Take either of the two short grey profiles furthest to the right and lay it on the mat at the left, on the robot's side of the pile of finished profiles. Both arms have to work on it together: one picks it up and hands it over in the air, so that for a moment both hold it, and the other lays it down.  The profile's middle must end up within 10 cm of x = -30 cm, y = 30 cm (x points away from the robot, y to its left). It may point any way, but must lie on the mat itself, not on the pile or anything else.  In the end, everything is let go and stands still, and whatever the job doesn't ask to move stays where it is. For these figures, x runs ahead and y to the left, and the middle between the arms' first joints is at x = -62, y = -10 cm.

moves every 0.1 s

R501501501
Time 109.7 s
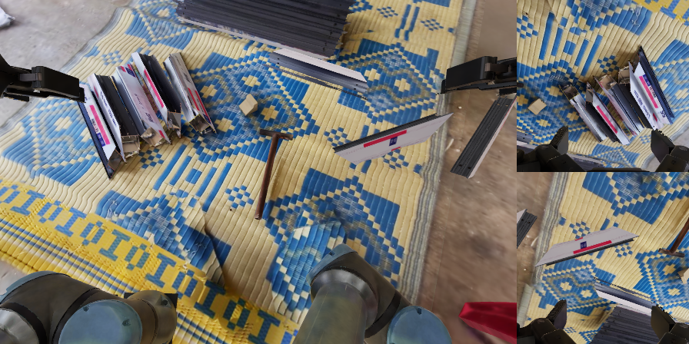C566 R583581326500587550400499502088 L414586326502589546400501502087

R503504502498502501500
R506509505496505503500
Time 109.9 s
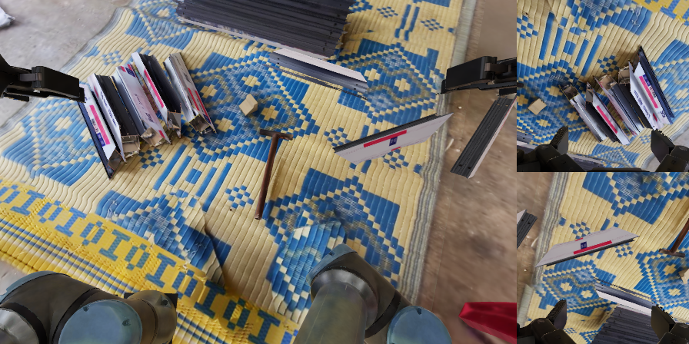C566 R583582326500587549400499503088 L414586326502589546400501502087

R508515507493508505500
R511519511492510505500
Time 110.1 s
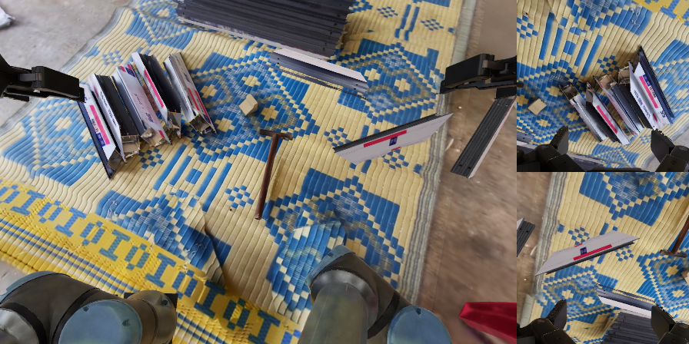C566 R584584327500589546400496507088 L414586326502589546400501502087

R513524513490512505500
R514529516489514505500
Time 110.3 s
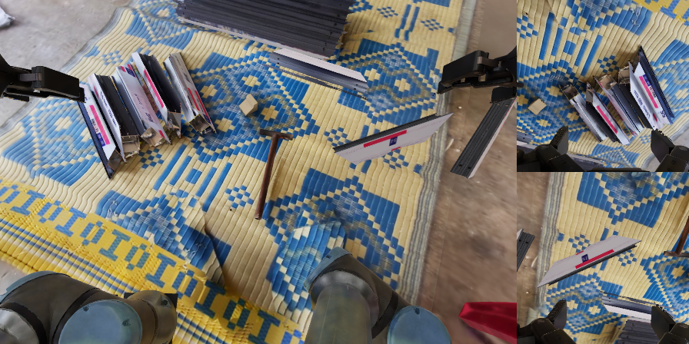C566 R586588329500591541401494514088 L414586326502589546400501502087

R514533518487516505500
R513538520486518504500
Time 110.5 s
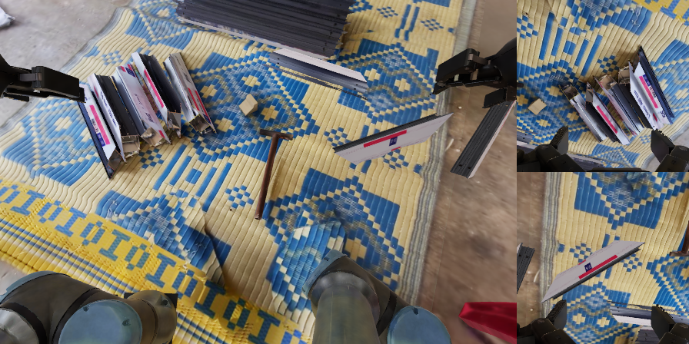C566 R589594332500594534403492524088 L414586326502589546400501502087

R513542522485520503500
R511546523485521501500
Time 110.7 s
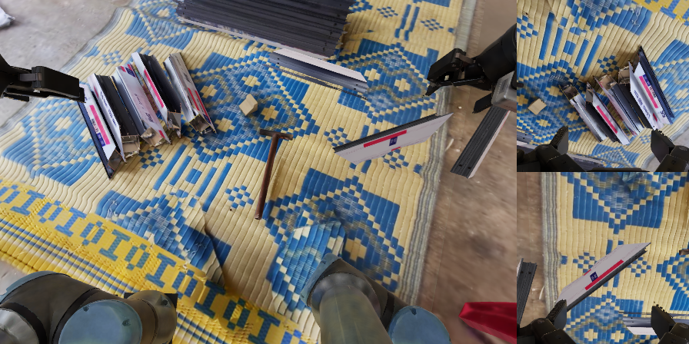C566 R592604337502598522408493540088 L414586326502589546400501502087

R510548525485521499500
R507550525485521496500
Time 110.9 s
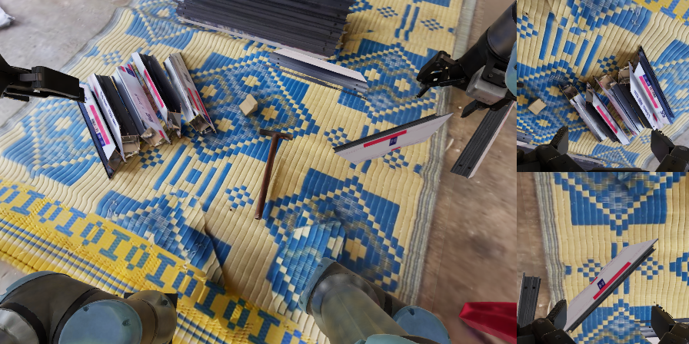C566 R593613341506599512414499552088 L414586326502589546400501502087

R504552526485521494500
R501554526486520492500
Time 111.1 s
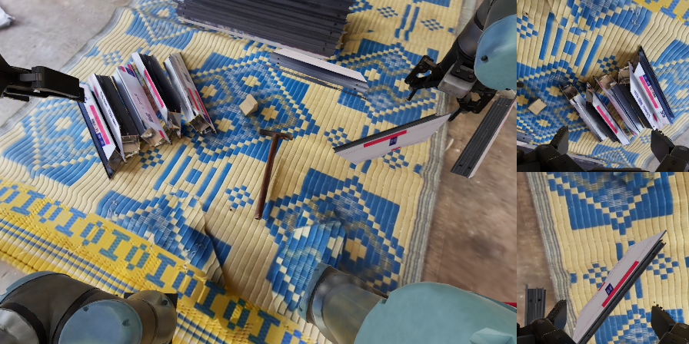C566 R594622346510599501422507562088 L414586326502589546400501502087

R499555526488520490500
R497555524490519488500
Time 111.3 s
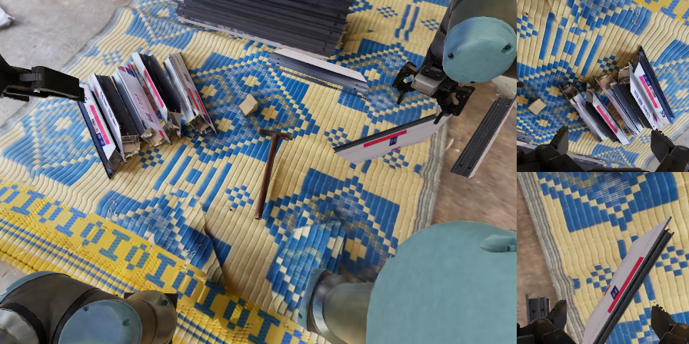C566 R594632350516598492431517570088 L414586326502589546400501502087

R494554523491518486500
R492552521493515486500
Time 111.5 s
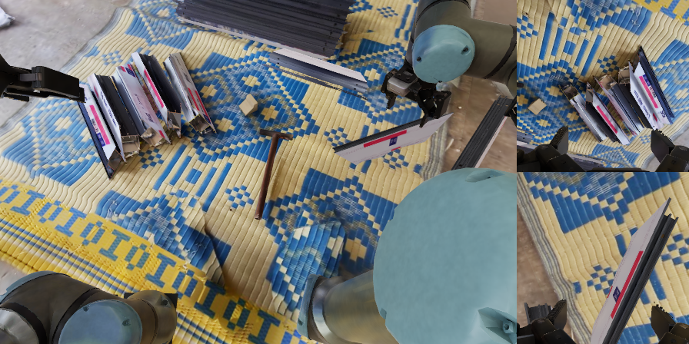C566 R593642354523596485441527576088 L414586326502589546400501502087

R491549519495514485500
R490546517496512485500
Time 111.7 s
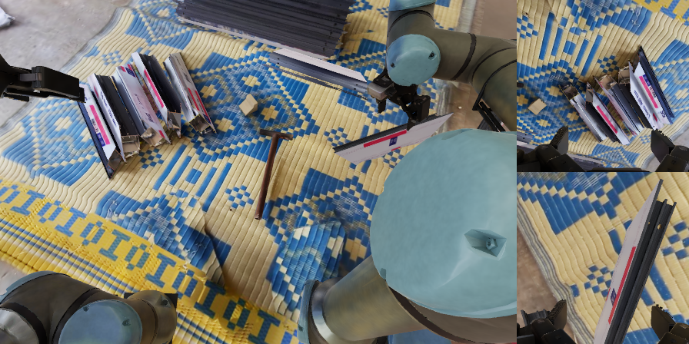C566 R591650357531593479450534580088 L414586326502589546400501502087

R489542515497511485500
R489538513498509487500
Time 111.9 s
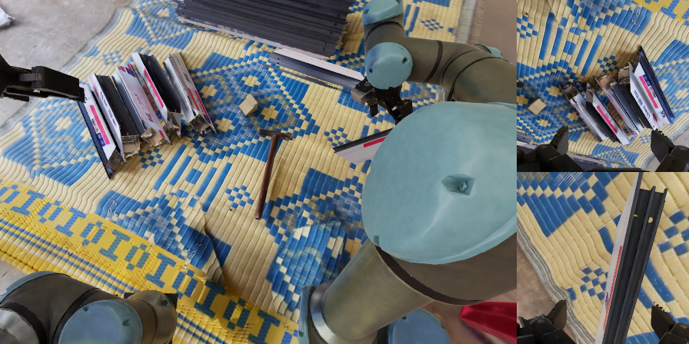C566 R589658360538589475459540582088 L414586326502589546400501502087

R491532510500507489500
R492526509500505491500
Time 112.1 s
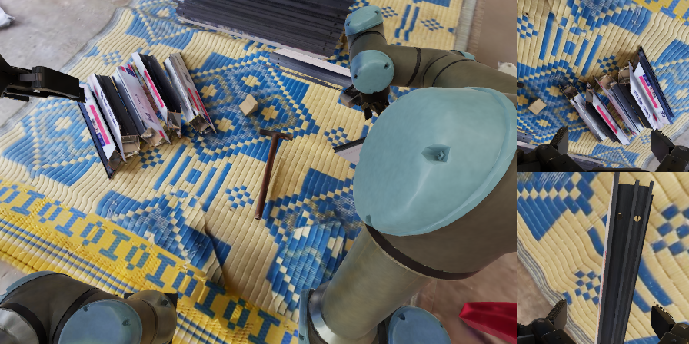C566 R588664361542587473465543584088 L414586326502589546400501502087

R494519506501503493500
R496512504500502495500
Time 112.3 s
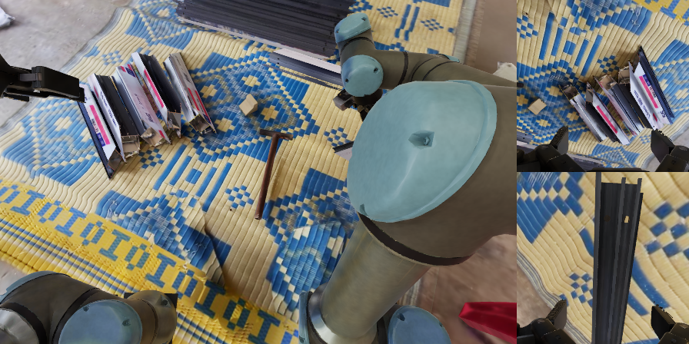C566 R586667362545585473469544584088 L414586326502589546400501502087

R499506502
R499502501
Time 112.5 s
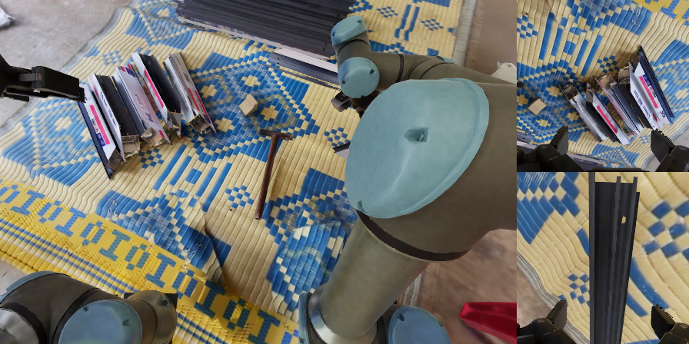C566 R586668363547584473470544584088 L414586326502589546400501502087

hold
hold
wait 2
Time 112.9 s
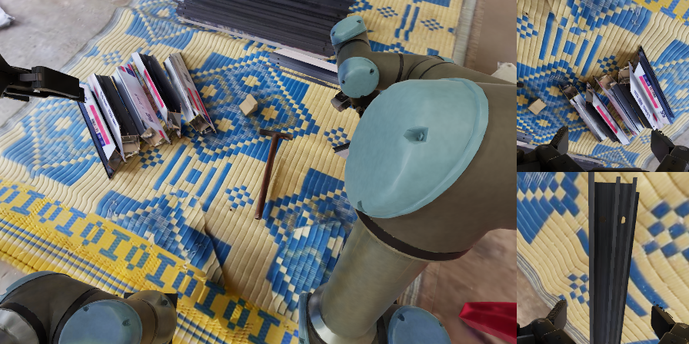C566 R586667363547584473470544584088 L414586326502589546400501502087

R504505499500500501483
R508510498500500501483
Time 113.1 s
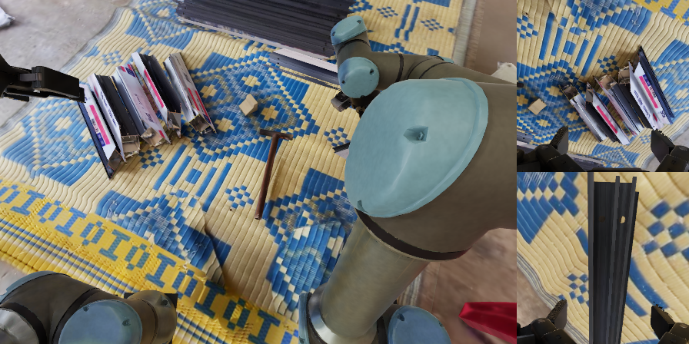C566 R587668363546584473470544585080 L414586326502589546400501502087

R508510498500500501484
R507510498
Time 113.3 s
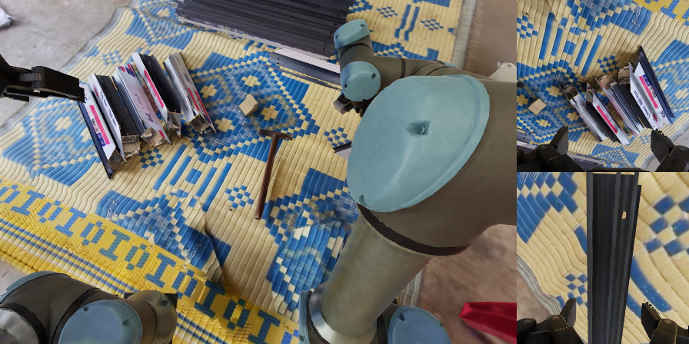C566 R588670362546585473469544585071 L414586326502589546400501502087

R508510498
R507510498
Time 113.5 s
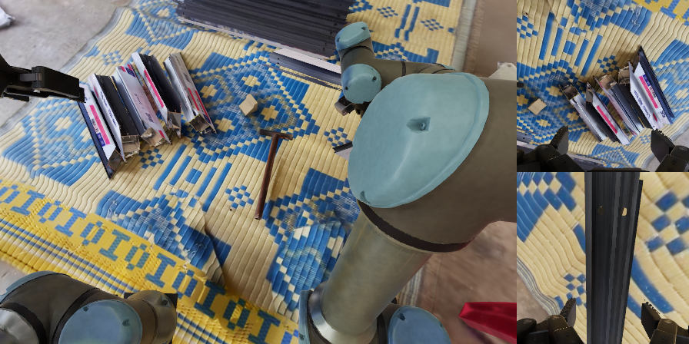C566 R590672362546585473469544585071 L414586326502589546400501502087

R508510498
R508511498
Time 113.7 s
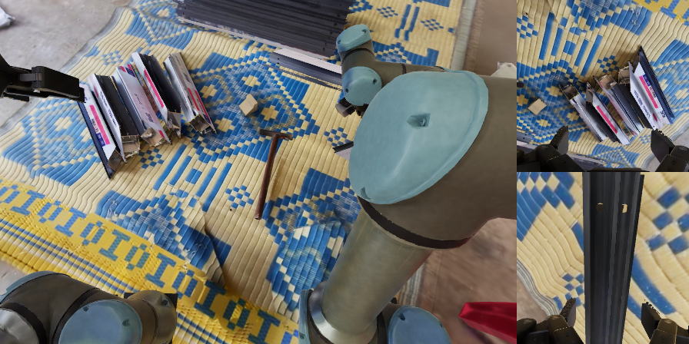C566 R591673362546585473469544585071 L414586326502589546400501502087

R508510498
R508509498
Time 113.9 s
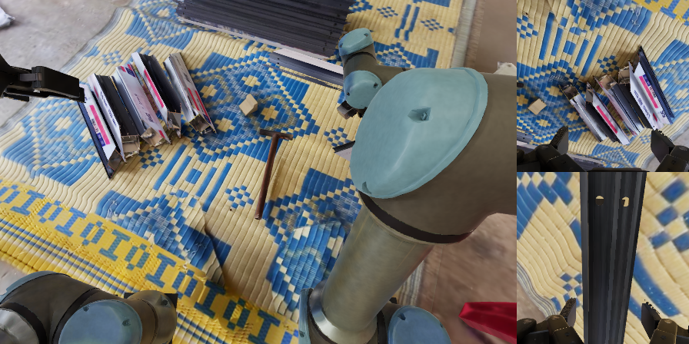C566 R592675362546585473469544585071 L414586326502589546400501502087

R509510497
R508509497
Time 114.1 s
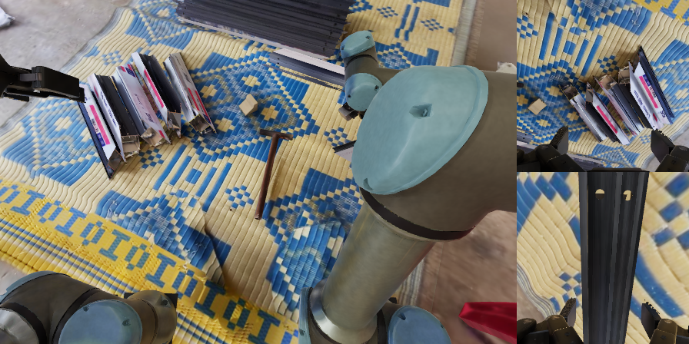C566 R594677361546585473469544585071 L414586326502589546400501502087

R507510498
R507510498
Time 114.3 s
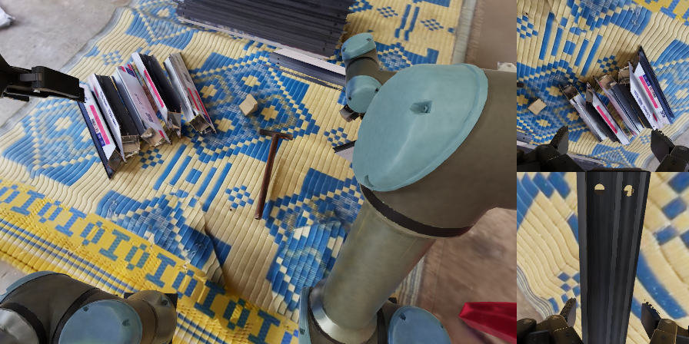C566 R594677361546585473469544585071 L414586326502589546400501502087

R509511497
R508509498
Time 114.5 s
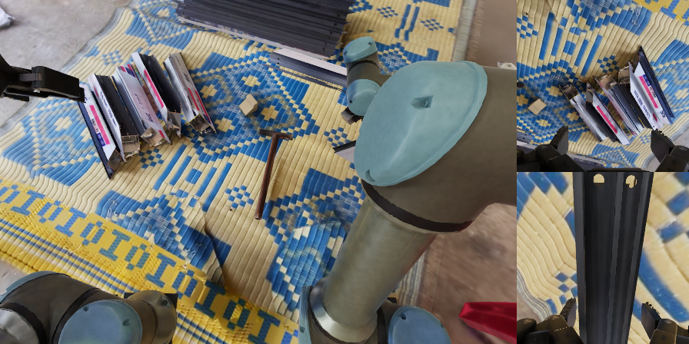C566 R596680361546585473469544585071 L414586326502589546400501502087

R506507498
R504506499
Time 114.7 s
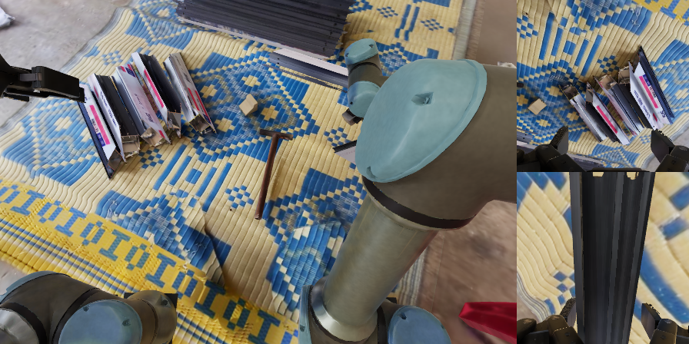C566 R597681361546585473469544585071 L414586326502589546400501502087

R503504498500500500460
R502503499500500500460
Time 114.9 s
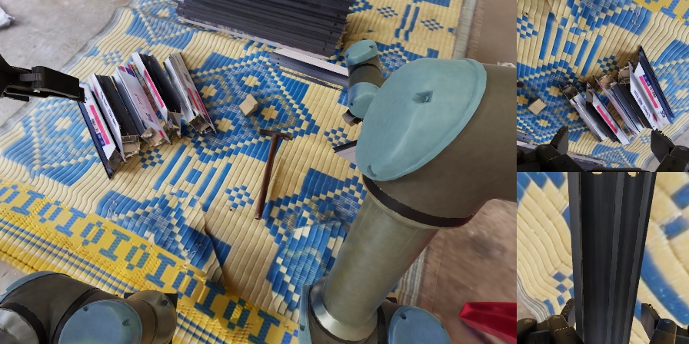C566 R597682360546585473469544585062 L414586326502589546400501502087

R501501499500500500460
R500501500500499500460
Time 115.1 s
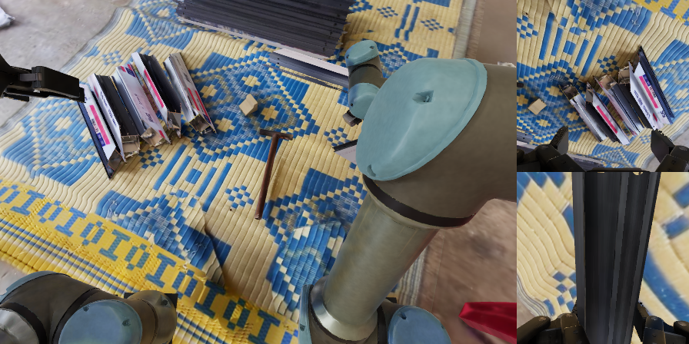C566 R598682360546585473469544585053 L414586326502589546400501502087

R500501500500500500460
R500501500500500500460
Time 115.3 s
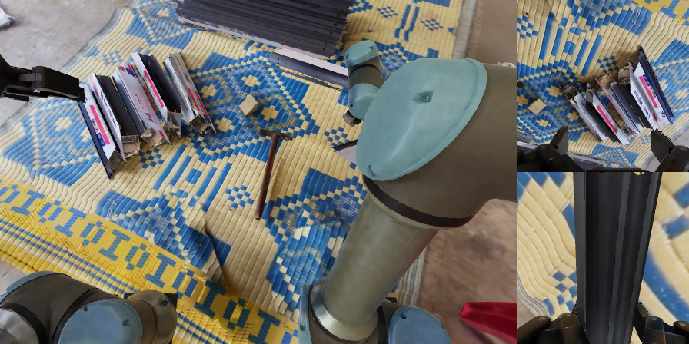C566 R598682360546585473469544584053 L414586326502589546400501502087

R499495497500500500460
R498490495
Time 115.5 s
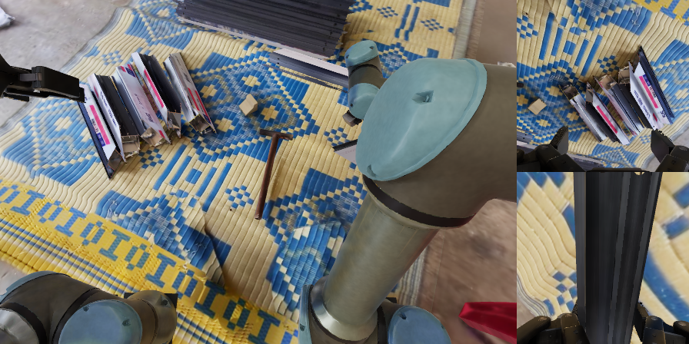C566 R598682360546585473469544585053 L414586326502589546400501502087

R498489494
R498487496
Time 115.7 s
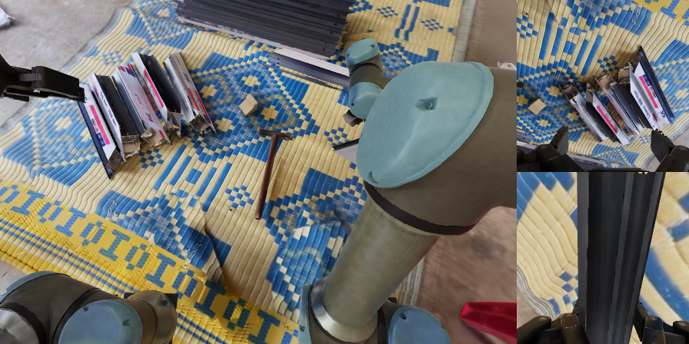C566 R597679359546585473469544584053 L414586326502589546400501502087

R498486495
R498483494
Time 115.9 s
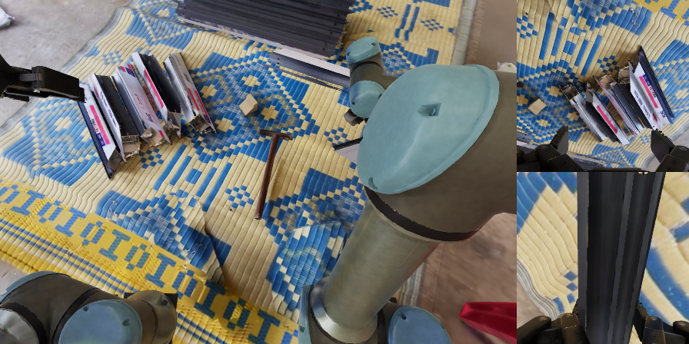C566 R597677358546585473469544584053 L414586326502589546400501502087

R498484494
R498484494
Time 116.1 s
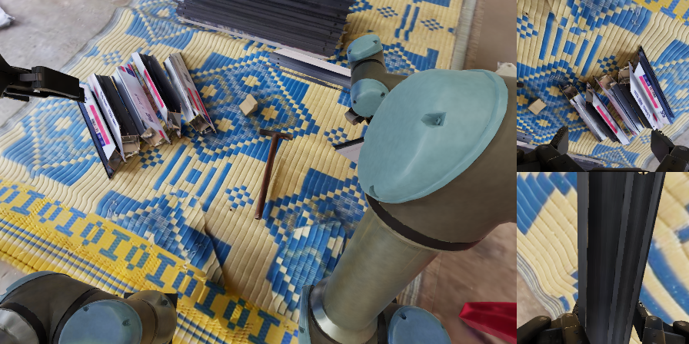C566 R596675357546585473469544584053 L414586326502589546400501502087

R497484494
R497483493
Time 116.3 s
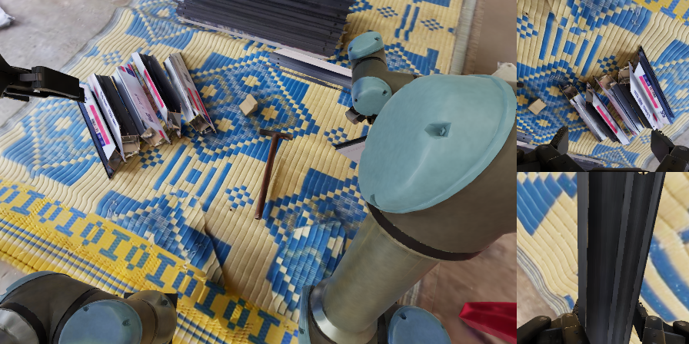C566 R596672356546585473469544584053 L414586326502589546400501502087

R497483494
R498483494
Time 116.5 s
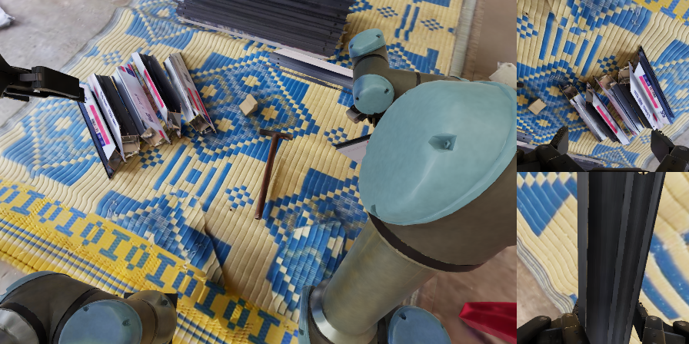C566 R596670355546585473469544584053 L414586326502589546400501502087

R498484494
R497483493
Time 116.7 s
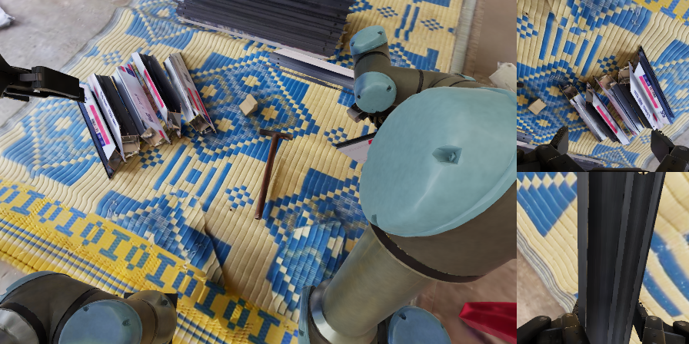C566 R595667354546585473469544584053 L414586326502589546400501502087

R497484493
R498489496
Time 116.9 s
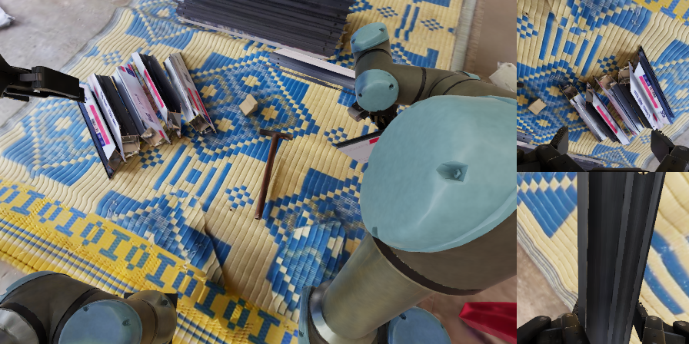C566 R595664352546585473469544584053 L414586326502589546400501502087

R500495499
hold
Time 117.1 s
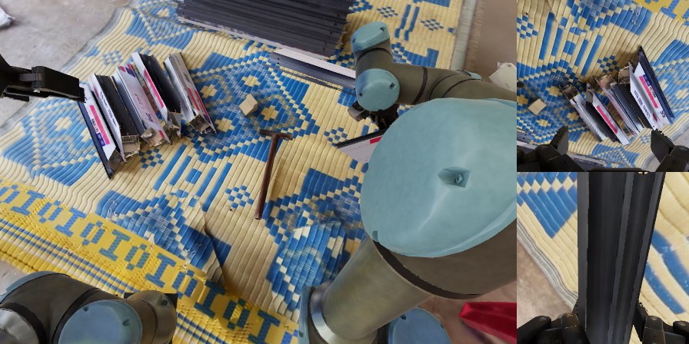C566 R595663352546585473469544584053 L414586326502589546400501502087

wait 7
R499499500
R496499500500498501490
R491499500500495503490
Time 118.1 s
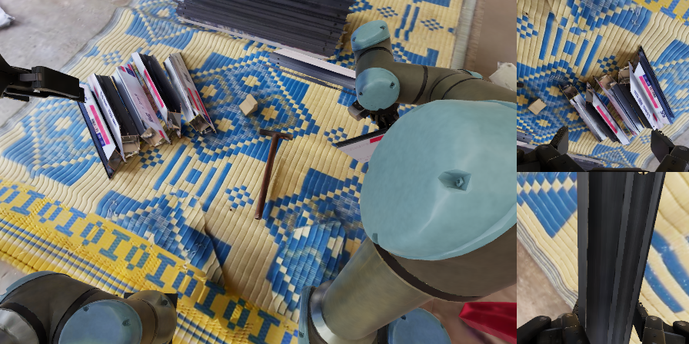C566 R594663352546585473469544584053 L414586326502589546400501502087

R486500499499492505490
R482500498499489506490
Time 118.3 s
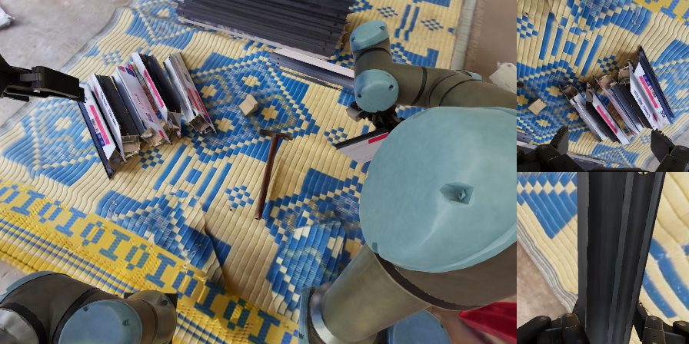C566 R591663352544586476462543582053 L414586326502589546400501502087

R478499498499486506490
R473499498499483507490
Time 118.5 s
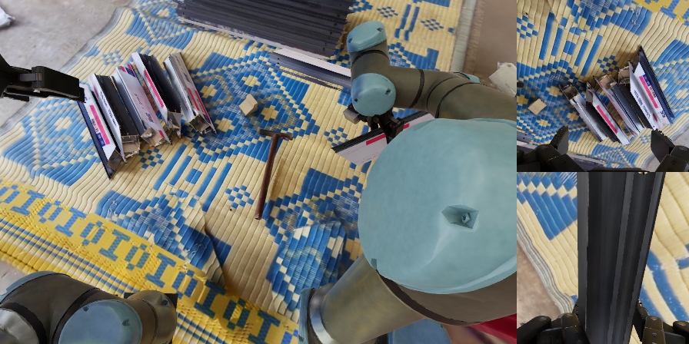C566 R587662352543588479453541578053 L414586326502589546400501502087

R469498498499481508490
R466498497499478509490
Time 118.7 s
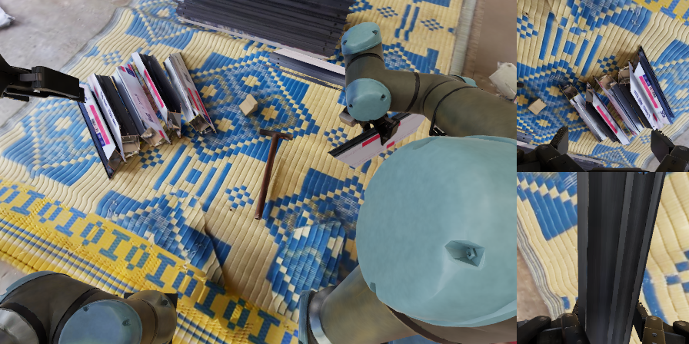C566 R582662352541590484442539571053 L414586326502589546400501502087

R463497496499476510490
R460497495499473510490
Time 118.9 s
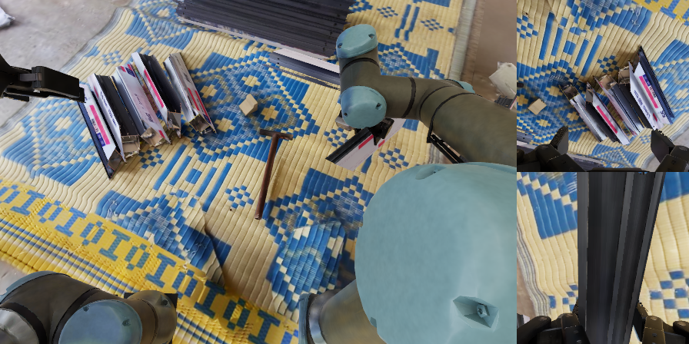C566 R577661351538592488433537564053 L414586326502589546400501502087

R458497494499472510490
R456496493500469509490
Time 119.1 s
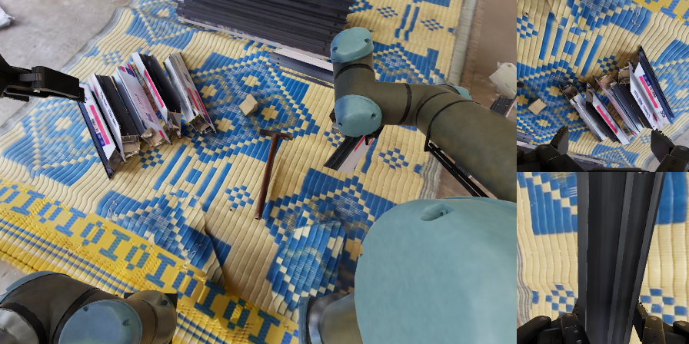C566 R569661350534594494420532551053 L414586326502589546400501502087

R455495492501468509490
R453494490502466508490
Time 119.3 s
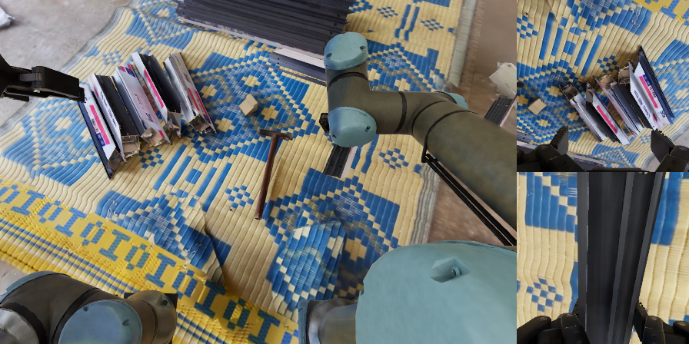C566 R559659349528596502408526530053 L414586326502589546400501502087

R452494489502465508490
R451494487502464507490
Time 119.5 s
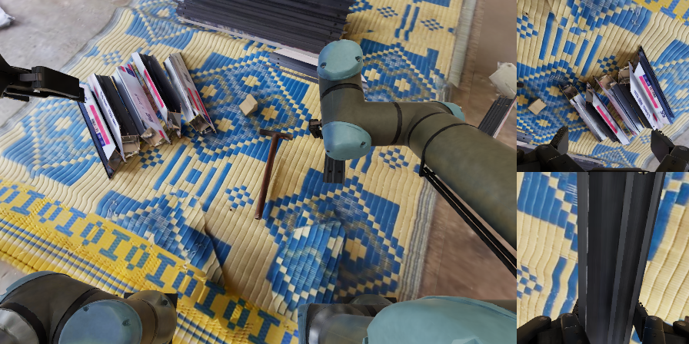C566 R551658347522597509403521509053 L414586326502589546400501502087

R451493486503463506490
R451492483505462505490
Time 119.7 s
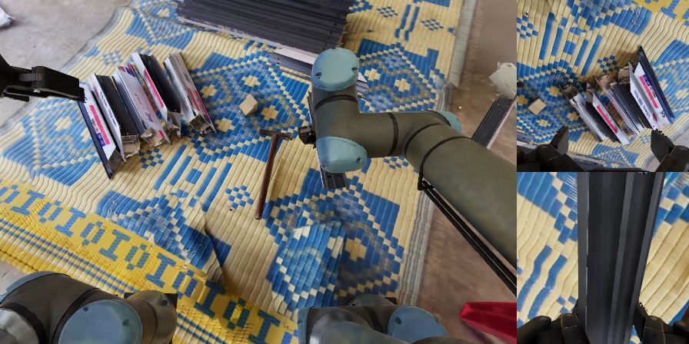C566 R542657344515598515402518487053 L414586326502589546400501502087

R451491482506462505490
R452491480506462504490
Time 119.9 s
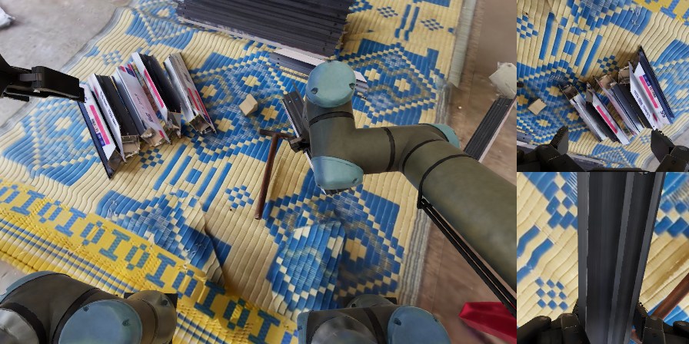C566 R533655341508597522408516465053 L414586326502589546400501502087

R453491479507462503490
R455491477508463502490
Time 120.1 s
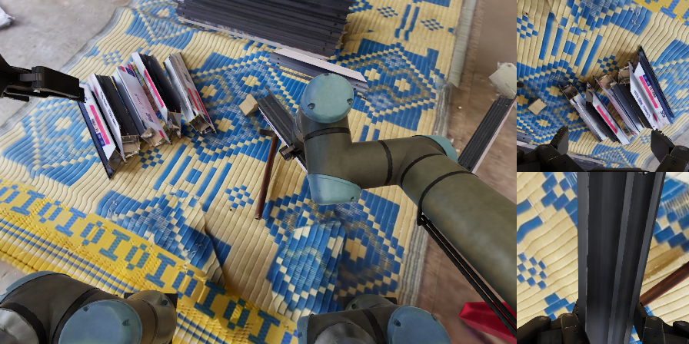C566 R525653337500596527418516445053 L414586326502589546400501502087

R457490476509464501490
R459490476509465501490
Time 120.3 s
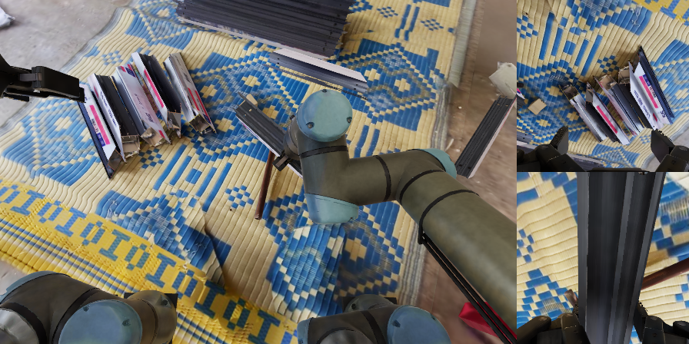C566 R517651333493594532432519429053 L414586326502589546400501502087

R461490475509466500490
R464491475509468500490
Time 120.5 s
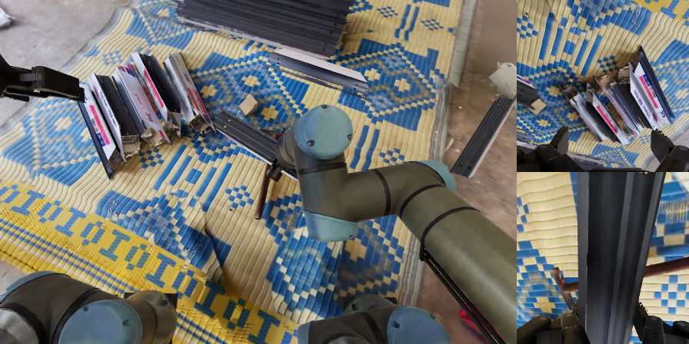C566 R510649328486593535449523417053 L414586326502589546400501502087

R467491475510471499490
R470492476510473500490
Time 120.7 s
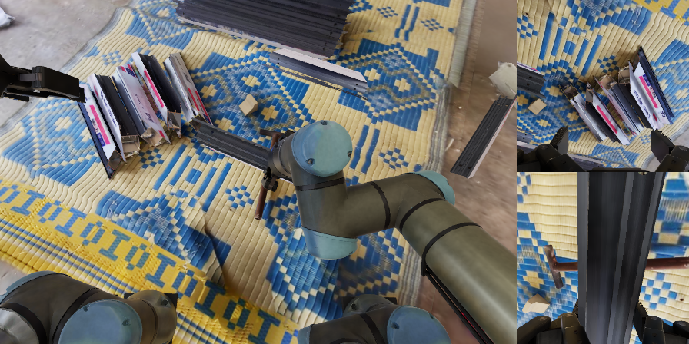C566 R504648324480590538464529411053 L414586326502589546400501502087

R473493477510475500490
R477494479509478500490
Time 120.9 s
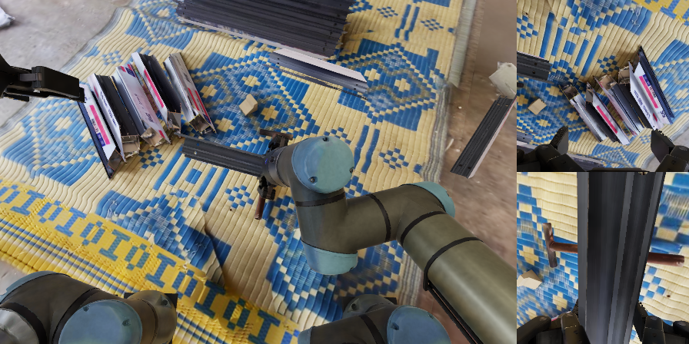C566 R500646320474588540478535409053 L414586326502589546400501502087

R480494481508481499490
R483495484507484499490
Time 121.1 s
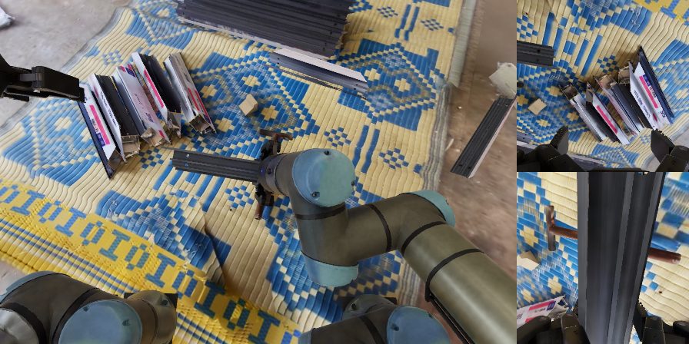C566 R496645317470586541489539409053 L414586326502589546400501502087

R486496486506487499490
R491498490504490500490
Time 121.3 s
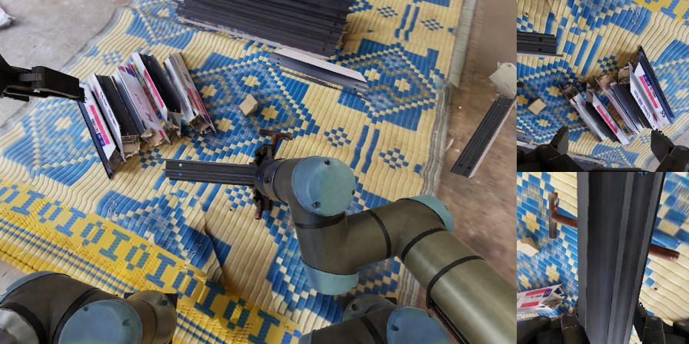C566 R494644315467585541495542409053 L414586326502589546400501502087

R494499493502494500490
R498500497
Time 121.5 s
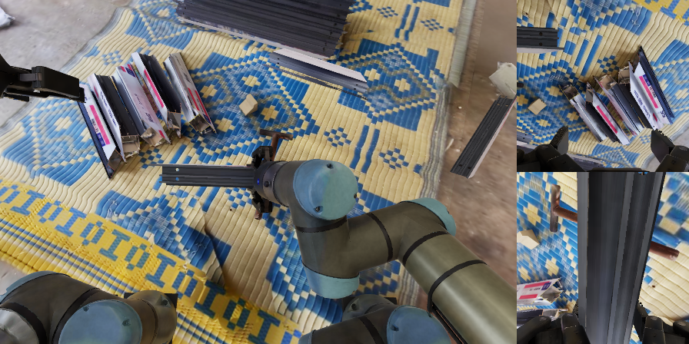C566 R493644313465584541499544410053 L414586326502589546400501502087

R499501498
hold
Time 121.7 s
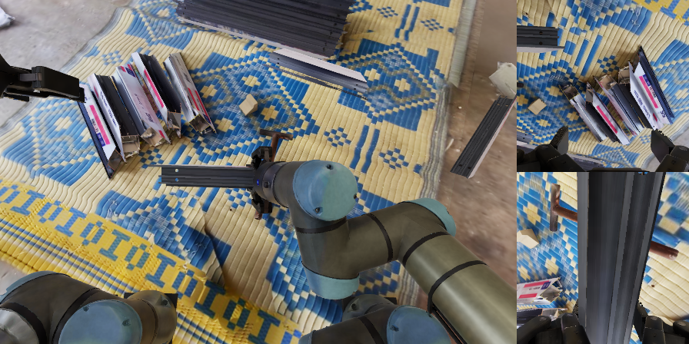C566 R493644313465584541499544410053 L414586326502589546400501502087

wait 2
L503502501500502501500
L513509502501509503500
L528519503501518505500
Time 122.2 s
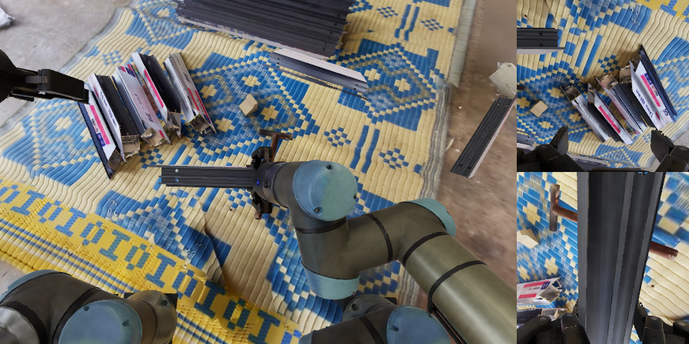C566 R493644313465584541499544410053 L417588326503589546400499508087

L543528502502528508500
L554536500503535510500
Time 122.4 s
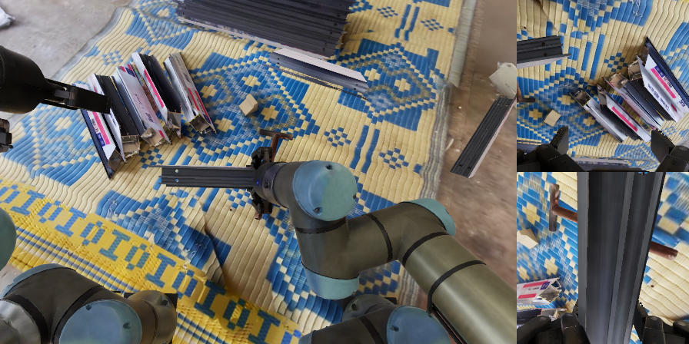C566 R493644313465584541499544410053 L423591327505588546402495520087

L563542496505541512500
L567547491506545513500
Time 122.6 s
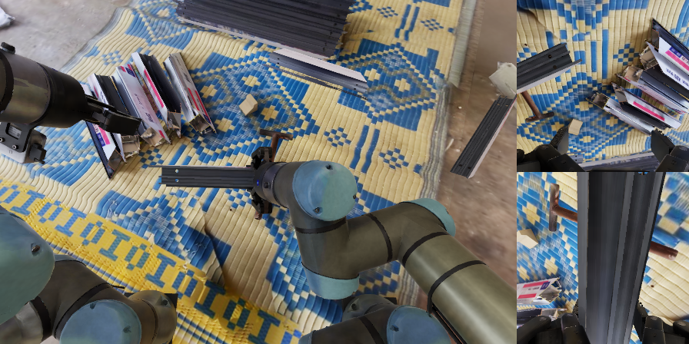C566 R493644313465584541499544410053 L437601326512588547414486549087

L570549485507548513500
L567551479508548513500
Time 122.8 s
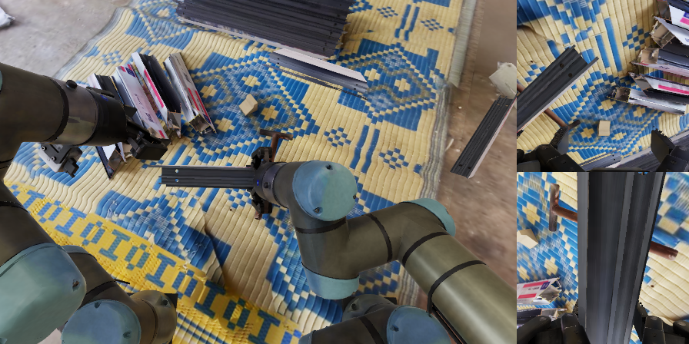C566 R493644313465584541499544410053 L449610323519587546434477572087

L563550474509547512500
L556547471510544512500
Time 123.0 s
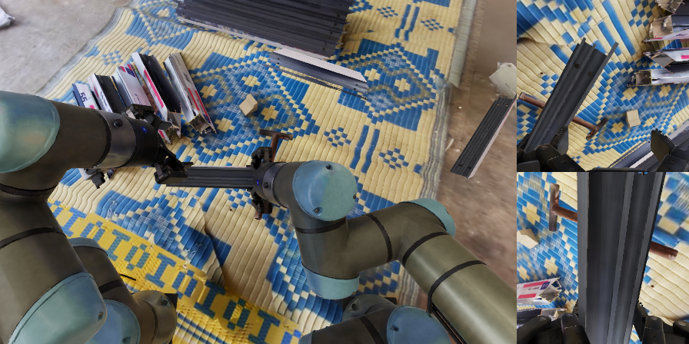C566 R493644313465584541499544410053 L458617320524586545453470583087

L548542471509540510500
L538536473508533508500
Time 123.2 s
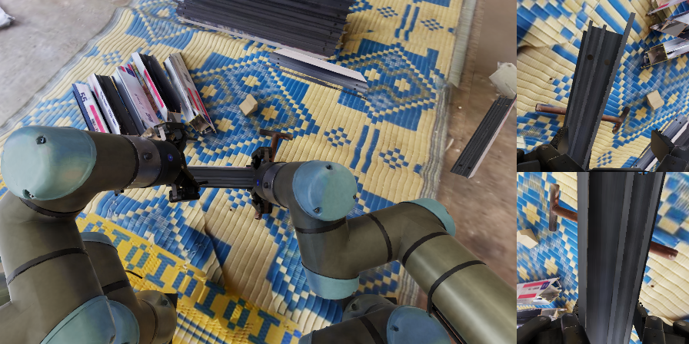C566 R493644313465584541499544410053 L469626313531585542484461591087

L527528479506525506500
L517517486504516503500
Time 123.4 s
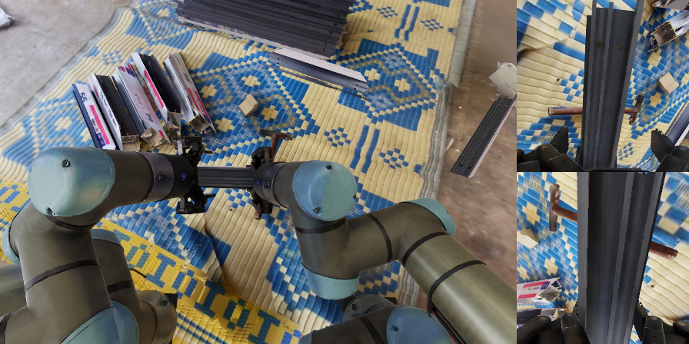C566 R493644313465584541499544410053 L473631309534585540499458591087

L507507494502507501500
L502501498
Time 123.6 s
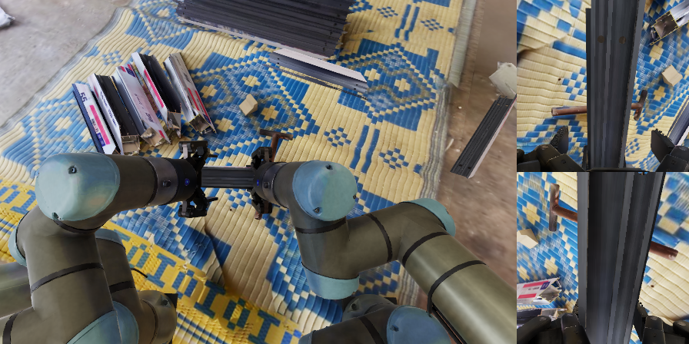C566 R493644313465584541499544410053 L474632308535585540502457590087

hold
hold
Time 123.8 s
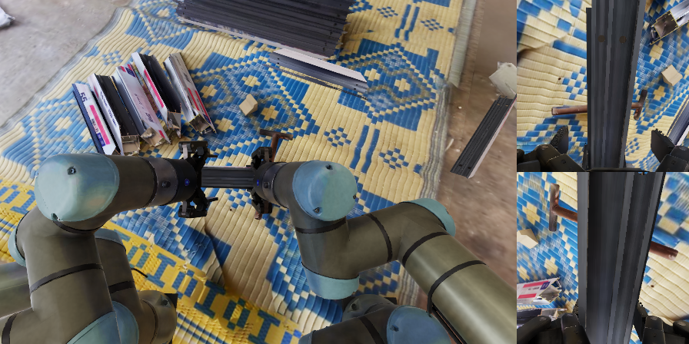C566 R493644313465584541499544410053 L475632308536585540502457590087

hold
L502506502500500501482
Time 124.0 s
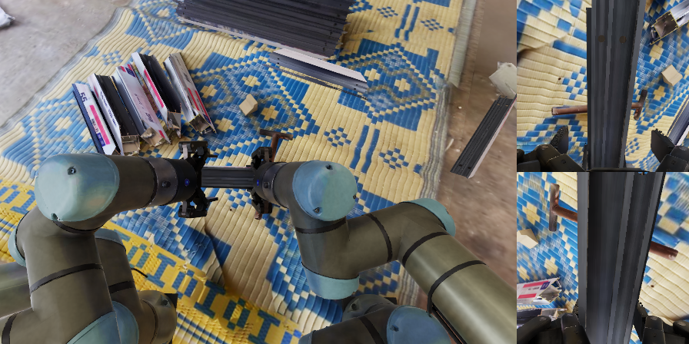C566 R493644313465584541499544410053 L475632308535585540502457590087

L505511503500501501482
L505511503500501501482
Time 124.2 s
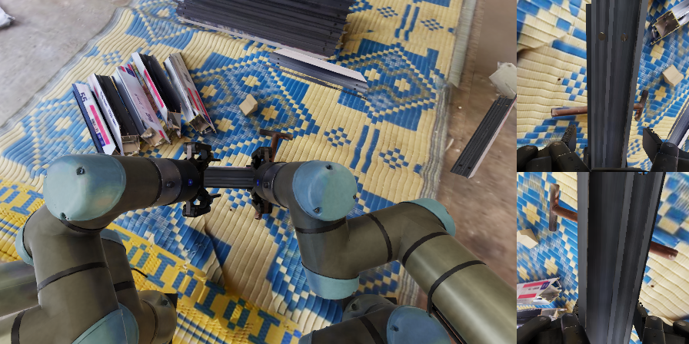C566 R493644313465584541499544410053 L476634309535585540503457590071

L505510503
L505509503
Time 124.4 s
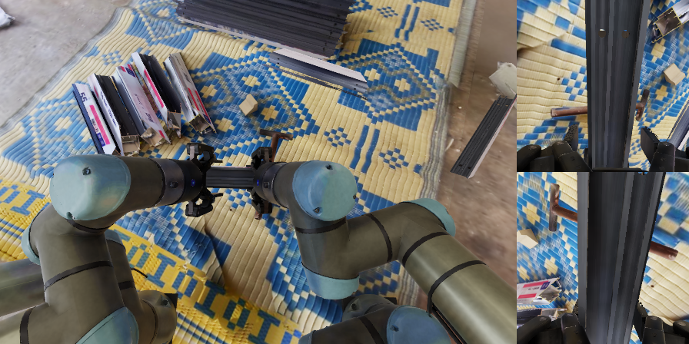C566 R493644313465584541499544410053 L476635309535585540503456590069

L506511504
L505510503
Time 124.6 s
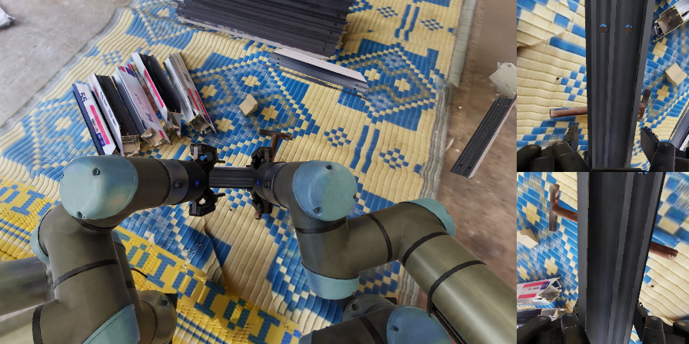C566 R493644313465584541499544410053 L477637310535585540503456590069

L505509503
L504508503
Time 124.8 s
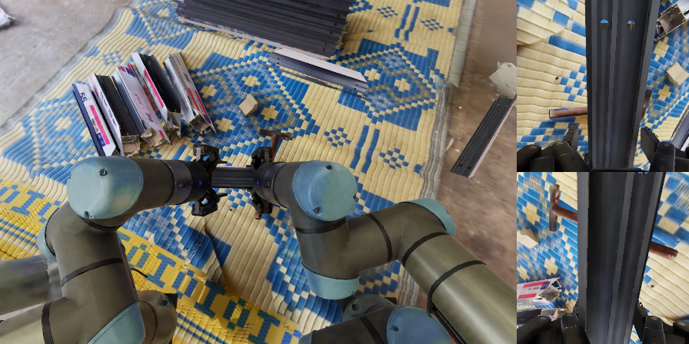C566 R493644313465584541499544410053 L478639311535585540503456590069

L504507503
L502505502
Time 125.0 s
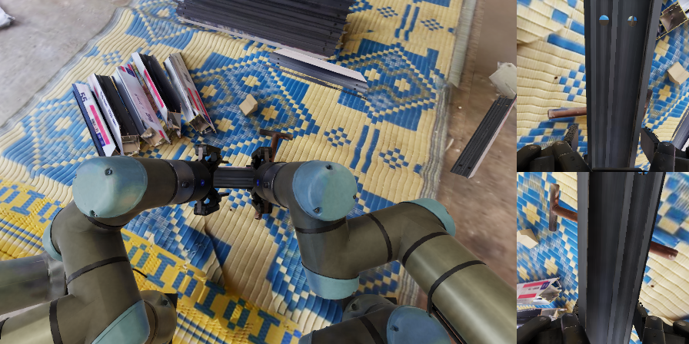C566 R493644313465584541499544410053 L479640311535585540503457590069

L503505502
L503504502
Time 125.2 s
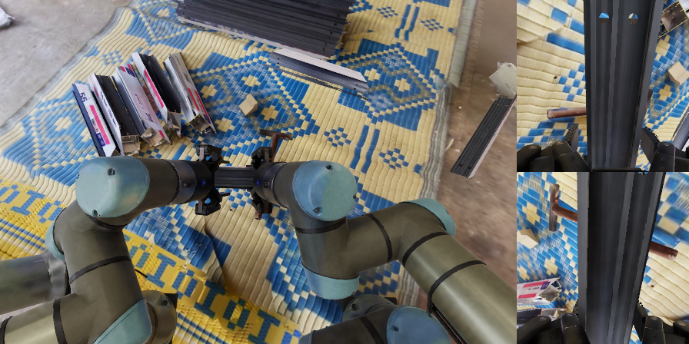C566 R493644313465584541499544410053 L479640311535585540503456590069

L503506502
L502505502
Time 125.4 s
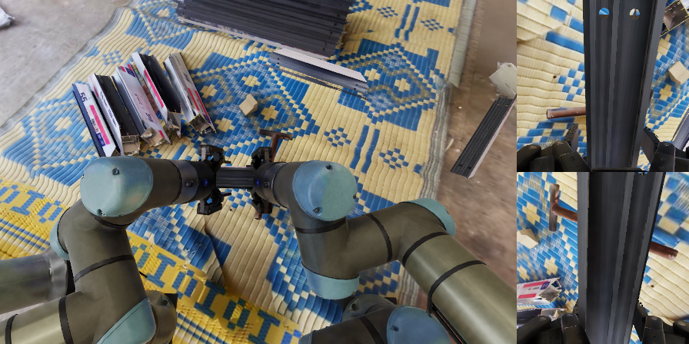C566 R493644313465584541499544410053 L480641312535585540503456590069

L502505502
L502504502
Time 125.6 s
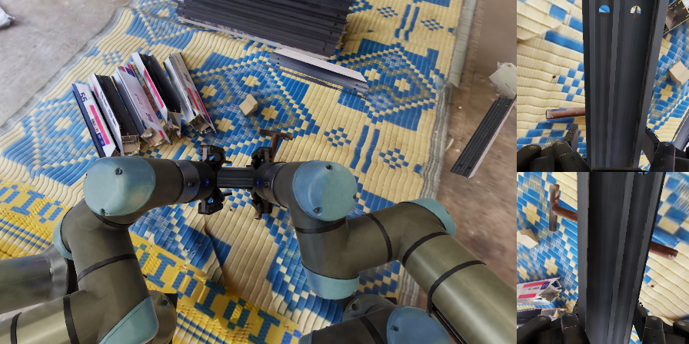C566 R493644313465584541499544410053 L481642312535585540503457590069

L501503501
L501503501
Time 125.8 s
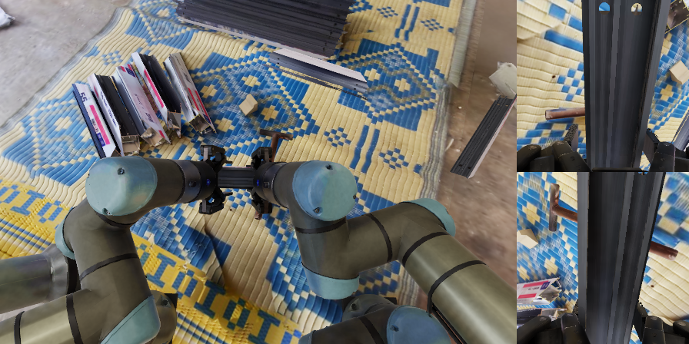C566 R493644313465584541499544410053 L481643312535585540503457590069

L501502501
L502503501
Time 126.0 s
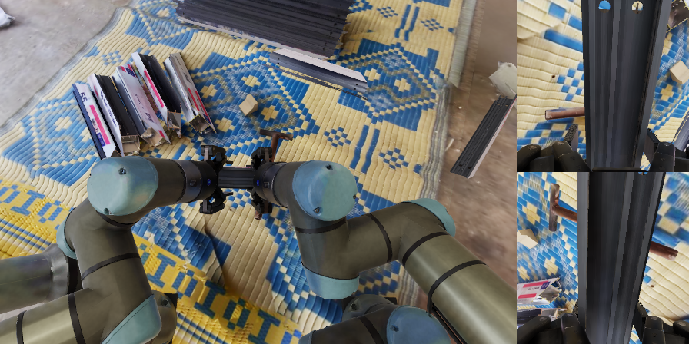C566 R493644313465584541499544410053 L481643313535585540503457590069

L501503501
L501503501
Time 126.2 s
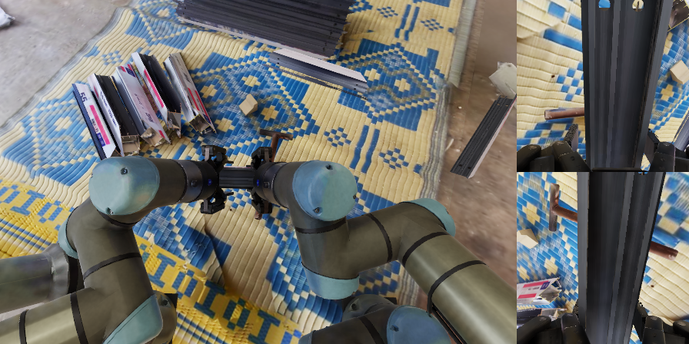C566 R493644313465584541499544410053 L481643313535585540503457590069

L501503501
L502503501
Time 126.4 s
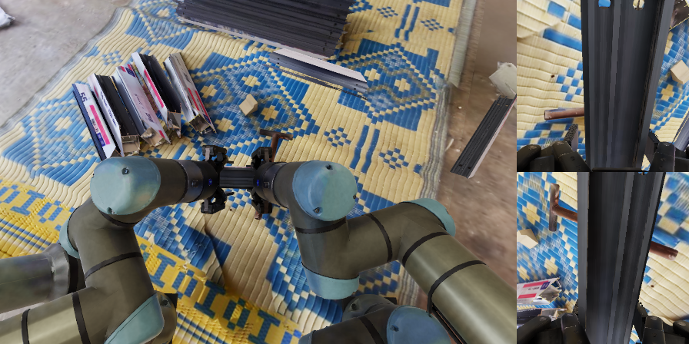C566 R493644313465584541499544410053 L481644313535585540503457590069

L501502500
L501502500
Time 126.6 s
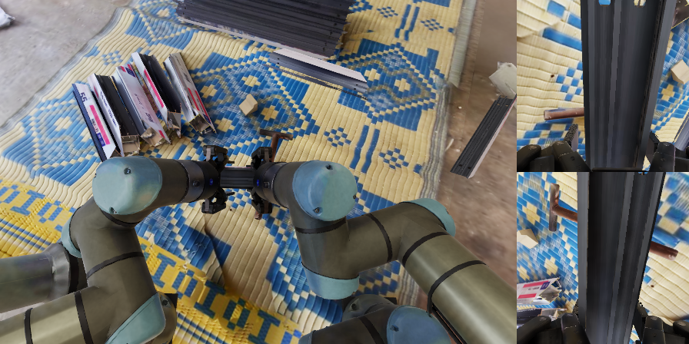C566 R493644313465584541499544410053 L482644313535585540503457590069

L501502500
L501503501
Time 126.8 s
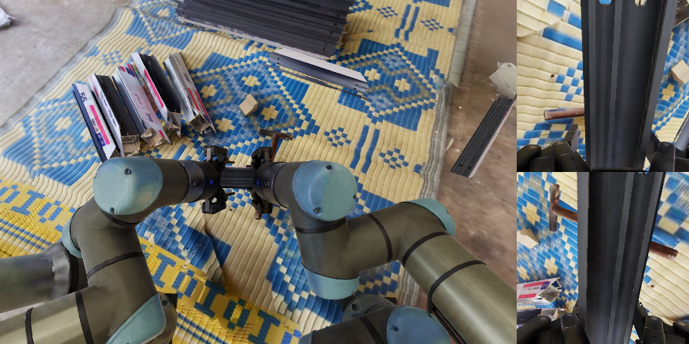C566 R493644313465584541499544410053 L482644313535585540503457590069

L501503501
L501502501
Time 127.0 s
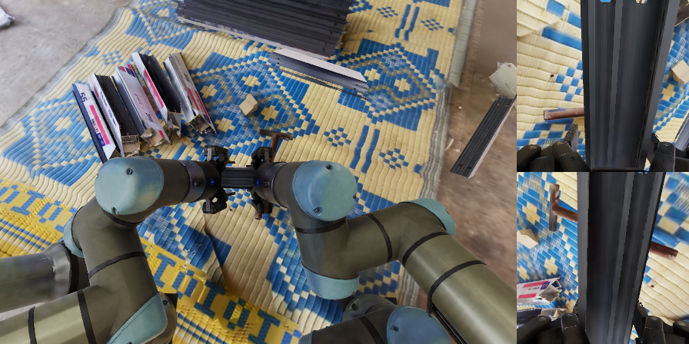C566 R493644313465584541499544410053 L482645313535585540503457590069

L501502501
L501501501500500500460
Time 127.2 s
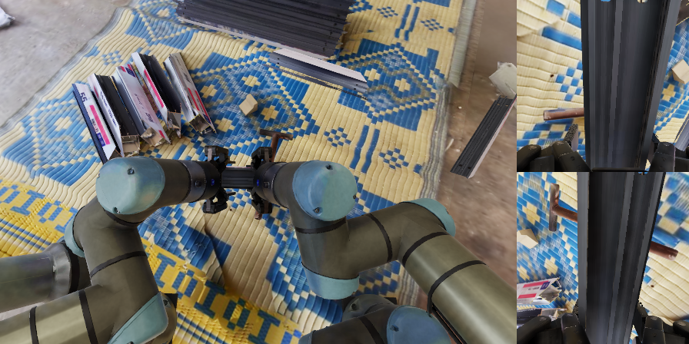C566 R493644313465584541499544410053 L482645314535585540503457590069

L500501500500500500460
L500501500500500500460
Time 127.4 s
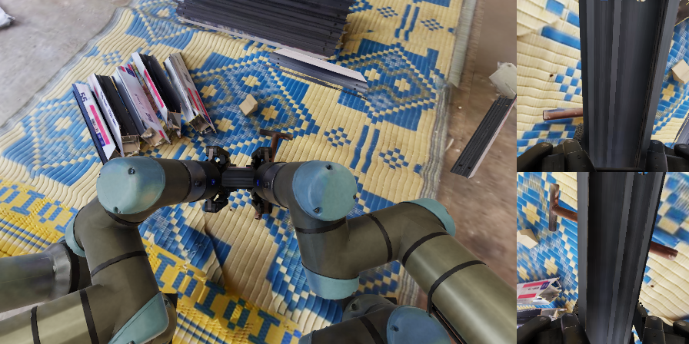C566 R493644313465584541500544410053 L482645314535585540503456590054

L500501500500500500460
L500501500500500500460
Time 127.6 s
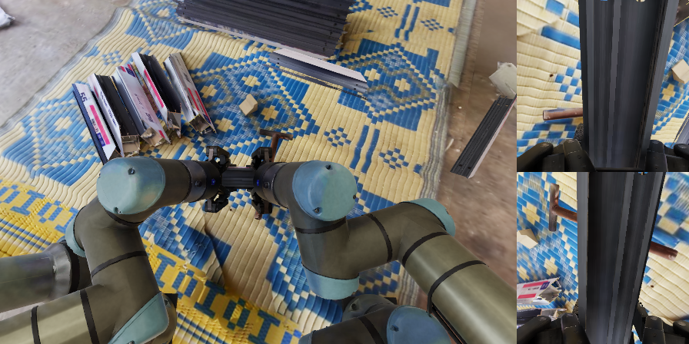C566 R493644313465584541500544410053 L482645314535585540503456590054

L500500500500500500460
hold
hold
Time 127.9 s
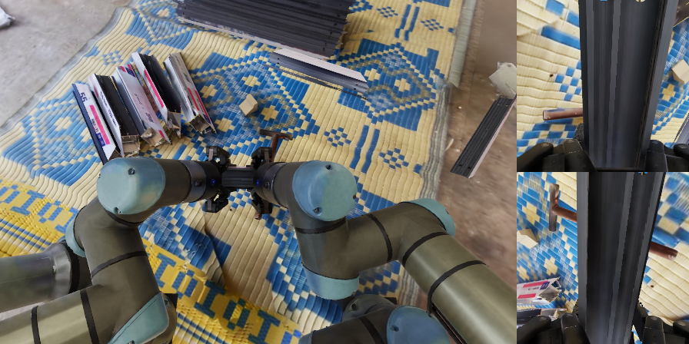C566 R493644313465584541500544410053 L482645314535585540503456590054

R500500500500500500527
R500499500500500500527
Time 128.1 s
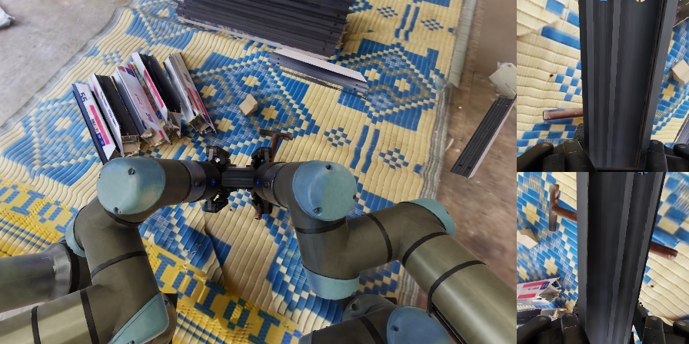C566 R493644313465584541500544410056 L482645314535585540503456590053

R500499500500500500527
R501500500500500500521 L500500500500500500460
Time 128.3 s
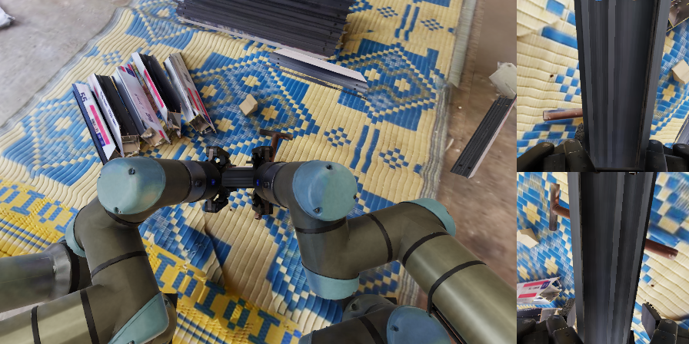C566 R493644313465584541499544410075 L482645314535585540503457590053

R503496498500500500508 L500500500500500500460
R505490495 L500500500500500500460
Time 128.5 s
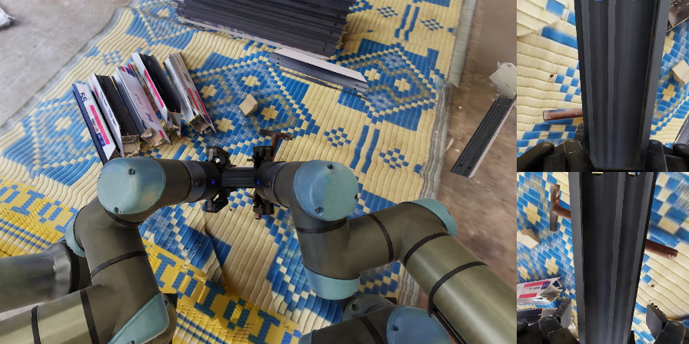C566 R493643313465584541499544410079 L482645314535585540503457590053

R504491495
R504490495
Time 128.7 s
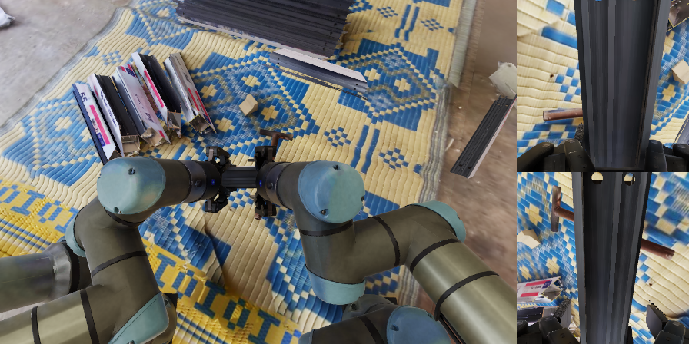C566 R494641312465584541499544410079 L482645314535585540503457590053

R504490495
R506485493
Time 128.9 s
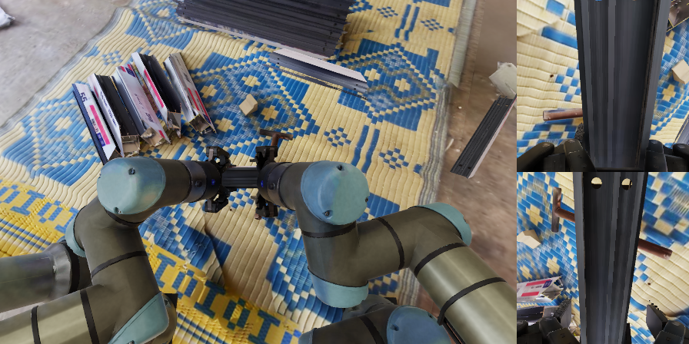C566 R495639311465584541499544410079 L482645314535585540503457590053

R506485494
R504490496
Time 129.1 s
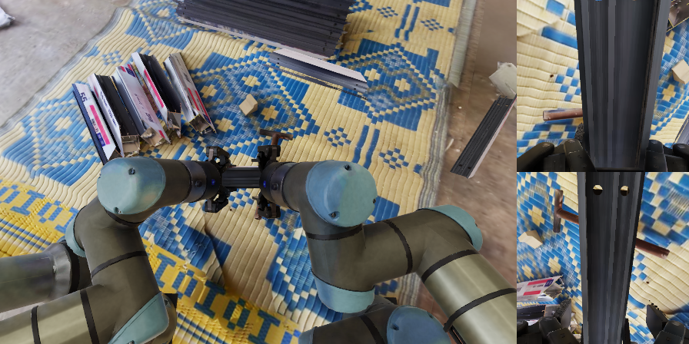C566 R496637310465584541499544410079 L482645314535585540503457590053

R504490496
R504490494
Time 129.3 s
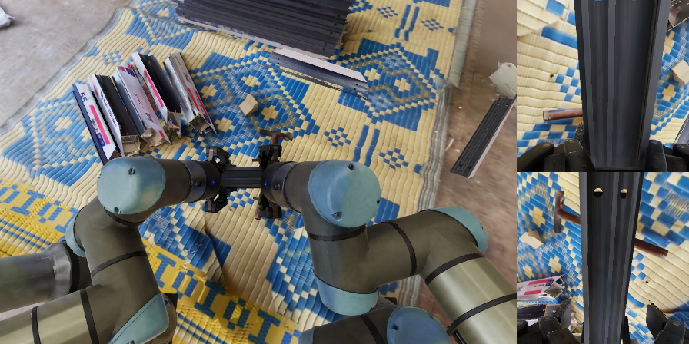C566 R497635309465584541499544410079 L482645314535585540503457590053

R506485493
R505486493
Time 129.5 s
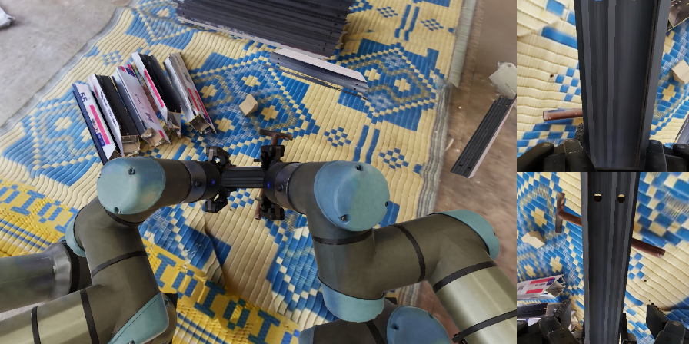C566 R498633308465584541499544410079 L482645314535585540503457590053

R504490496
R502496498
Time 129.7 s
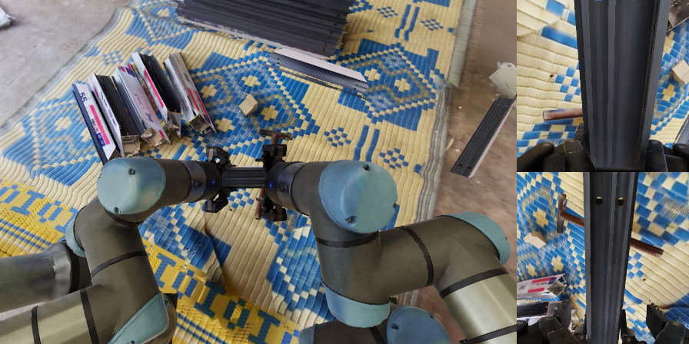C566 R498631307465584541499544410079 L482645314535585540503457590053

hold
hold
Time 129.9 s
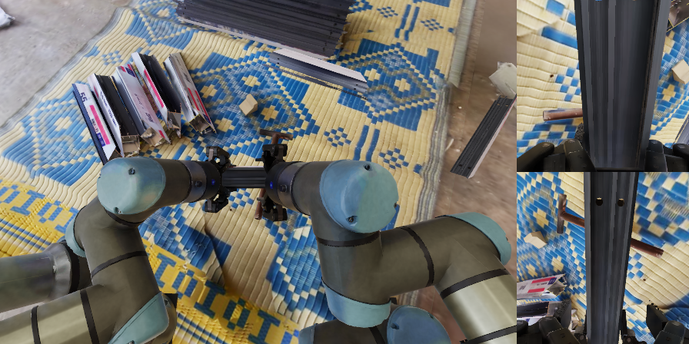C566 R498631307465584541499544410079 L482645314535585540503457590053

hold
L498501501
L491503504
L481508508499500502490
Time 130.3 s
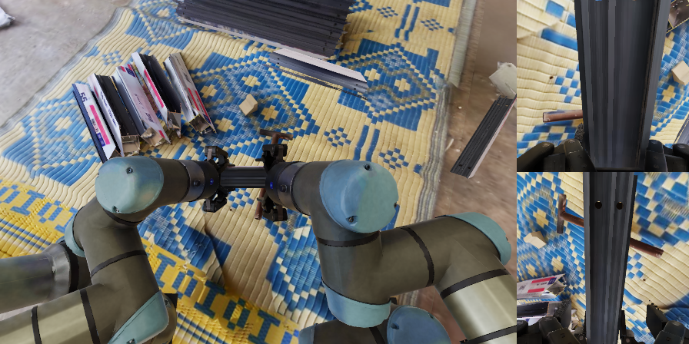C566 R498631307465584541499544410079 L481646314535585540503457590053

L469512512499499504490
L460516514498499505490
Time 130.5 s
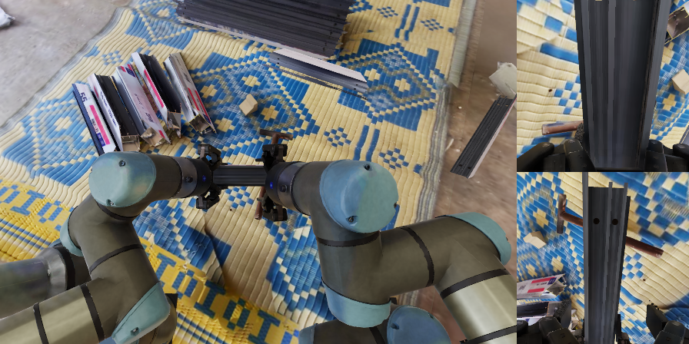C566 R498631307465584541499544410079 L475648317532586539504458590053

L451519514498499504490
L444522513497499504490
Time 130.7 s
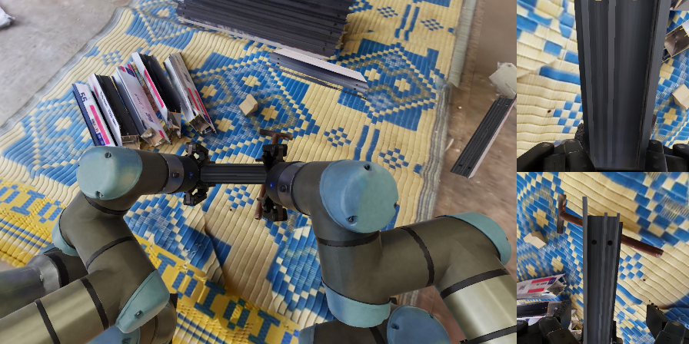C566 R498631307465584541499544410079 L466652319530588538505459591053

L438523510497498503490
L434523506497498503490
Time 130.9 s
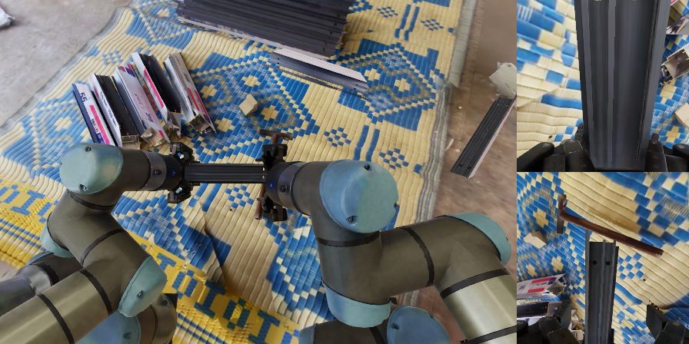C566 R498631307465584541499544410079 L458655321528589537505460592053

L431523501497498501490
L430522496497499500490
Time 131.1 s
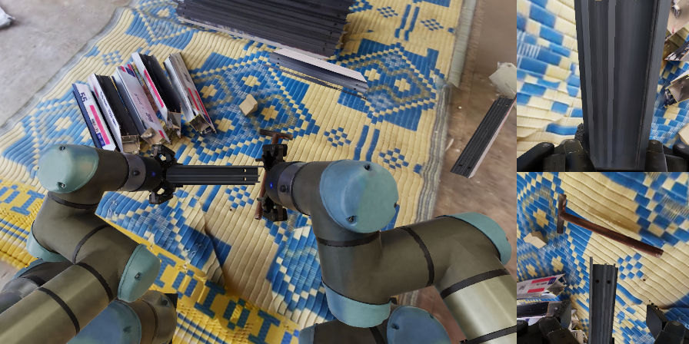C566 R498631307465584541499544410079 L442660321527590535504463593053

L430520491498498499490
L433519486
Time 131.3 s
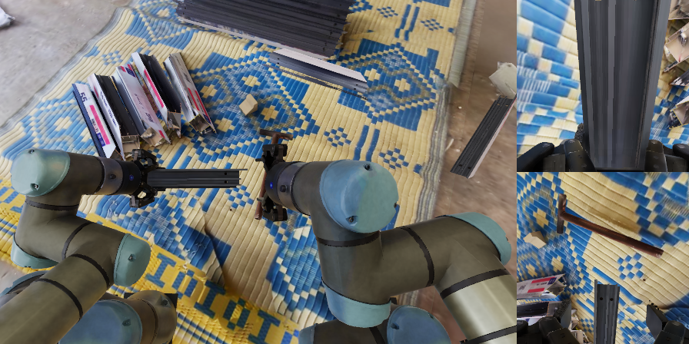C566 R498631307465584541499544410079 L433663320527590534503464593053

L437517481501498498490
L443516478502498497490
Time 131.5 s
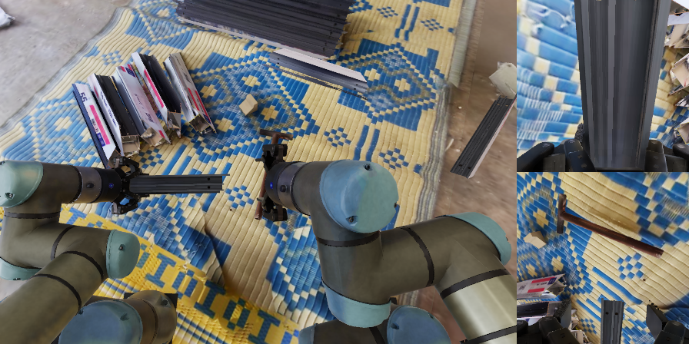C566 R498631307465584541499544410079 L419666316527590535501463593053

L448513476503497497490
L455511476503497497490
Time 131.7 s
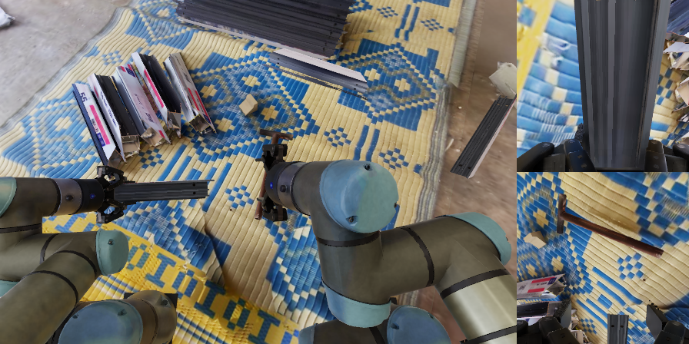C566 R498631307465584541499544410079 L409669312528588537499462592053

L461508477504498498490
L468507479504498498490
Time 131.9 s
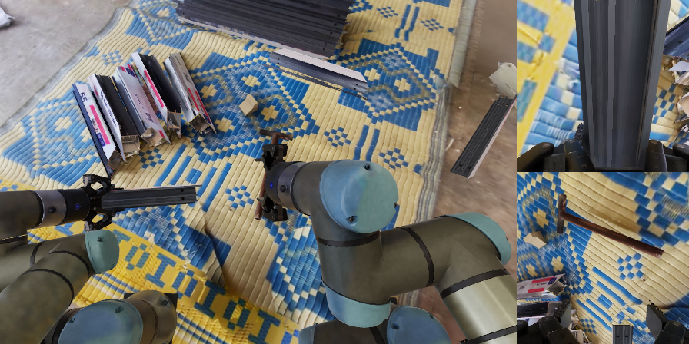C566 R498631307465584541499544410079 L403670307529587540497459591053

L475505482504498499490
L482504486503498499490
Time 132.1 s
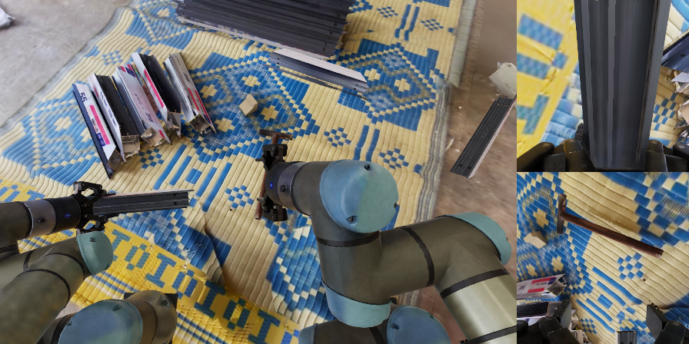C566 R498631307465584541499544410079 L399671305529586542495458591053

L489502491
L495501496
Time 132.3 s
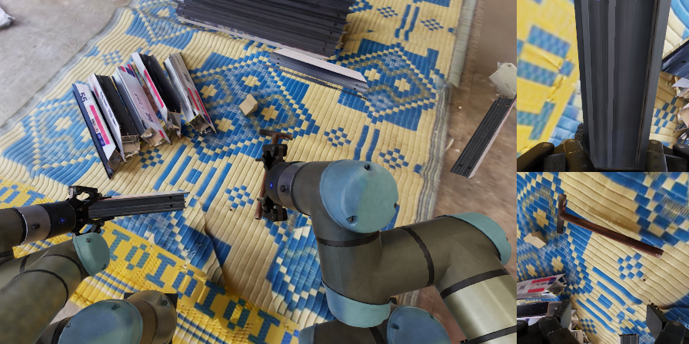C566 R498631307465584541499544410079 L396671303529585543495456590053

hold
hold
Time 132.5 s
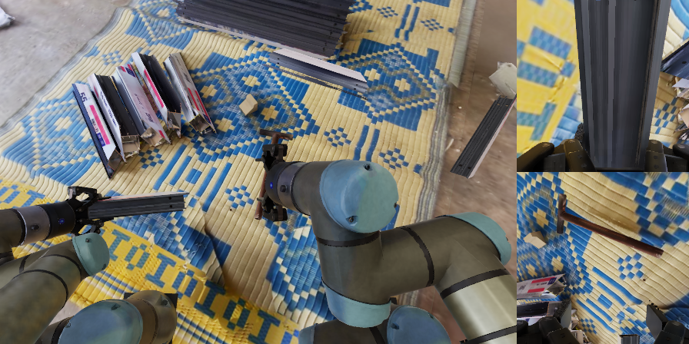C566 R498631307465584541499544410079 L396671303529585543495456590053

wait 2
L500505503
L500510505
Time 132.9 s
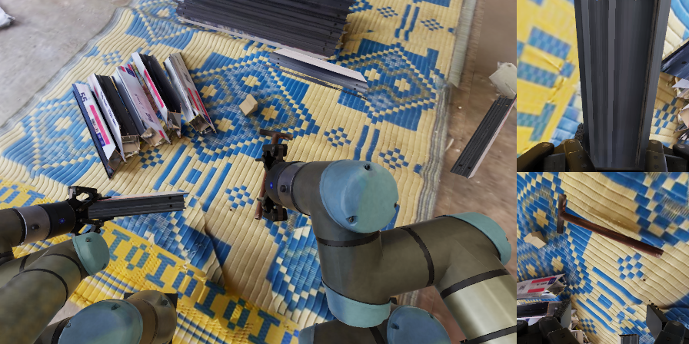C566 R498631307465584541499544410079 L396672303529585543495456590053

L501515507
L501515505
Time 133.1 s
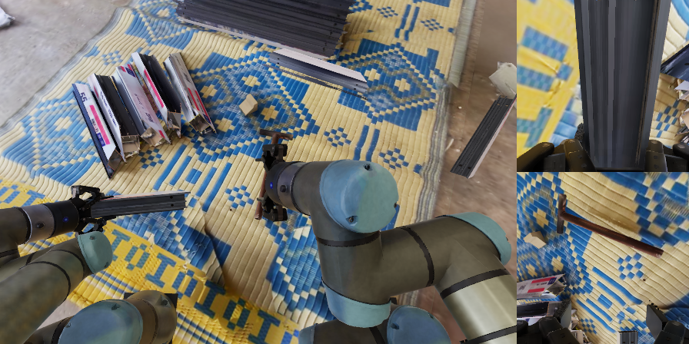C566 R498631307465584541499544410079 L396675305529585543495456590053

L501514504
L500513503
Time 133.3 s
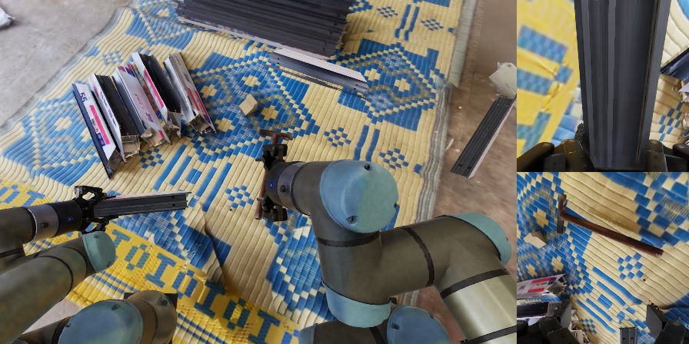C566 R498631307465584541499544410079 L396677305529585543495456590053

L500512502
L500511501
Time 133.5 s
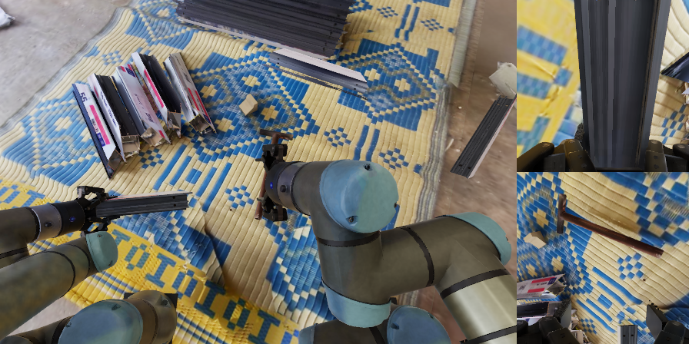C566 R498631307465584541499544410079 L396679306529585543495456590053

L500508500
L500506500
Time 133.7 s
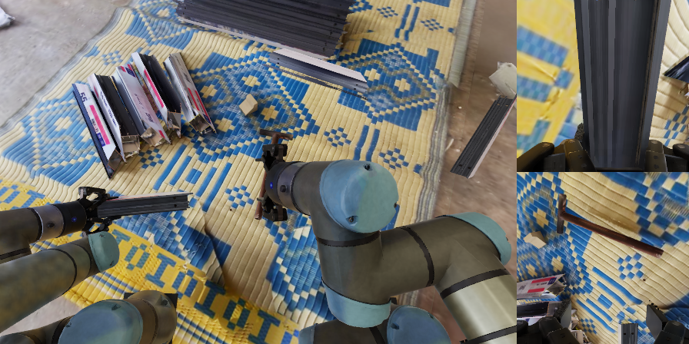C566 R498631307465584541499544410079 L396680306529585543495456590053

L500503500
L500502499
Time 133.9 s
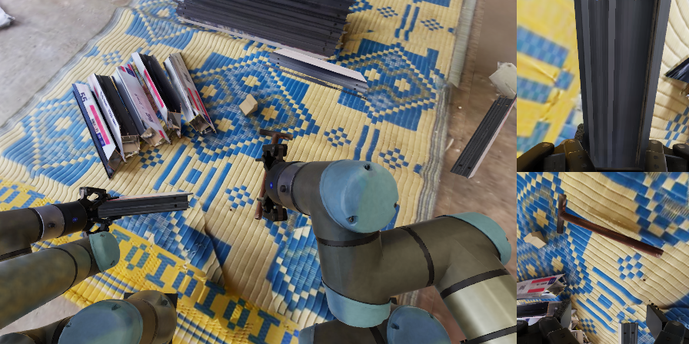C566 R498631307465584541499544410079 L396681306529585543495456590053

L500501499500500500517
L500501499500500500517
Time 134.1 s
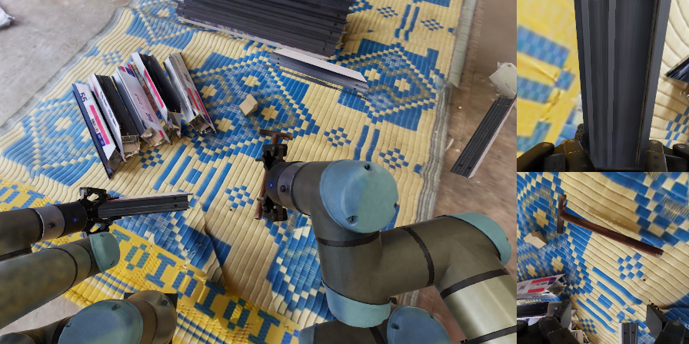C566 R498631307465584541499544410079 L396681306529585543495456590054

L500500500500500500517
L500500500500500500515
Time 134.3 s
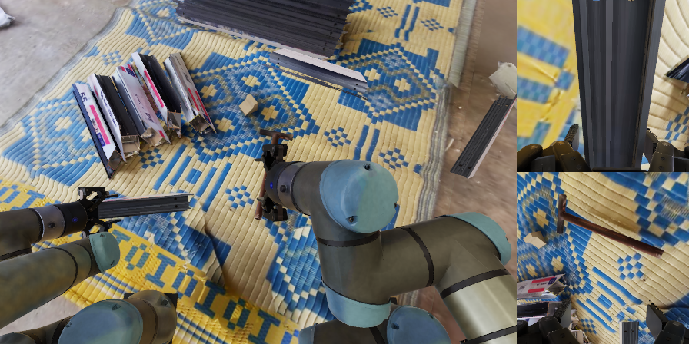C566 R498631307465584541499544410079 L396681306529585543495456590069

hold
hold
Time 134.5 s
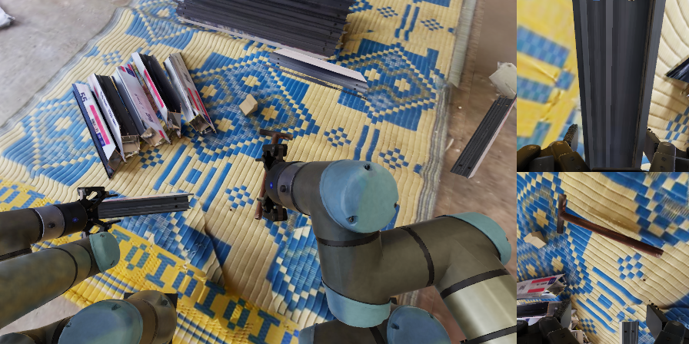C566 R498631307465584541499544410079 L396681306529585543495456590070

L499495497
L497490495
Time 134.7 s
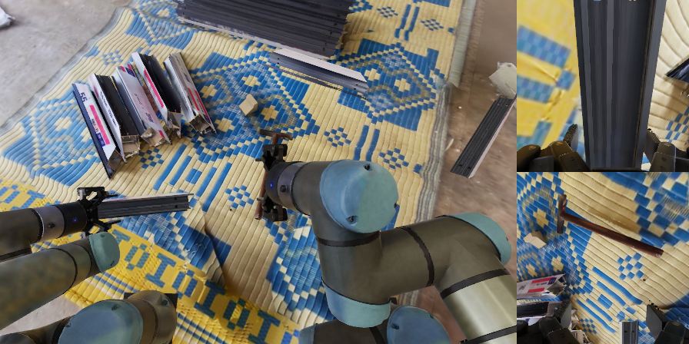C566 R498631307465584541499544410079 L396681305529585543495457590070

L496489495
L496488495
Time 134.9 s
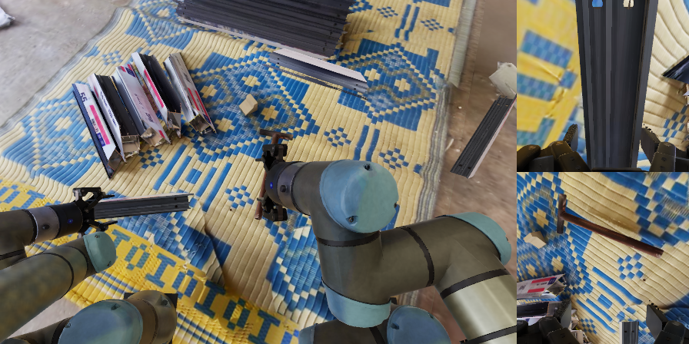C566 R498631307465584541499544410079 L395679304529585543495457590070

L496488494
L495485493
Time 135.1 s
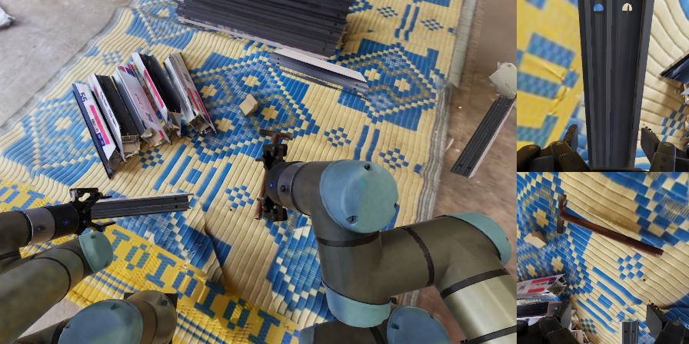C566 R498631307465584541499544410079 L395677303529585543495457590070

L495485493
L496489495
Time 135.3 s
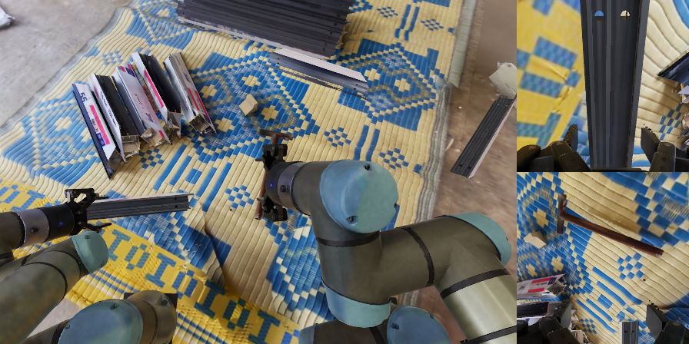C566 R498631307465584541499544410079 L394674302529585543495457590070

L496488495
L496488495
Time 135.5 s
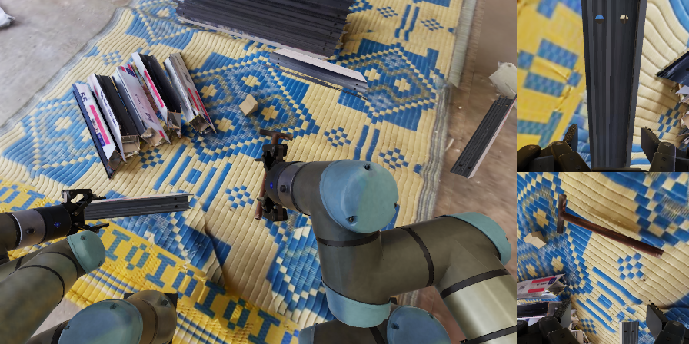C566 R498631307465584541499544410079 L393672301529585543495457590070

L495484494
L495485493
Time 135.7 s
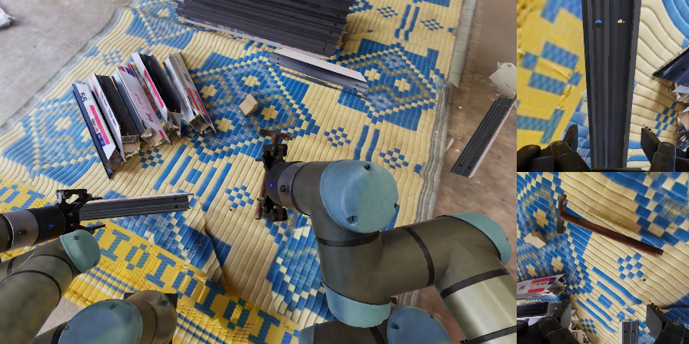C566 R498631307465584541499544410079 L392669300529585543495457590070

L496489495
L498494497
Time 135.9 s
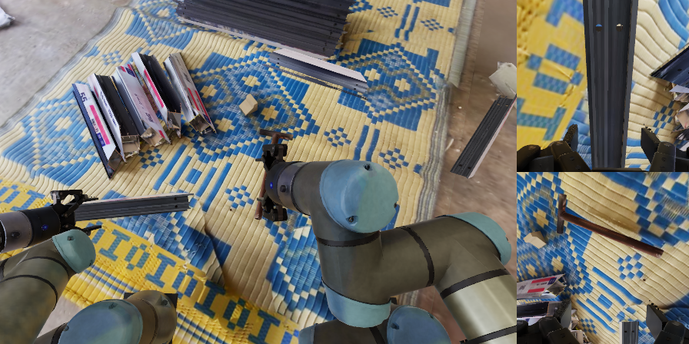C566 R498631307465584541499544410079 L392668299529585543495456590070

hold
hold
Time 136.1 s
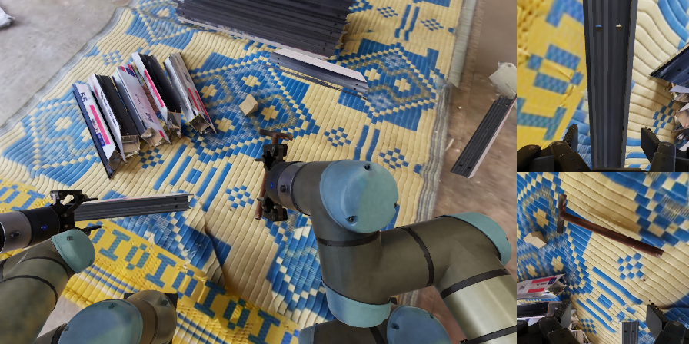C566 R498631307465584541499544410079 L392667299529585543495456590070

hold
hold
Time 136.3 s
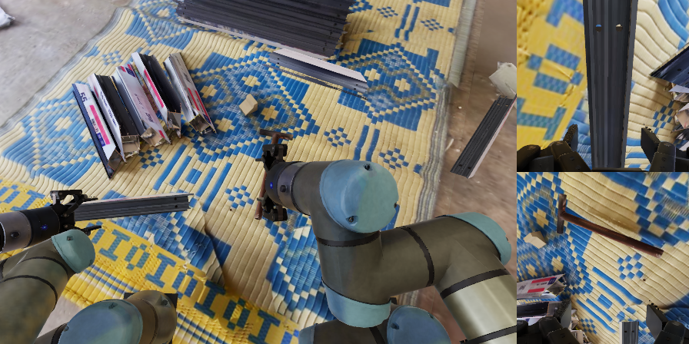C566 R498631307465584541499544410079 L392667299529585543495456590070

hold
hold
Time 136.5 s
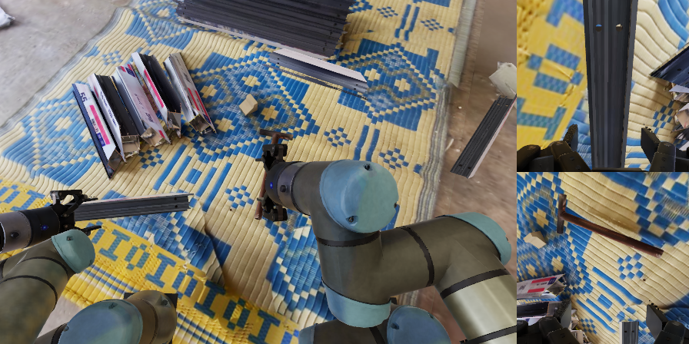C566 R498631307465584541499544410079 L392667299529585543495456590070

hold
hold
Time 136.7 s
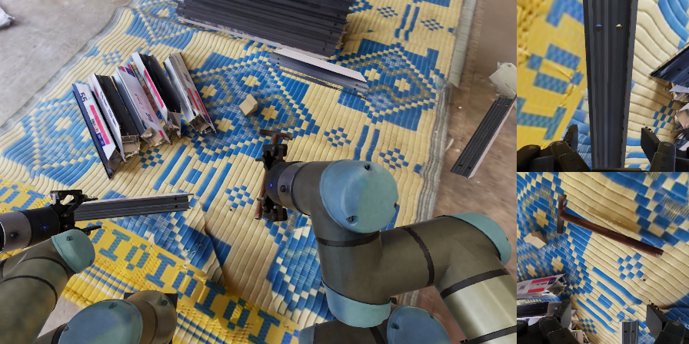C566 R498631307465584541499544410079 L392667299529585543495456590070

hold
hold
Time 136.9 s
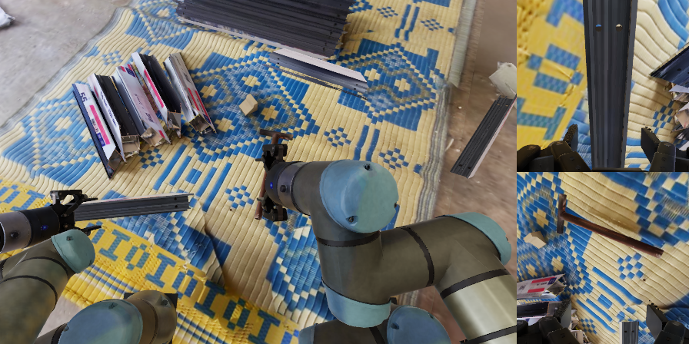C566 R498631307465584541499544410079 L392667299529585543495456590070

hold
hold
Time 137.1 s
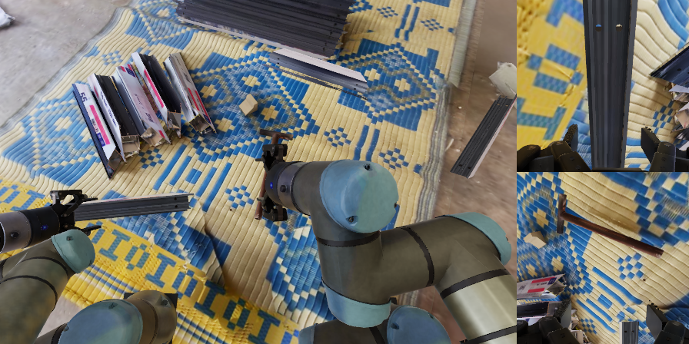C566 R498631307465584541499544410079 L392667299529585543495456590070

done
